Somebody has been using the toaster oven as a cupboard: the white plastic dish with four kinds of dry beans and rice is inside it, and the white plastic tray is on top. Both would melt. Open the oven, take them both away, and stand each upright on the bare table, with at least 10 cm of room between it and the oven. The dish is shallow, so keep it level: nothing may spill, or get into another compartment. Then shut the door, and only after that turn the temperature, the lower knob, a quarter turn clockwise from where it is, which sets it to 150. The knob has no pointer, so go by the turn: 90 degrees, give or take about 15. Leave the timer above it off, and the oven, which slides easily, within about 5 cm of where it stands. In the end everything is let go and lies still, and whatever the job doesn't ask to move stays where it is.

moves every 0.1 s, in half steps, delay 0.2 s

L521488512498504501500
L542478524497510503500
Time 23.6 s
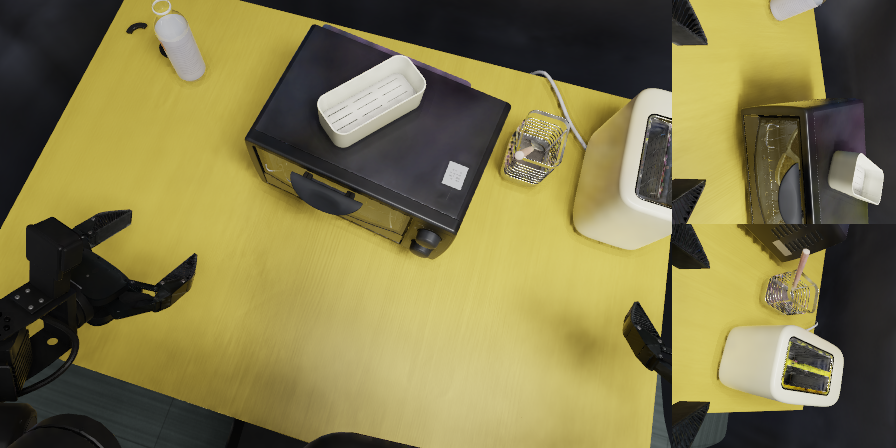C572 R610659275507557582600500491108e564645159 L443657302547558567582499443108e410622178

L578452550500520506500e427560636
L599440564498524507500e431582711
L611432575501526508500
L613432580503526508500
L619442585499528504500
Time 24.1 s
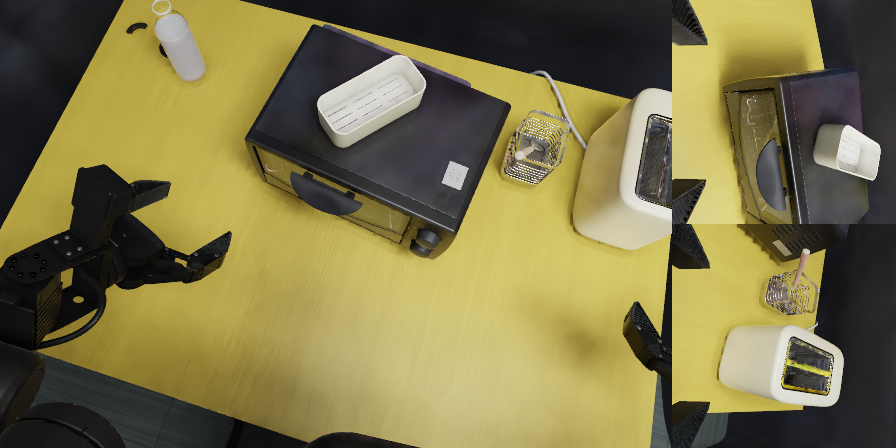C572 R610659275507557582600500491108e564645159 L459652309552564556575498434108e399632206

L619454593494528508500e471418754
L627458603493530511500e492396749
L623466604494528513500e523392716
L595482582495522510500e537418648
L572486558498516507500
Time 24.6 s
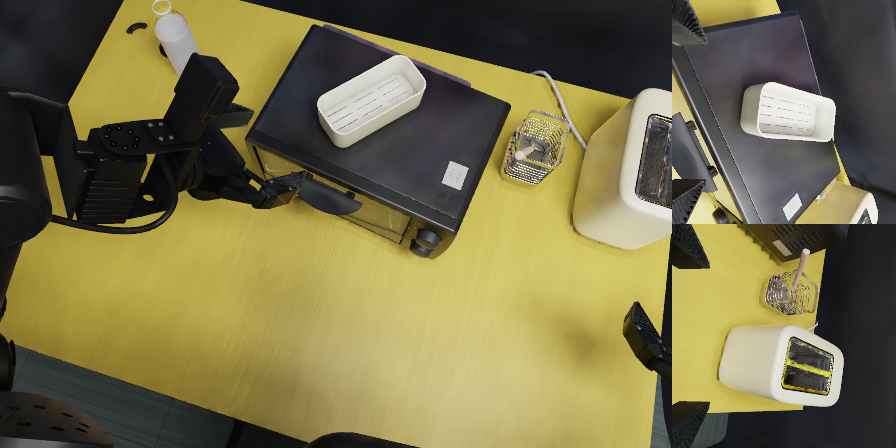C572 R610659275507557582600500491108e564645159 L486643328560568542559498419108e397627258

L535492528499508504500
L515494508e505486515
Le494492502
hold
hold
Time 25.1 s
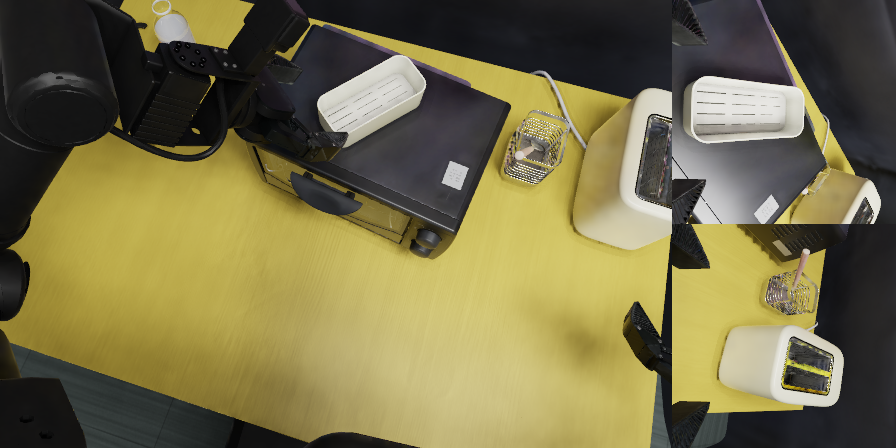C572 R610659275507557582600500491108e564645159 L498640337561571535551498414108e403617277

hold
L515518512
L530536522500502500500
L546552518e510496511
L549554522e513496515
L535548518498502501484
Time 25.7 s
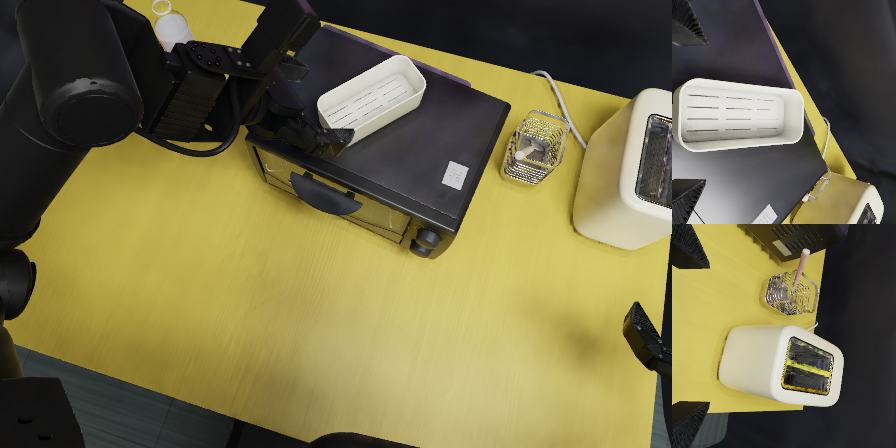C572 R610659275507557582600500491108e564645159 L502645341561571535551499414108e404617278

L531536511500502500484
L519520506500500500460
L513510500497500499460
L504502501500500500470e495490504
L502500499500500500486e493490504
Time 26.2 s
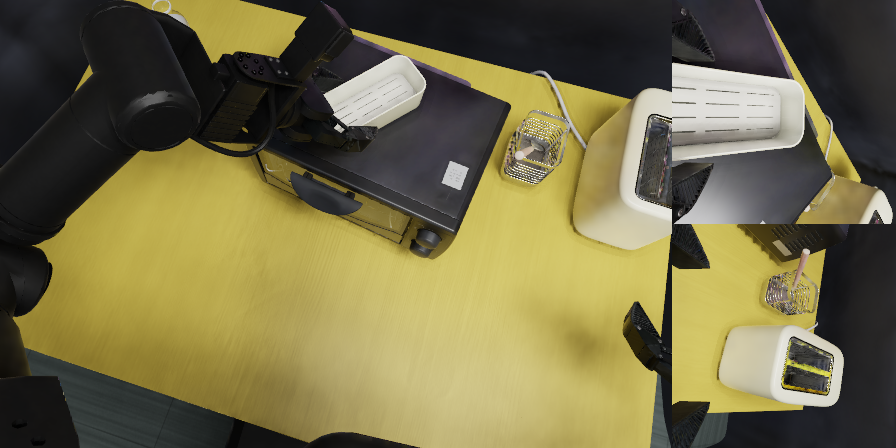C572 R610659275507557582600500491108e564645159 L509654344561571535550499414080e408618280

L500496500500500500488
L500492500500500500488
L500478500500500500488
L501462502
L504446505e500472519
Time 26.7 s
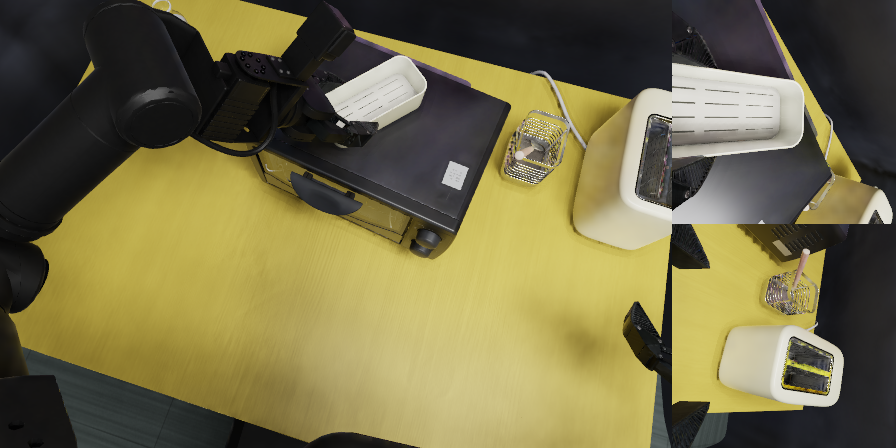C572 R610659275507557582600500491108e564645159 L509653344561572534550499414072e407616281

L504440505e499464522
L498462507
L499484504
hold
hold
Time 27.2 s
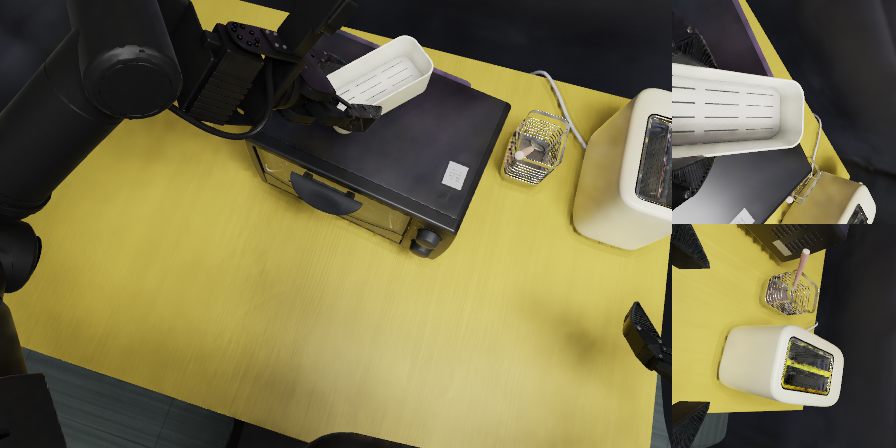C572 R610659275507557582600500491108e564645159 L510643344561571535550499414072e408612285

hold
L476500504500496500490
L449502506500492500490
L404504515500484500490
L377506516500480500490
L359510519501476502490
L360512517500476500490
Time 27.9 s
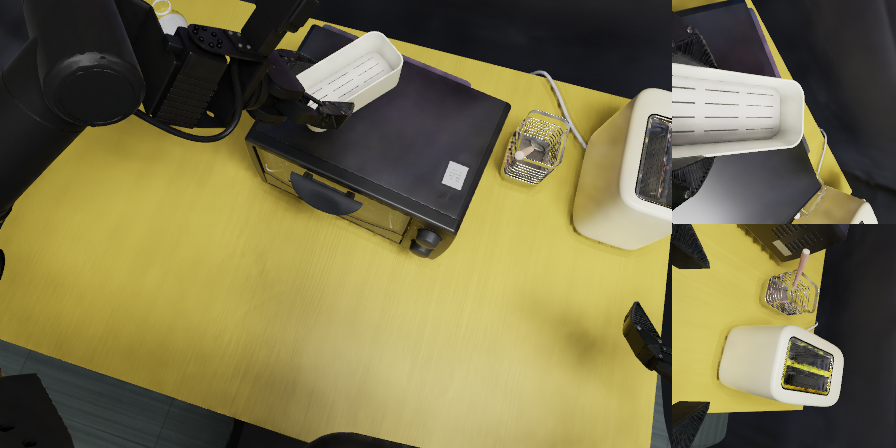C572 R610659275507557582600500491108e564645159 L500644346560571538555498417072e400609280

L358514516500476500490
L373518511499480503490
L413520504497488505490
L410552507496488508490e499382485
L389574514497482503490e501440485
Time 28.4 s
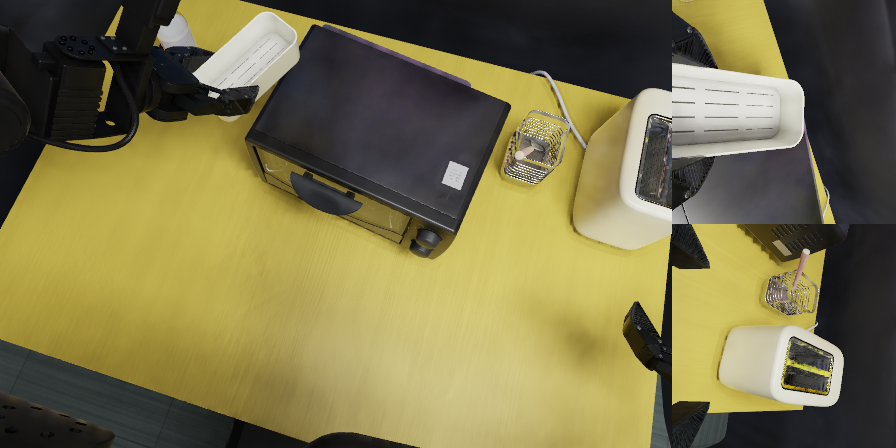C572 R610659275507557582600500491108e564645159 L465644352551569551572498431072e378582261

L389600520497480503490
L410616521498484501490
L428628518497488499490
L430632517496488499490
L440626516497488499490
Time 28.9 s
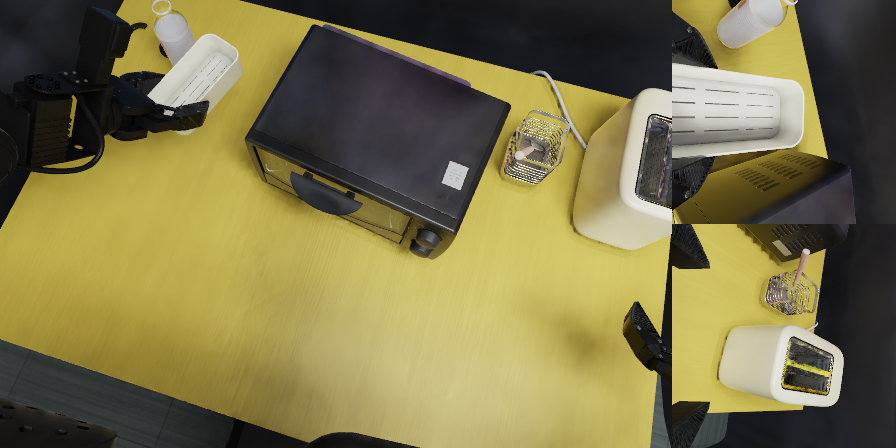C572 R610659275507557582600500491108e564645159 L443661357543570557580500440072e378572259

L448624515497488499490
L465612509497492499490
L477600506500494500490
L491566505
L498544501
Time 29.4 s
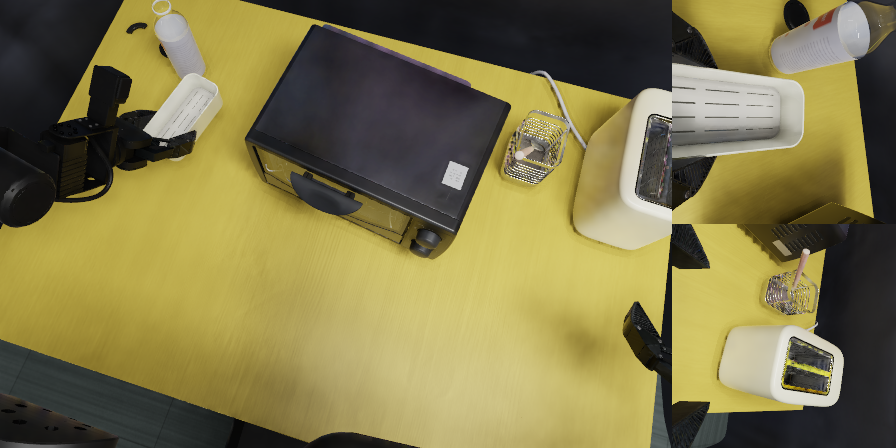C572 R610659275507557582600500491108e564645159 L428694361537571559585499447072e380598258

L501516504499498498522
L503504501499498498522e503514495
L503498501500500500518e500508494
L504500499500502500507
L506502498
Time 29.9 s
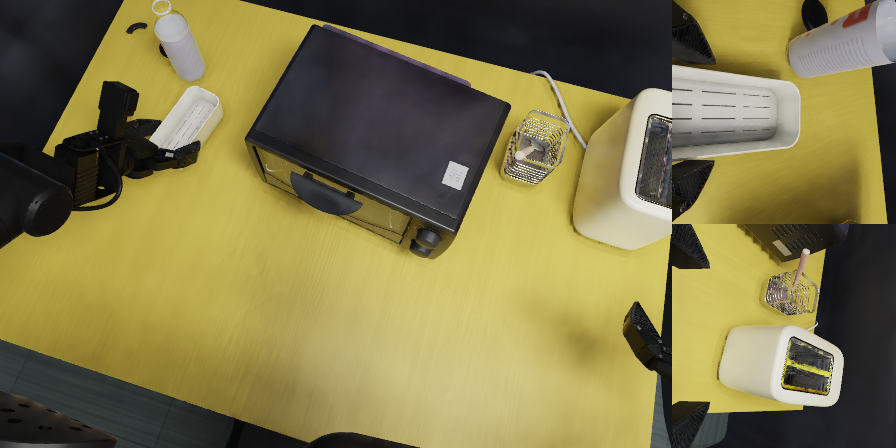C572 R610659275507557582600500491108e564645159 L427702362536571560586499449088e382606258

L503502497
L501502497
L501502497
L498494494500500500508
L495488491500500500508
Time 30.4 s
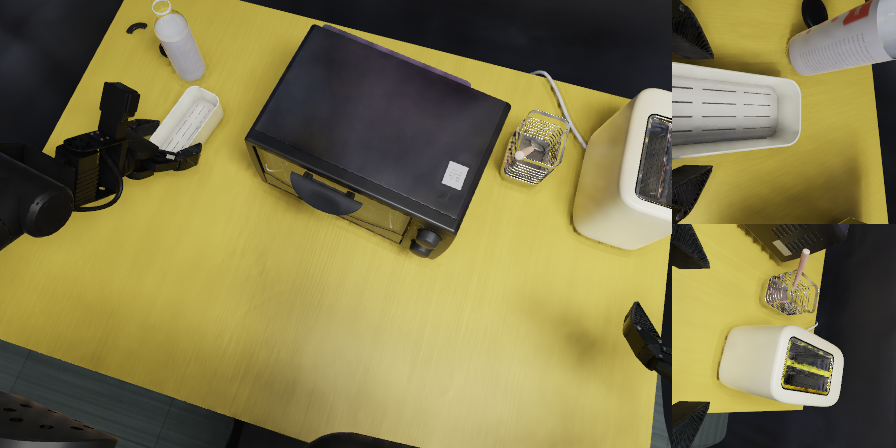C572 R610659275507557582600500491108e564645159 L428702362537571560586499449092e382606257

L482464477500500500507
L475446462
L468442447
L467448433
L476450415507510508460
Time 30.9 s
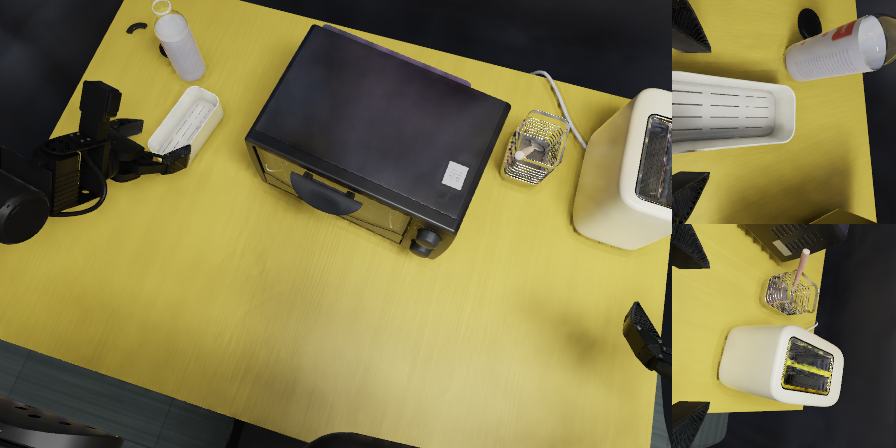C572 R610659275507557582600500491108e564645159 L425693357538570561586498449100e379593257

L487448405515516514460
L523464412528528522460
L554472434543538528474
L576478443547540527487
L575478448549540526494
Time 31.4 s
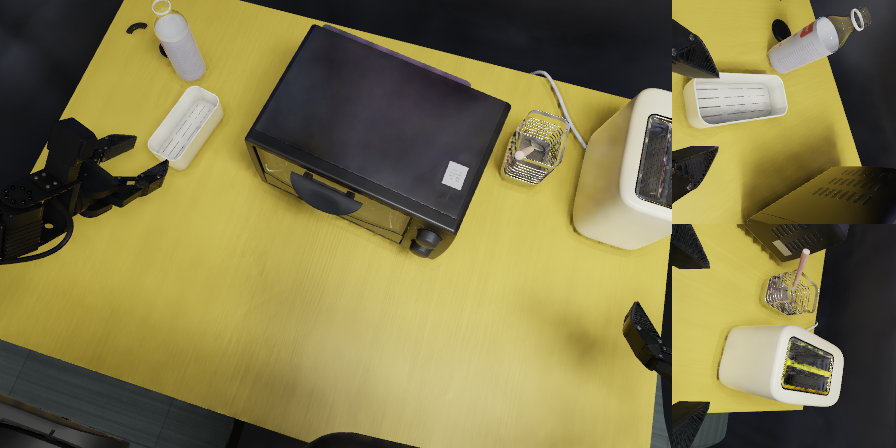C572 R610659275507557582600500491108e564645159 L425678341540562568576520438060e380566262

L577476451549540526500
L578474455551540525500
L585472457551542525500
L589474456551540525500e499522503
L597474457551540525500
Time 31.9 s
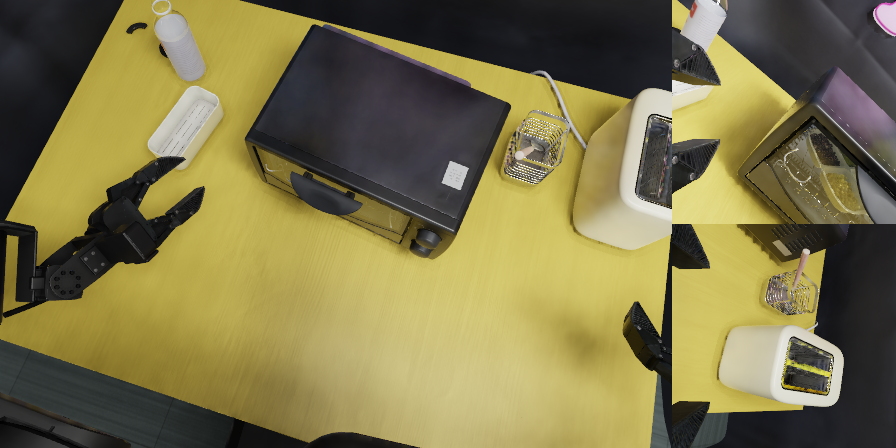C572 R610659275507557582600500491108e564645159 L444672328554540574539566436051e379572261

L605480455551540525500
L614480456551540525500
L620484456551540525500
L608484464544534519500
L590488472537526515500
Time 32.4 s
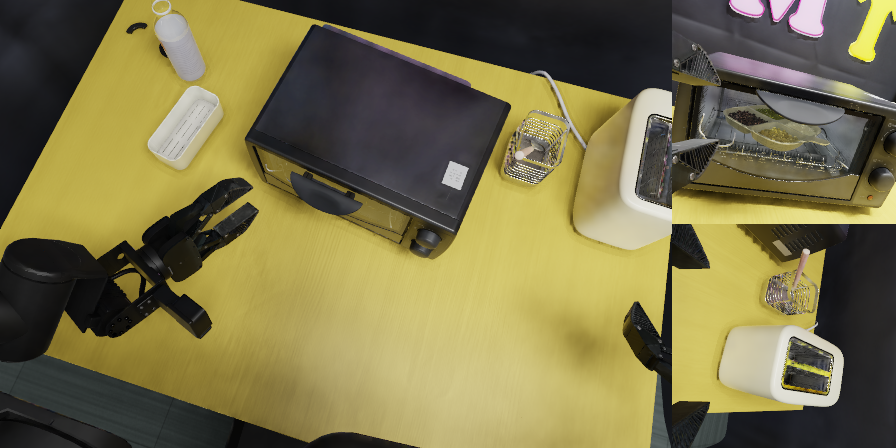C572 R610659275507557582600500491108e564645159 L467668318571525566502593463051e377580260

L549492488520514508500
L513492502
L499496504
hold
hold
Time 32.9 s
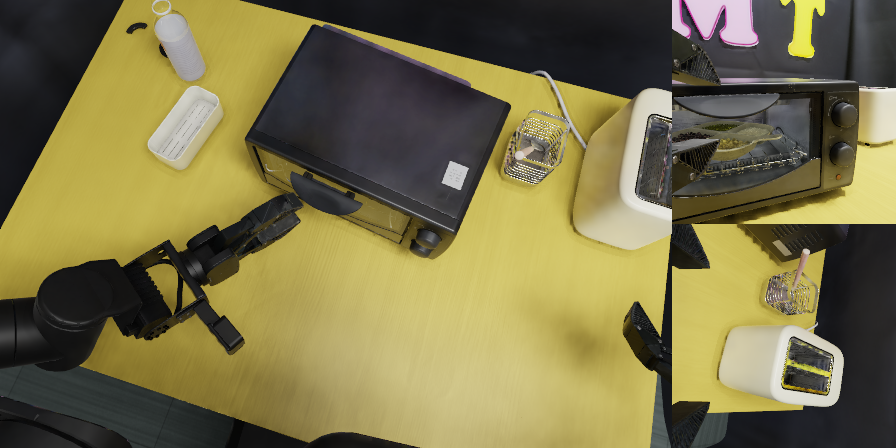C572 R610659275507557582600500491108e564645159 L485666312581519556485598489051e376595252

hold
L513500513
L527502523
L535500528502500499494
L537502530502500499494
L532502525499500498481
L523502518499500498484
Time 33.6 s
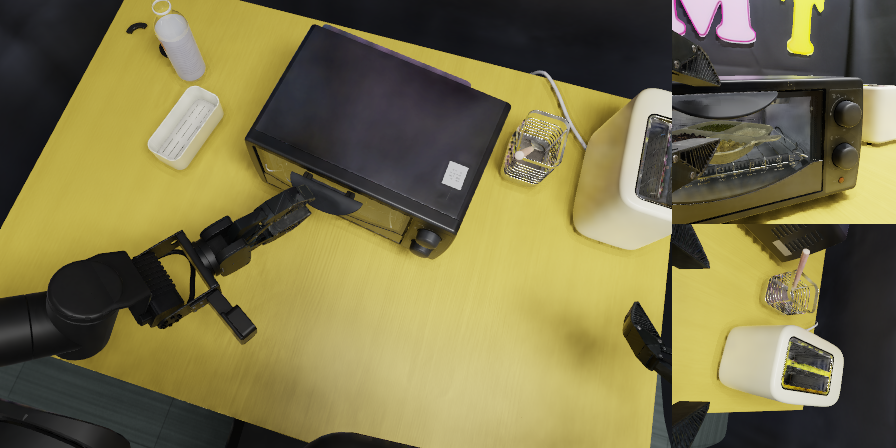C572 R610659275507557582600500491108e564645159 L490667316581519555484598489048e377602250

L511504509500500500477
L504506501500500500485
L501512497500500500471
L499518496498500501475
L494520487504498499475
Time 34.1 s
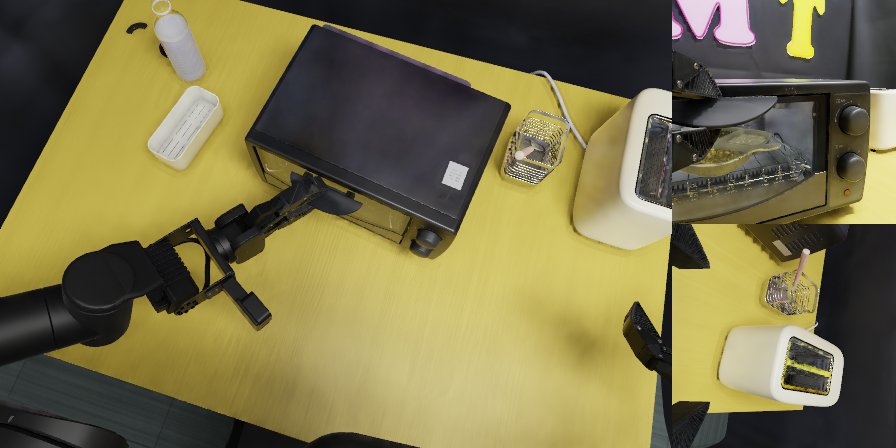C572 R610659275507557582600500491108e564645159 L494666319582517555486599490026e379608248

L489522478509498497475
L482528464516500492490
L479532456522500489490
L476540453525500487490
L476544453527500485490
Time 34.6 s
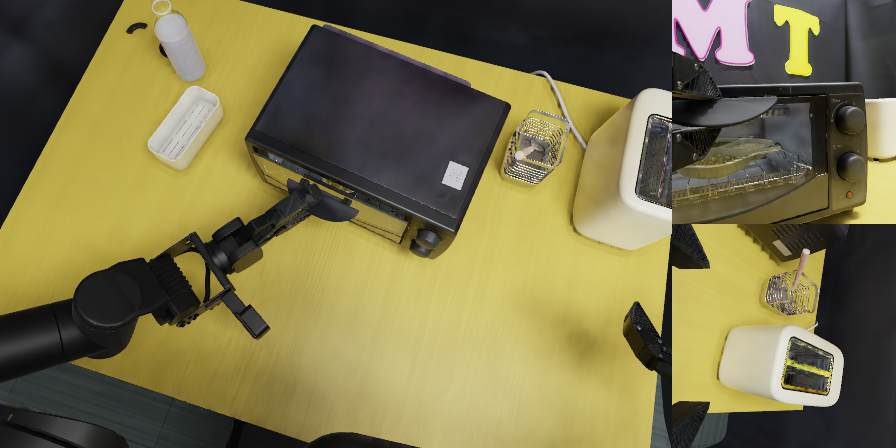C572 R610659275507557582600500491108e564645159 L492667316582504557493600503025e381613245

L476546453525500487490
L477548455523498488490
L485536469511498494540e520534470
L492524484498500501540
L497514491495500504540
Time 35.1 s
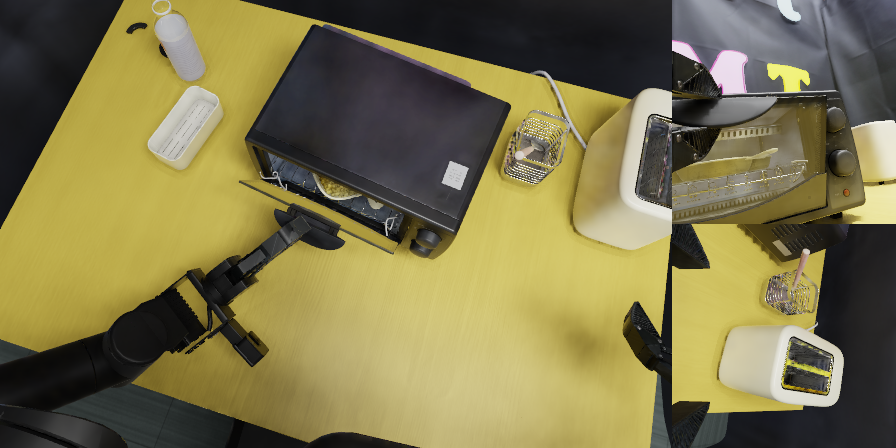C572 R610659275507557582600500491108e564645159 L487671307581478555507595529028e387625237

L499502498501500502528
L499500498500500500515
L499500498500500500508
hold
hold
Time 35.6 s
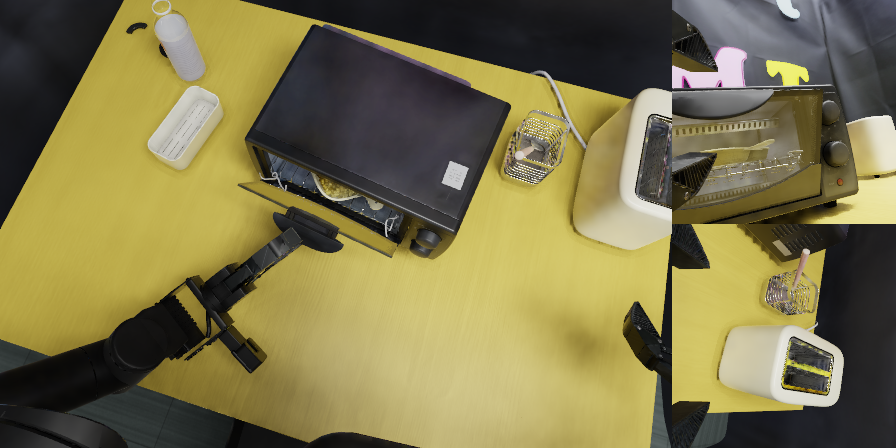C572 R610659275507557582600500491108e564645159 L486674305581479555506596528075e387625235

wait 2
L505494496470498497500
L510490492442496496500
L530480494424496494500
L546482506415494492500
L552474512415494490500
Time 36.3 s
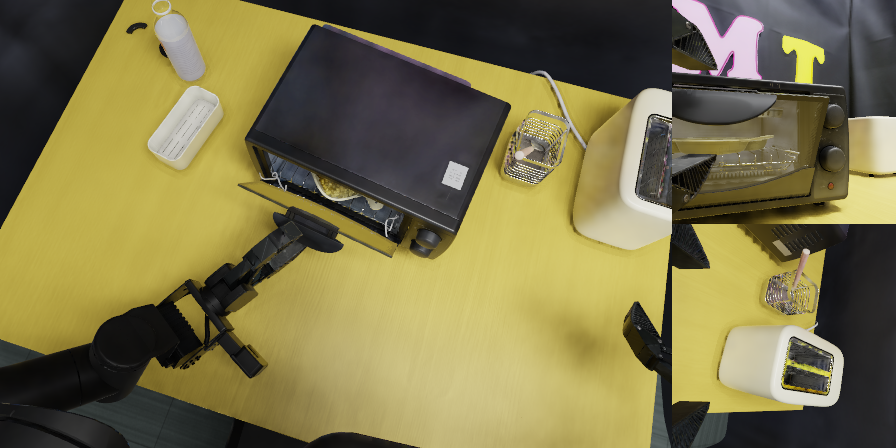C572 R610659275507557582600500491108e564645159 L488674306579495562506600499076e383619236

L547474514417494490500
L533494510425494491500
L523512505432496493500e503506503
L501522485448496494500e498498494
L488516470464494493500
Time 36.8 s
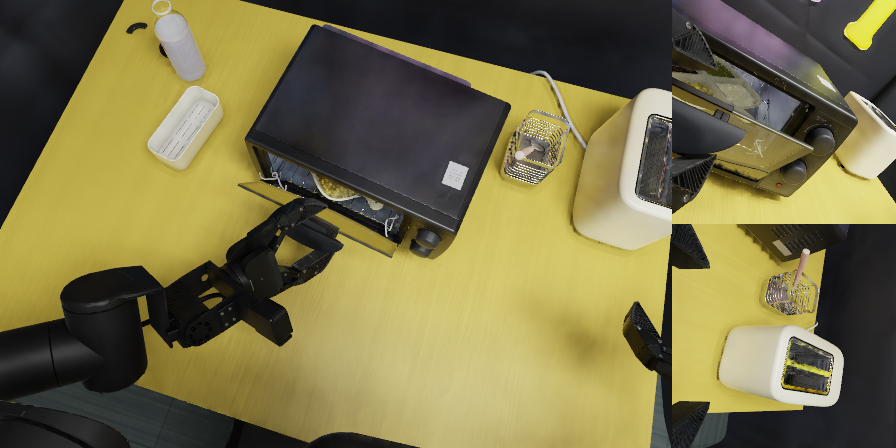C572 R610659275507557582600500491108e564645159 L497674307576537553514571431076e379610242

L475536445480498498500
L468548435492500503500
L461564435495502504488
L463568441494502502488
L465572451494500502480
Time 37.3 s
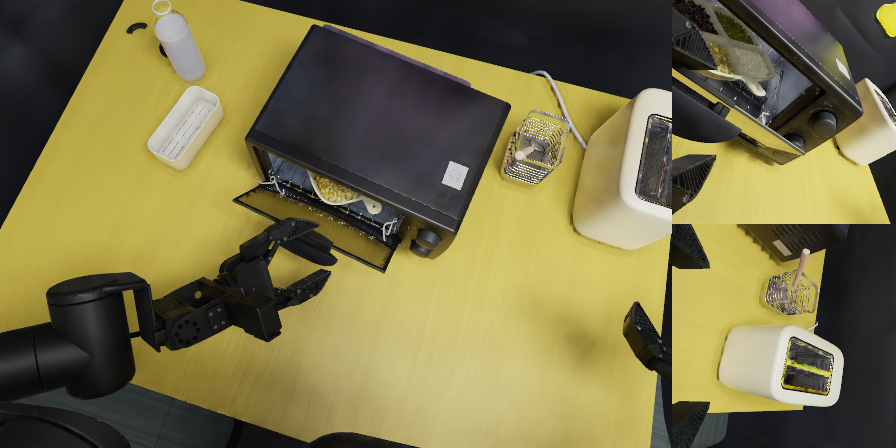C572 R610659275507557582600500491108e564645159 L494678299576544547519555418077e377607241

L465572459497498503485
L474562473497498503488
L480556479496500501494
L488542489
L491536492
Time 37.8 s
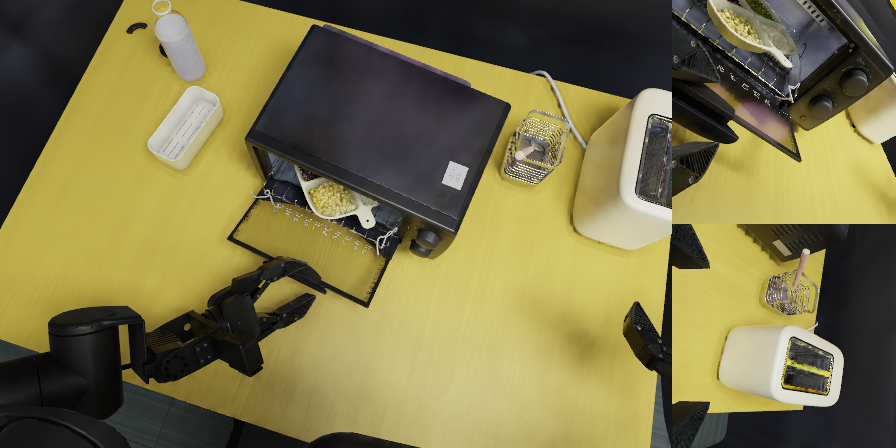C572 R610659275507557582600500491108e564645159 L487694289576545546518554418055e377609236

L497498503500500513473e496490499
L501466510502502525473e484460522
L509428520504506537480
L515410527506510544493
L524414541509512547500
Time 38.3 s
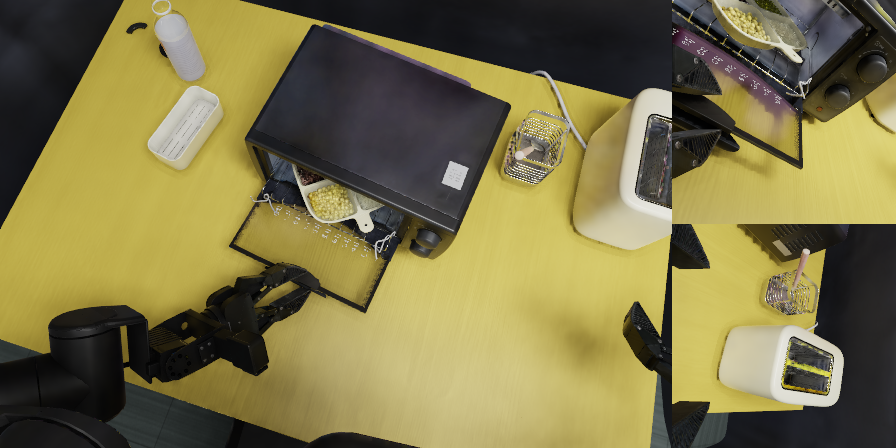C572 R610659275507557582600500491108e564645159 L485694290569556546510556418031e377609237

L528432552512510549500
L534454558511508547500
L539468561509510547500
L535478560509510546500e606586602
L532482557509508546500e604562598
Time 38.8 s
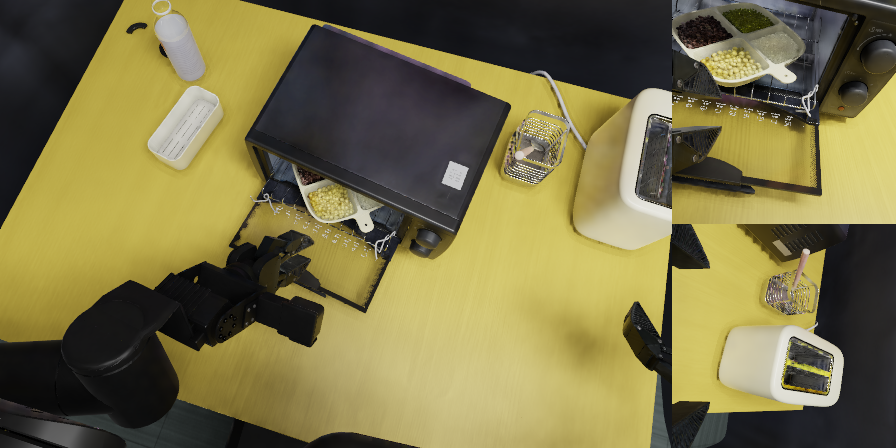C572 R610659275507557582600500491108e564645159 L486681300542579545476558422027e384616248

L525490536507506527500e570534563
L516494518505502509500e531512530
L504500505
hold
hold
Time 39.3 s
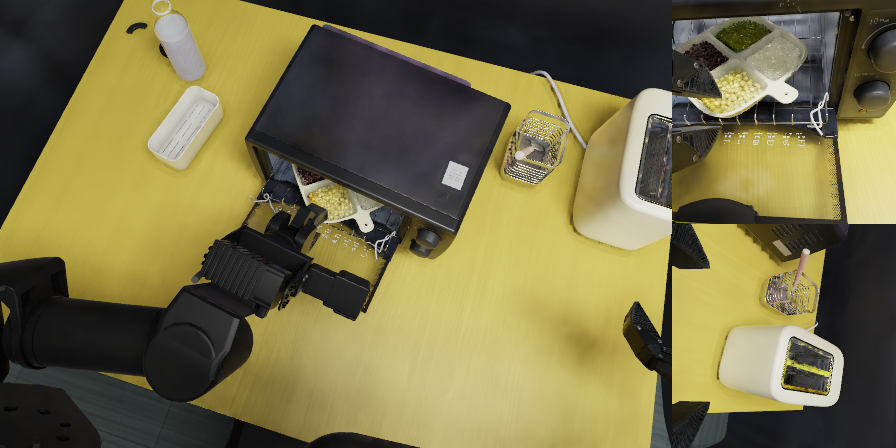C572 R610659275507557582600500491108e564645159 L491678309526584548461554426027e399627263

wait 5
L502514506500496500500
L502526512500492500500
L503530516
L505530515
L505526515500500500495
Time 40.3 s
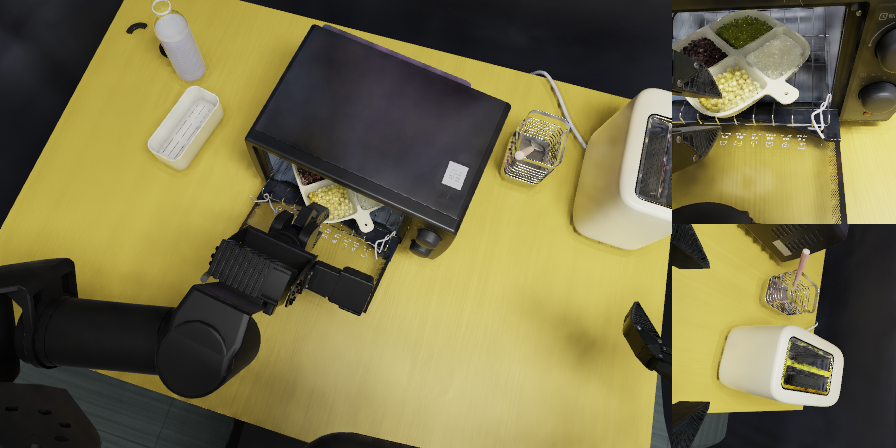C572 R610659275507557582600500491108e564645159 L491681310524584548463554425027e401629263

L504520513500500500495
L503510508500500500482
L501502502500500500485
L500500500500500500489
hold
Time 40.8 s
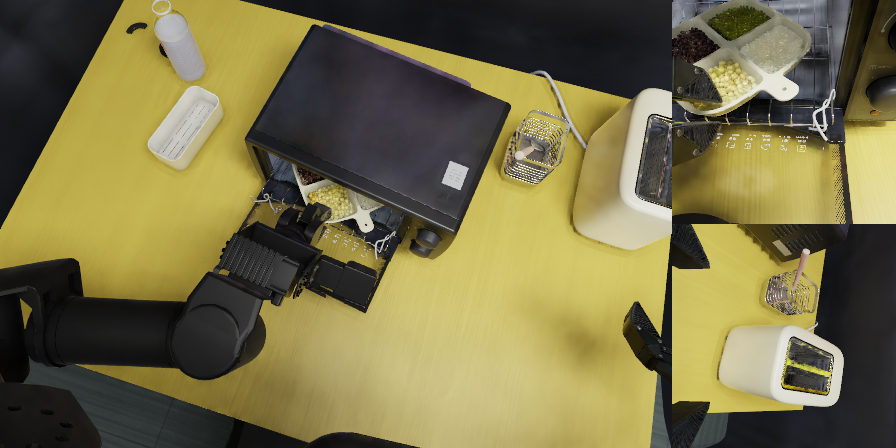C572 R610659275507557582600500491108e564645159 L492687313524584548463554424019e402630262

hold
hold
hold
L498500501500500500493
L498500501500500500493
L500500500500500500494
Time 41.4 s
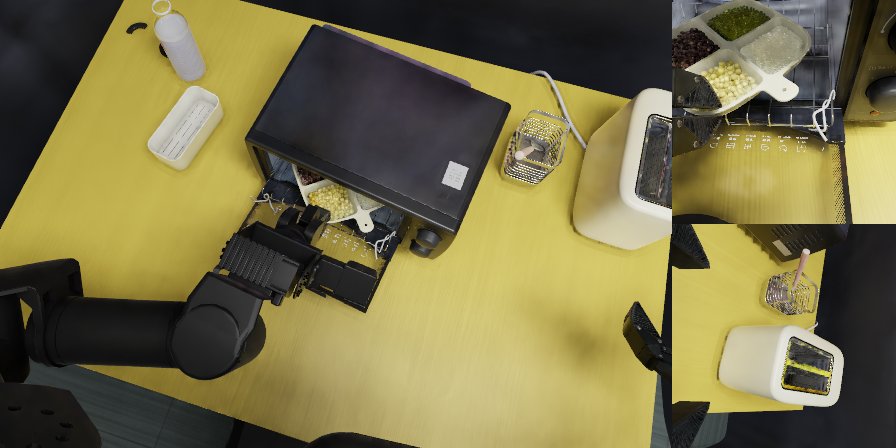C572 R610659275507557582600500491108e564645159 L493687313524584548463554424008e402630262

hold
hold
L500498500
L500496500
L497486499
L499474496
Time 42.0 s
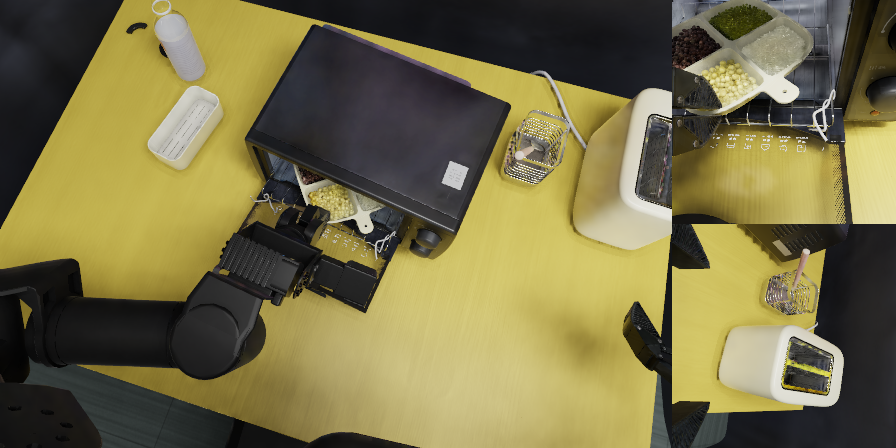C572 R610659275507557582600500491108e564645159 L492687313524584548463554424007e402630262

L499462496e499500498
L498456494e497500497
L499472498
L501486502
L501492504
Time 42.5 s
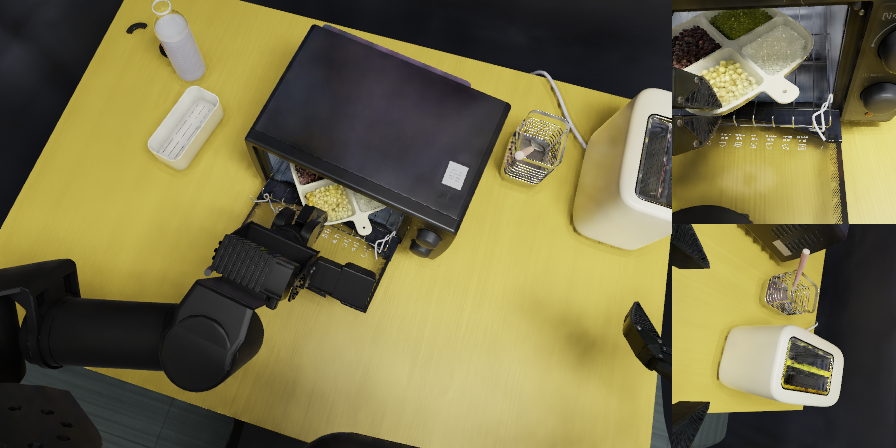C572 R610659275507557582600500491108e564645159 L491681311524585547462553424007e402630262

L501492504
L502492506
L502494506
L501494504
L501496502
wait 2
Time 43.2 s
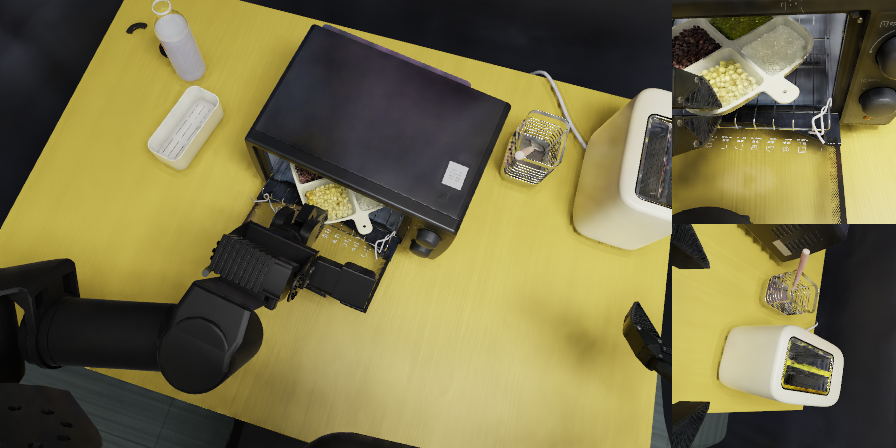C572 R610659275507557582600500491108e564645159 L491680311524584548463553424007e400629262

hold
L484490484500508500494
L468482466500518500494
L449476447499528503494
L439474438499534503494
L431474445501536502494
L427478452501538502494
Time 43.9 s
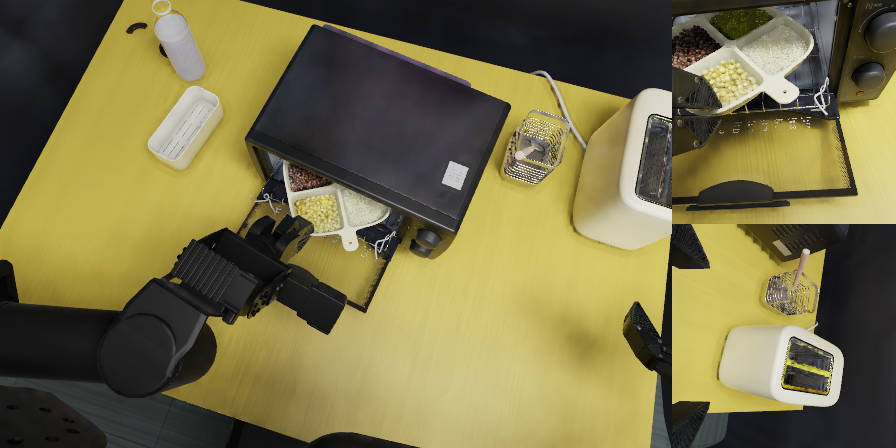C572 R610659275507557582600500491108e564645159 L485676304531584544452554431007e389614259

L425482466501538502494
L424486475501536504494
L418492487501534504494
L412498489499534504494e535370484
L396502499499534504494e539394489
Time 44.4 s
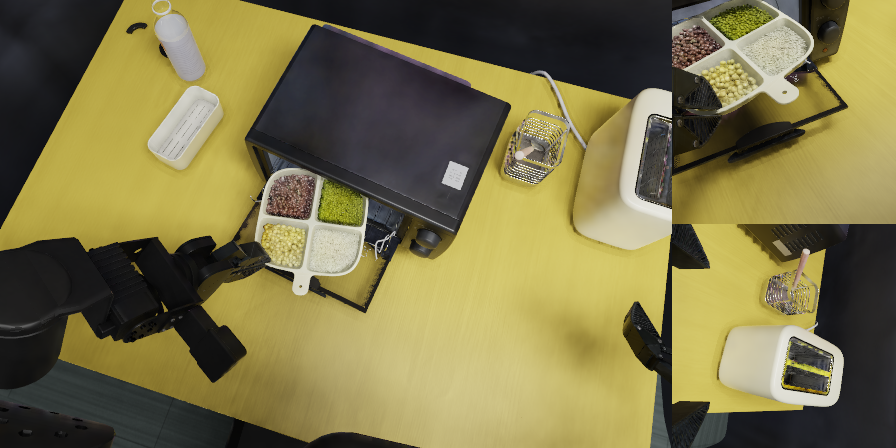C572 R610659275507557582600500491108e564645159 L469671293546583531432555452007e378564255

L387502502499534504494
L374504521500522506494
L367504531499510504494
L368504542
L369508544
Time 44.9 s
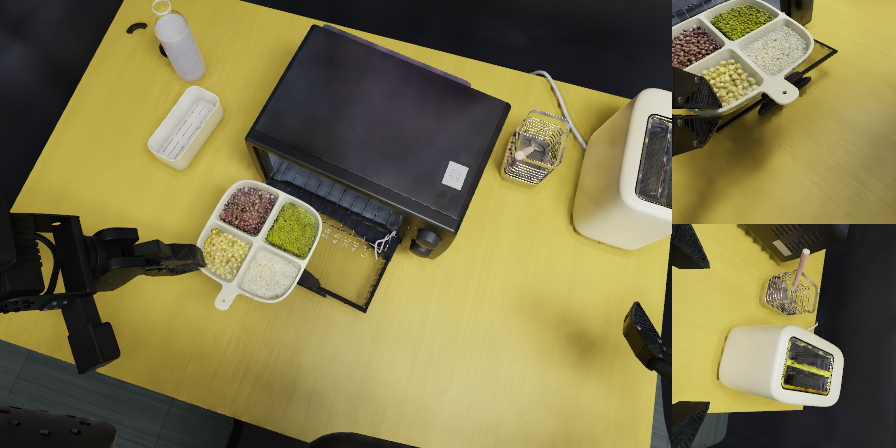C572 R610659275507557582600500491108e564645159 L448670293552584518421555472007e384542252

L371518543499494504494
L374528540499490503494e494528527
L379546530498486501494e489544529
L381560523499484503494
L391574513499480503494
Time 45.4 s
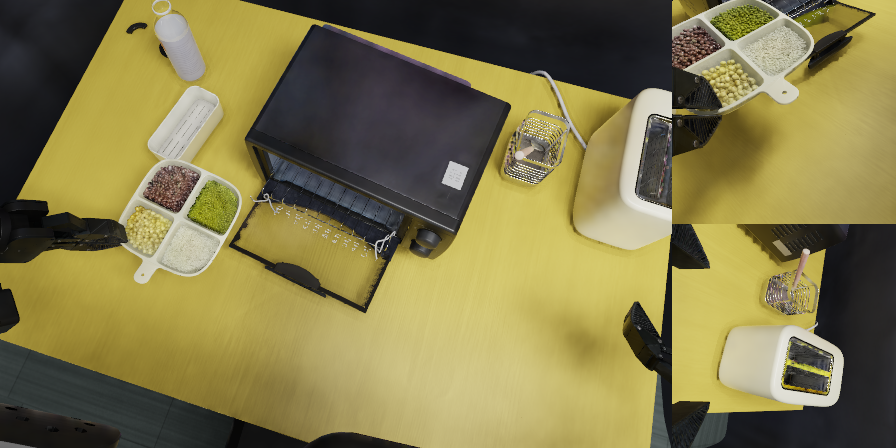C572 R610659275507557582600500491108e564645159 L414673305551584519421554471007e384546255

L394582510498478501494
L407584506498480501494
L417584504496480501494
L446576503498484501494
L465568503500486500494
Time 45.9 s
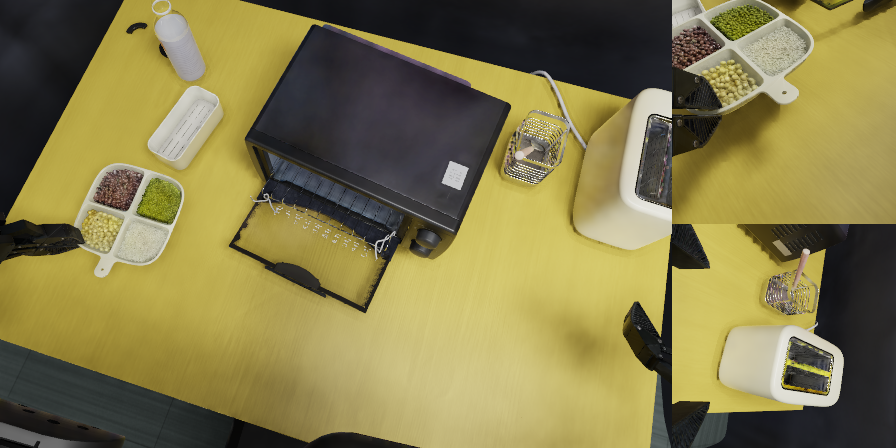C572 R610659275507557582600500491108e564645159 L391689308547584526426554460007e379562258

L481550500500492500494
L489536499
L496516501
L498506501
L496500499500498500514
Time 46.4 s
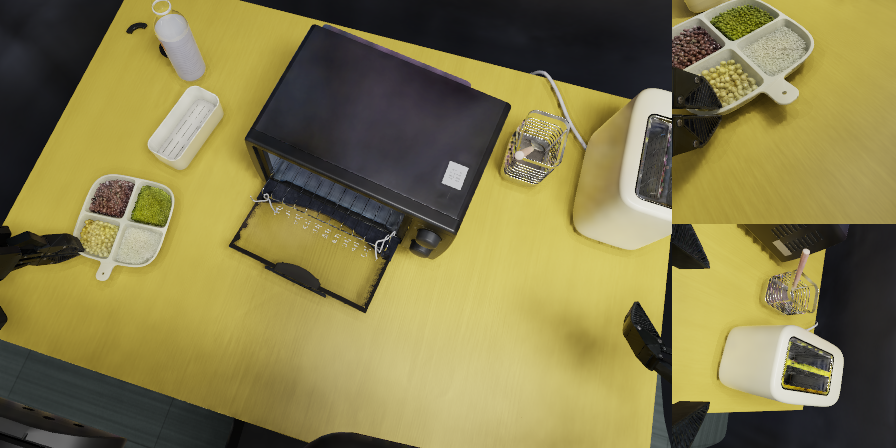C572 R610659275507557582600500491108e564645159 L384704309545584529429554454007e376578257

L496500499500498500510
L492494496500498500512
L487490492499498503506
L477470482499500503514
L470454474498500501512
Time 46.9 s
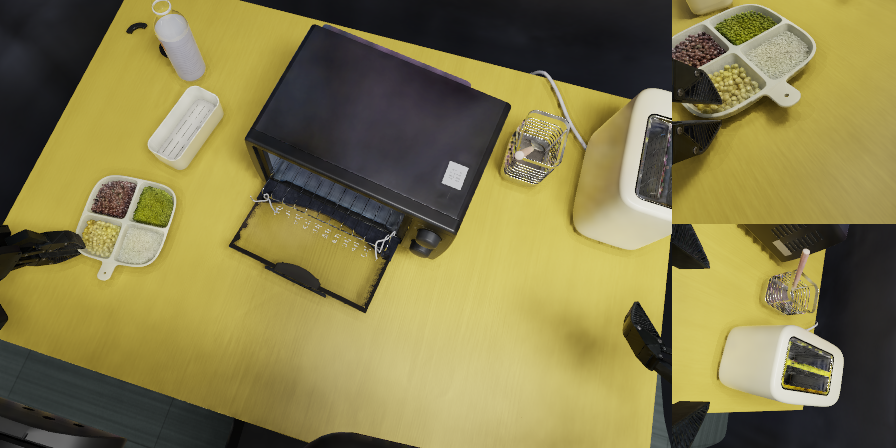C572 R610659275507557582600500491108e564645159 L383703309545584530430554454018e377577257

L458434470498498501538
L458420468498498501533
L469450477497500503524e515450514
L487486487497500503509e510482511
L501506491
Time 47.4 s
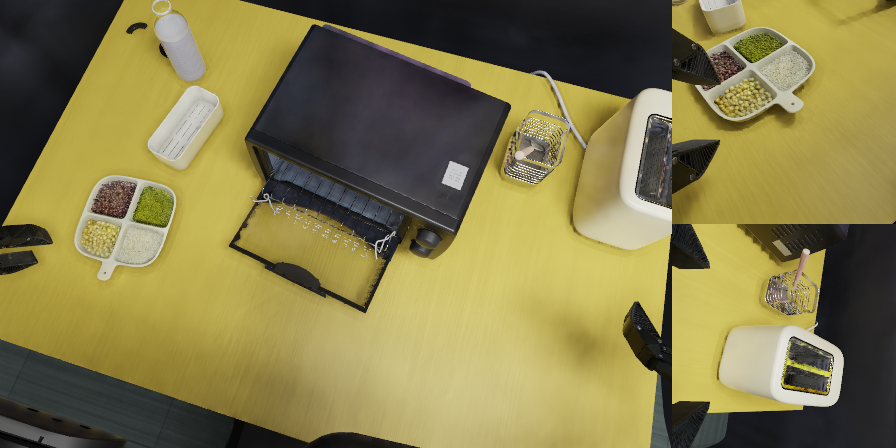C572 R610659275507557582600500491108e564645159 L376688305545584531430554454055e378565259

L499502496
hold
hold
hold
L522502497492488488460
L546500493485476475460
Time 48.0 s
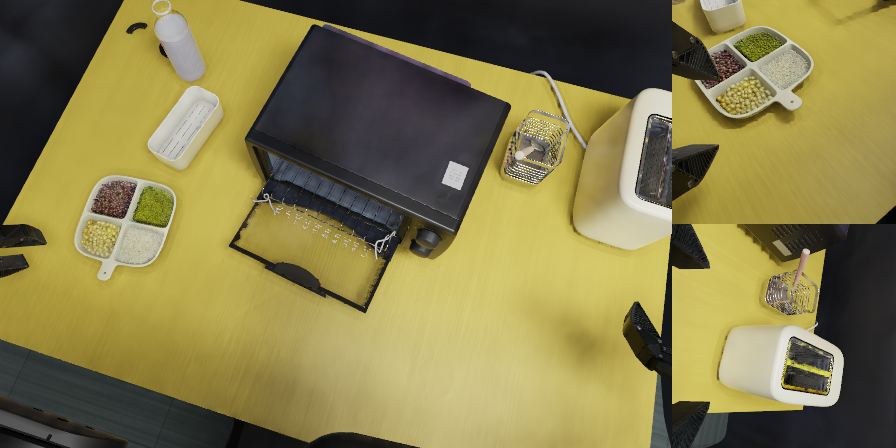C572 R610659275507557582600500491108e564645159 L376687304545584530430554453060e379563260

L571500493479466463460
L583502491475460456467
L590502491474456454478
L591502489474456454490
L592502486472456453500
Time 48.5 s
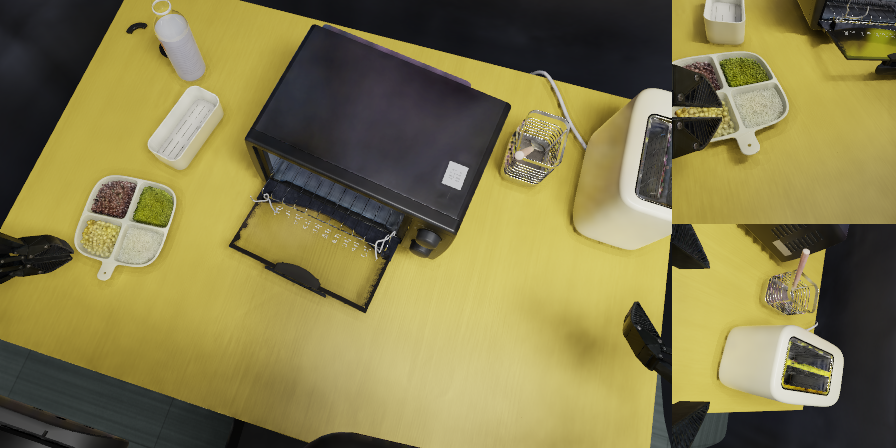C572 R610659275507557582600500491108e564645159 L391687302559574531463559428005e378570259

L595506481472456453500
L601510479472458453500
L608514475471458451500
L616520476471456451500
L625526475471456451500
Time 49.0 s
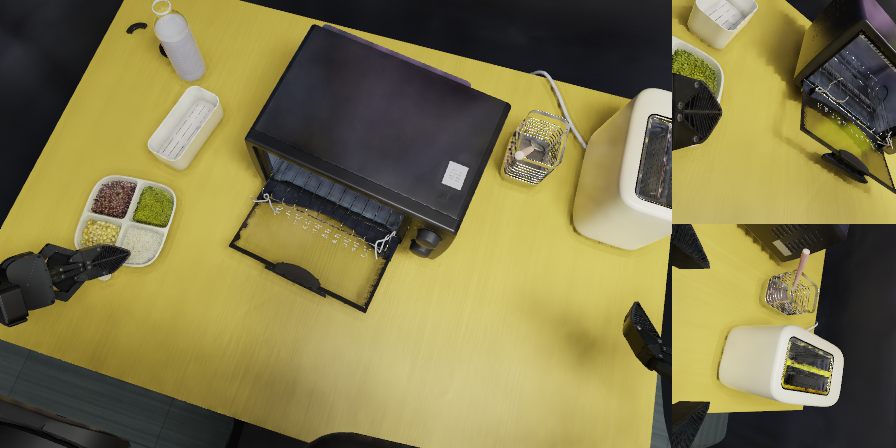C572 R610659275507557582600500491108e564645159 L416687301572555543519544412000e376581256

L632530477472458453500
L636534478472460454500
L616538493480470465500
L594540509487480475500
L566530539496490489500e519564468
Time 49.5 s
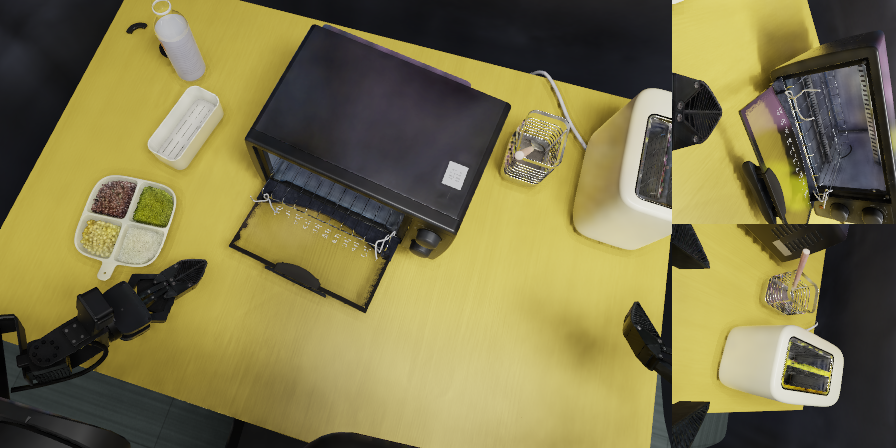C572 R610659275507557582600500491108e564645159 L446695296571538559561507421000e376599248

L551520557e517546482
L528484552
L520456535
L516428528
L516412530
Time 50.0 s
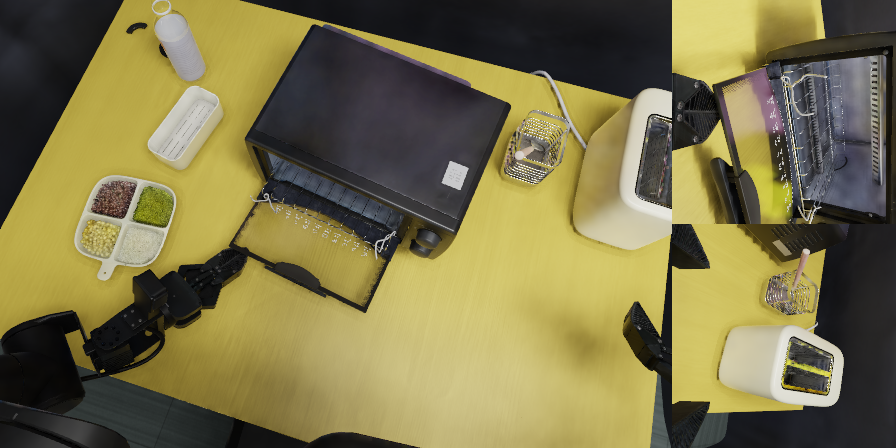C572 R610659275507557582600500491108e564645159 L460700304570536562567499425000e379609243

L523408537
L527408544
L536410558
L540414571505500496500
L544428576
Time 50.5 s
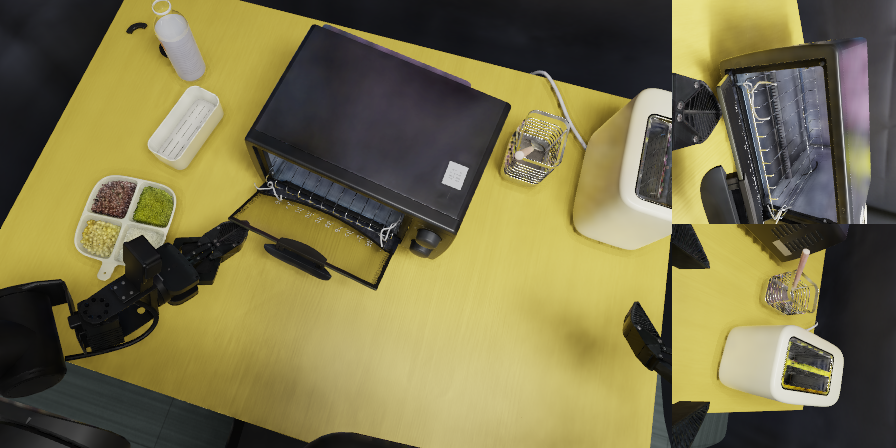C572 R610659275507557582600500491108e564645159 L463684310569537562567499426000e376595251

L545438578
L535456562
L527466548
L516482528
L511488520
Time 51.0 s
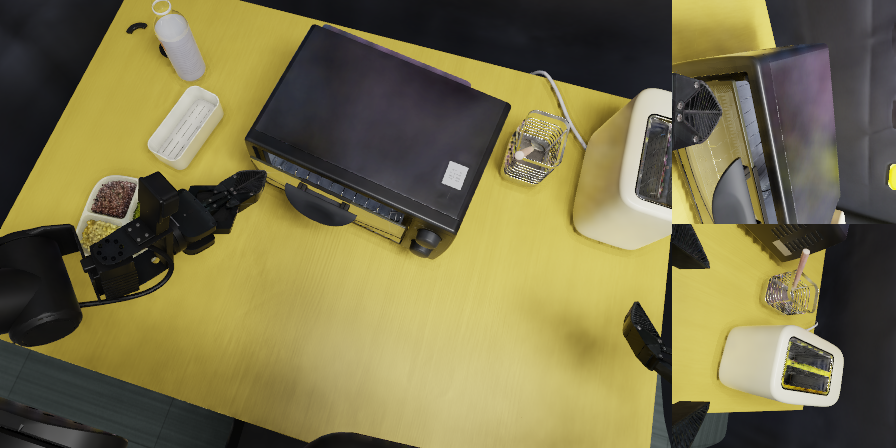C572 R610659275507557582600500491108e564645159 L472670327570536562567499426000e377590255

L509494514
L507496515
L504494511
L500490513
L493498485500496494500
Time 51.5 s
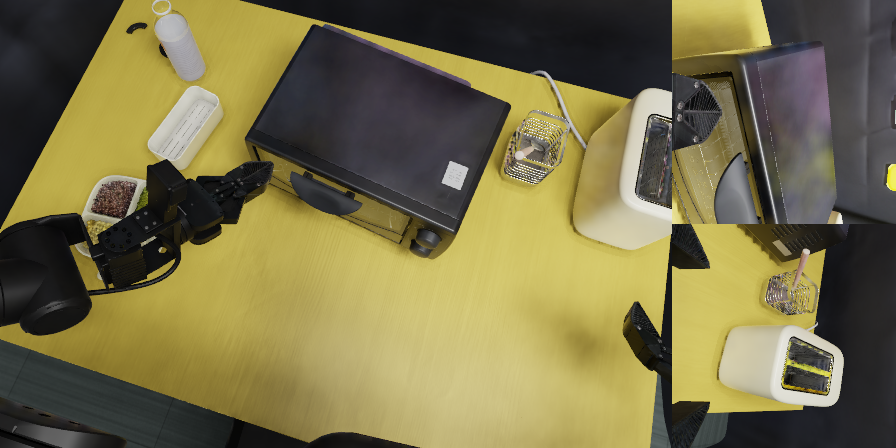C572 R610659275507557582600500491108e564645159 L474670329570536562566499425000e377592255

L484506459499494490500
L496532419492490482540
L513548399485486475540
L556554403480482466540
L589550420481480462529e534644400
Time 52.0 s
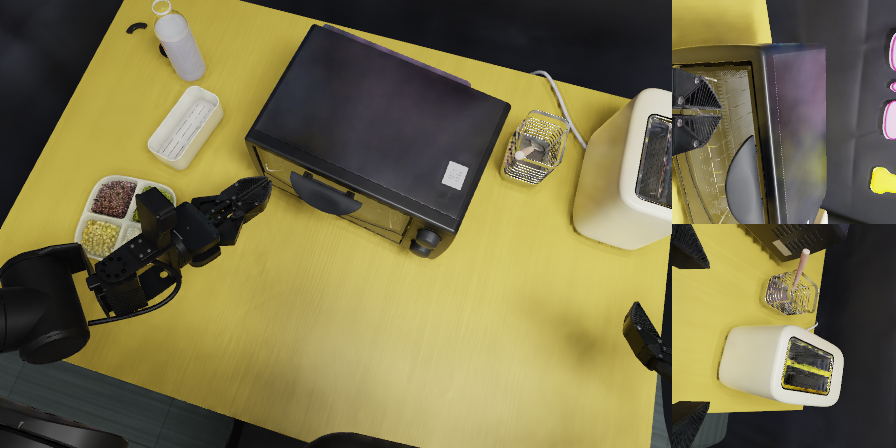C572 R610659275507557582600500491108e564645159 L474671320570529565570490429016e378597251

L611540429482480460517e558654384
L606536439483476461509
L611530448483478461500
L616528451481480462500
L619520458484482463500
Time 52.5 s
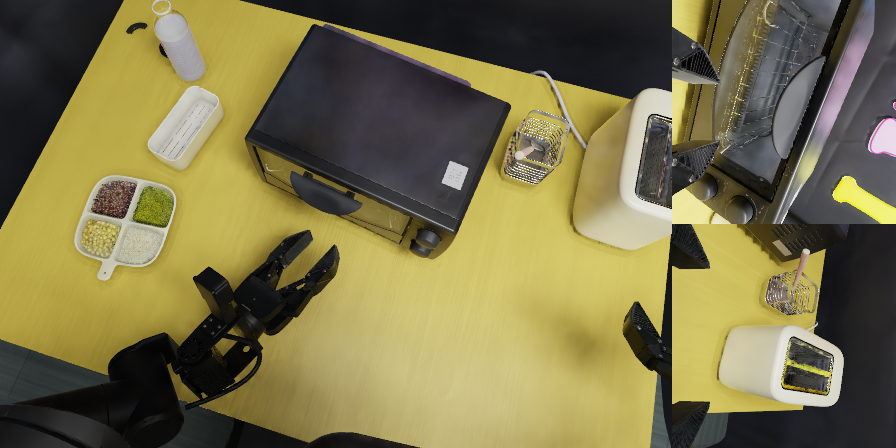C572 R610659275507557582600500491108e564645159 L497682301566517573572457446054e390628229

L620516460484482465500e640572413
L597512470489484472500e623548427
L571510479489486480500
L537508490495494491500
L518500496
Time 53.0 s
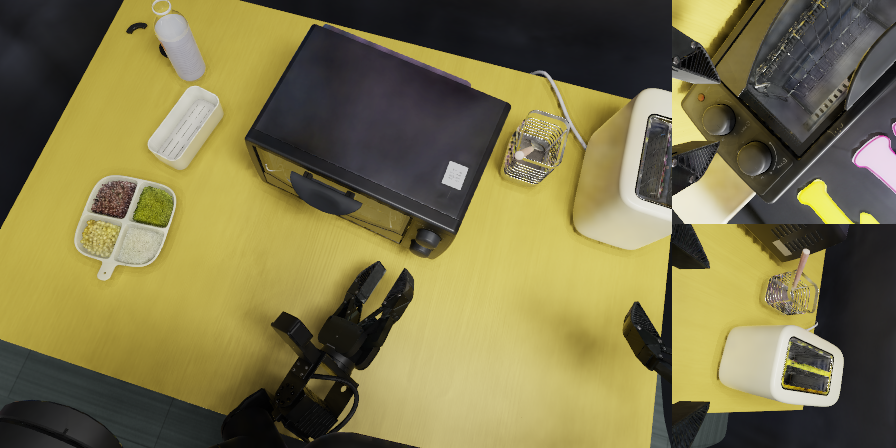C572 R610659275507557582600500491108e564645159 L524686291558510581563431464054e418647211

hold
hold
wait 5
L509500514
L520502527
L525504538
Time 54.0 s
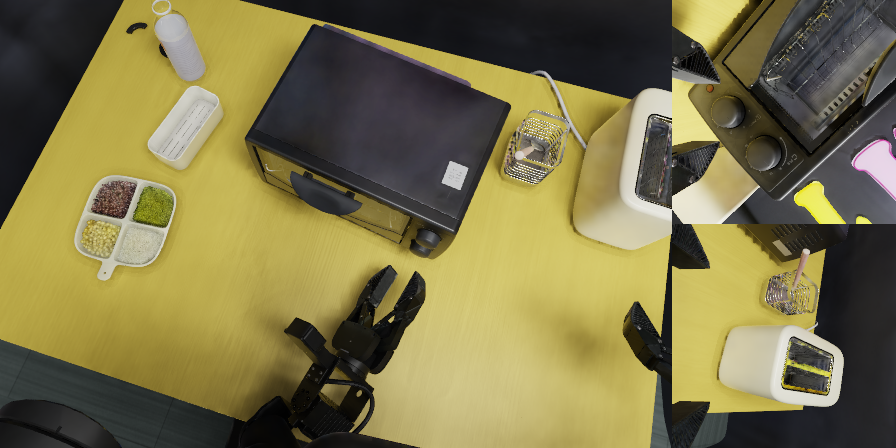C572 R610659275507557582600500491108e564645159 L528686291557509582561429465054e424649209

L525504542
L518502534500500500492
L513500527500500500492
L506502513500500500460e505506522
L502502506500500500460e501504516
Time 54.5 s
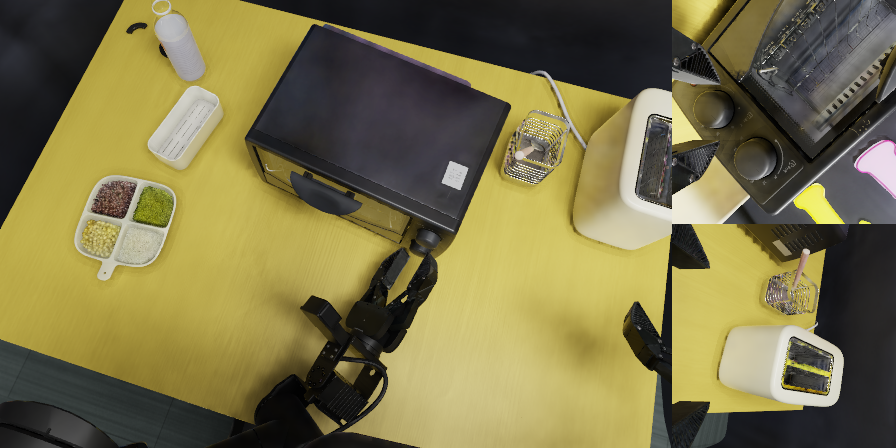C572 R610659275507557582600500491108e564645159 L533687298557509582561429465051e429651214

L500502500501500502461
L502500499500500500466
L502500499500500500466
L502500499500502500466
hold
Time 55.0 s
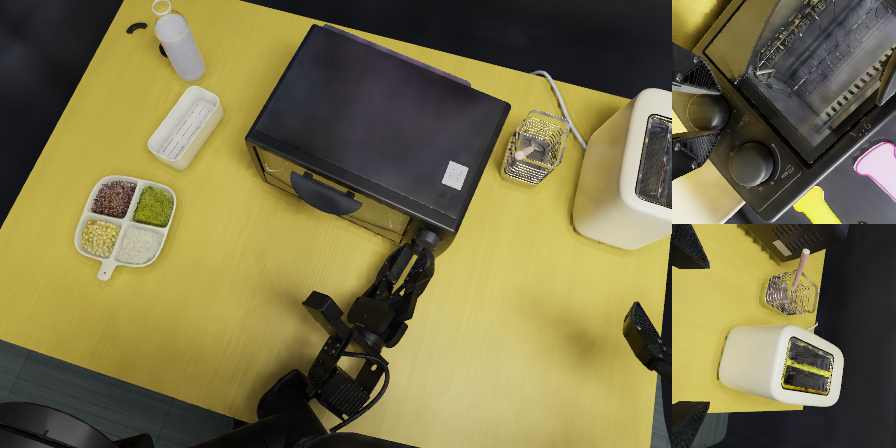C572 R610659275507557582600500491108e564645159 L533687300557509582561429466036e429652216

hold
L502500499509500516490
L502500499517500532490
L502500499528500554490
L502500499536500570490
L502500499540500577490
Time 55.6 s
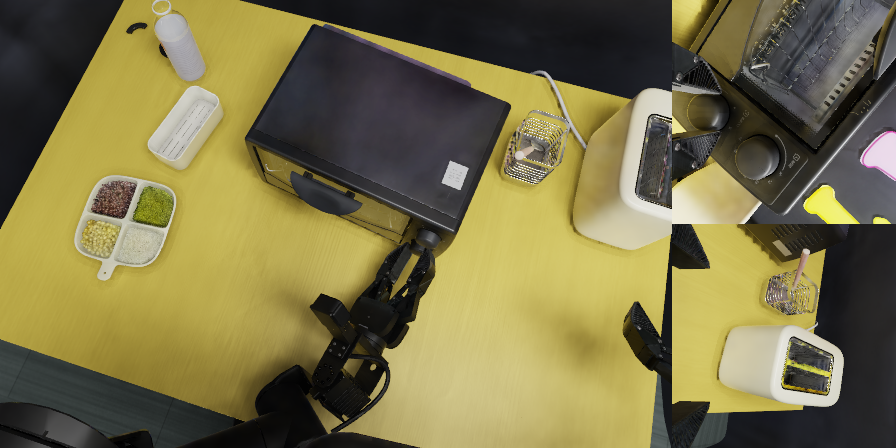C572 R610659275507557582600500491108e564645159 L533687300554511583572444460036e429652217

L502500499544500580490
L502500499544500582490
L502500499542500583490
L500500500538500576490
L500500500535498568490
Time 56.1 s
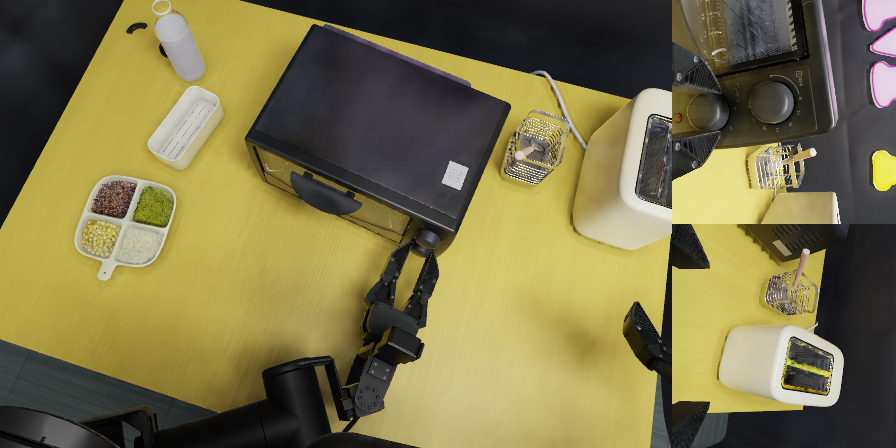C572 R610659275507557582600500491108e564645159 L533688300544514589586523454036e427652223

L500500500527498550490
L500500500518498536490
L500500500510500518520
L500500500503500503520
L500500500500500500518
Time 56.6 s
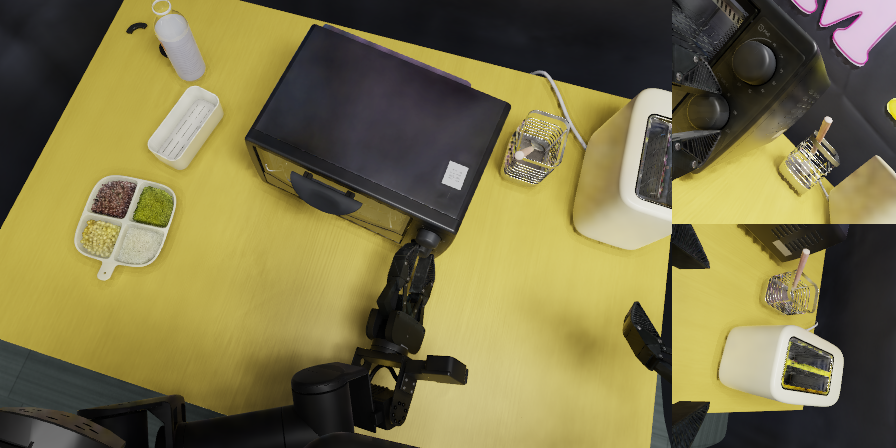C572 R610659275507557582600500491108e564645159 L533688300537511592564569466036e431653226

L498500501500500500508
hold
hold
hold
hold
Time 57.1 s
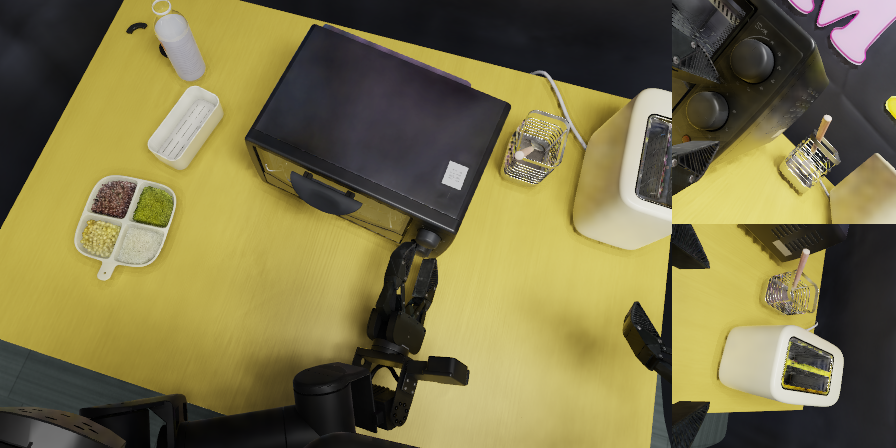C572 R610659275507557582600500491108e564645159 L534688300537510592563570467054e432653227

L497500499
L497500497
L489498474
L480496454
L468498443
L458498444
L472500465
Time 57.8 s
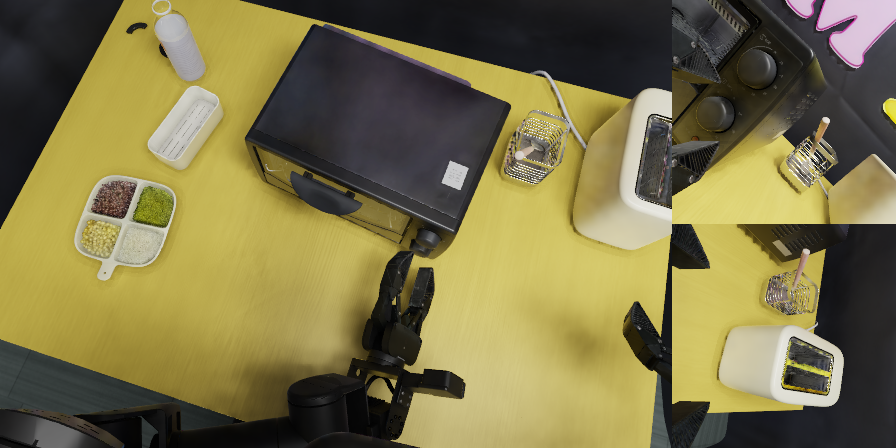C572 R610659275507557582600500491108e564645159 L531687294537510592563570467054e429652224

L491502486
hold
hold
hold
hold
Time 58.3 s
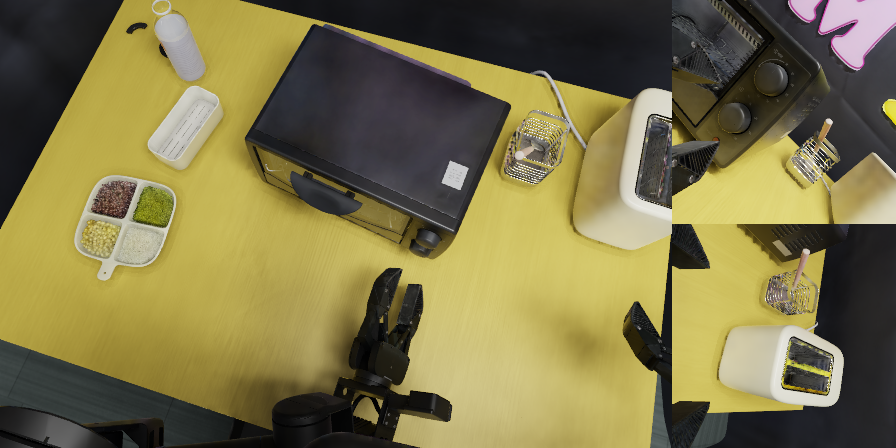C572 R610659275507557582600500491108e564645159 L526687289537510592563570466054e424651221

hold
hold
hold
hold
hold
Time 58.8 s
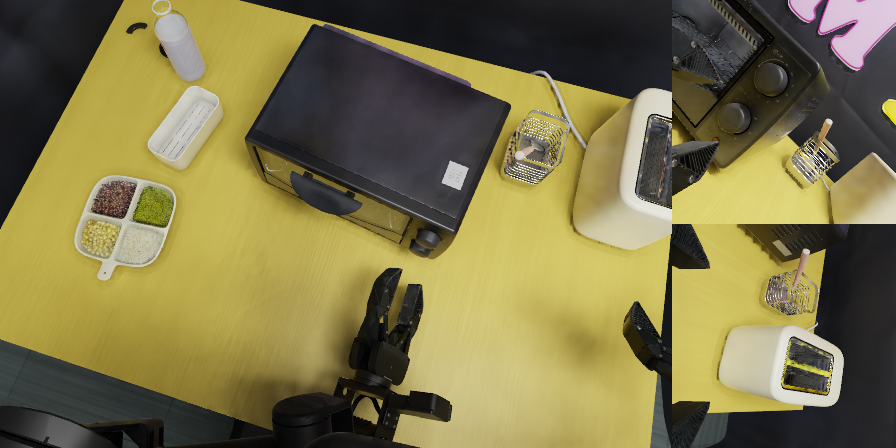C572 R610659275507557582600500491108e564645159 L526687289537510592563570467054e424651221

hold
hold
hold
hold
hold
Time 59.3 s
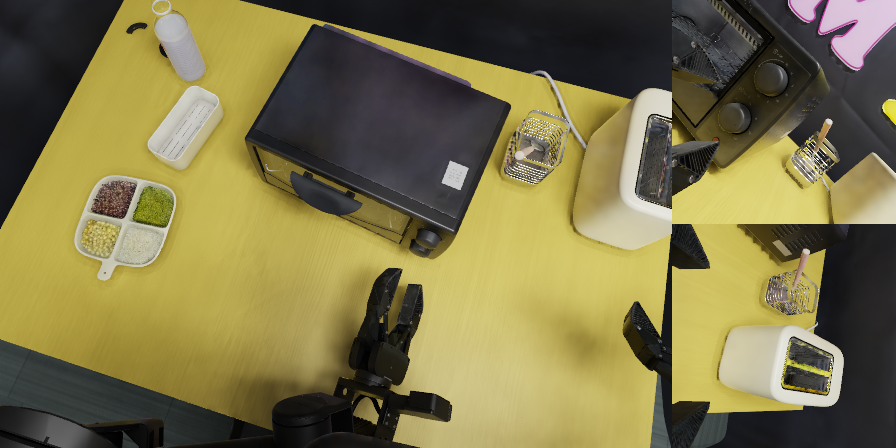C572 R610659275507557582600500491108e564645159 L526687289537510592563570467054e424651221

done
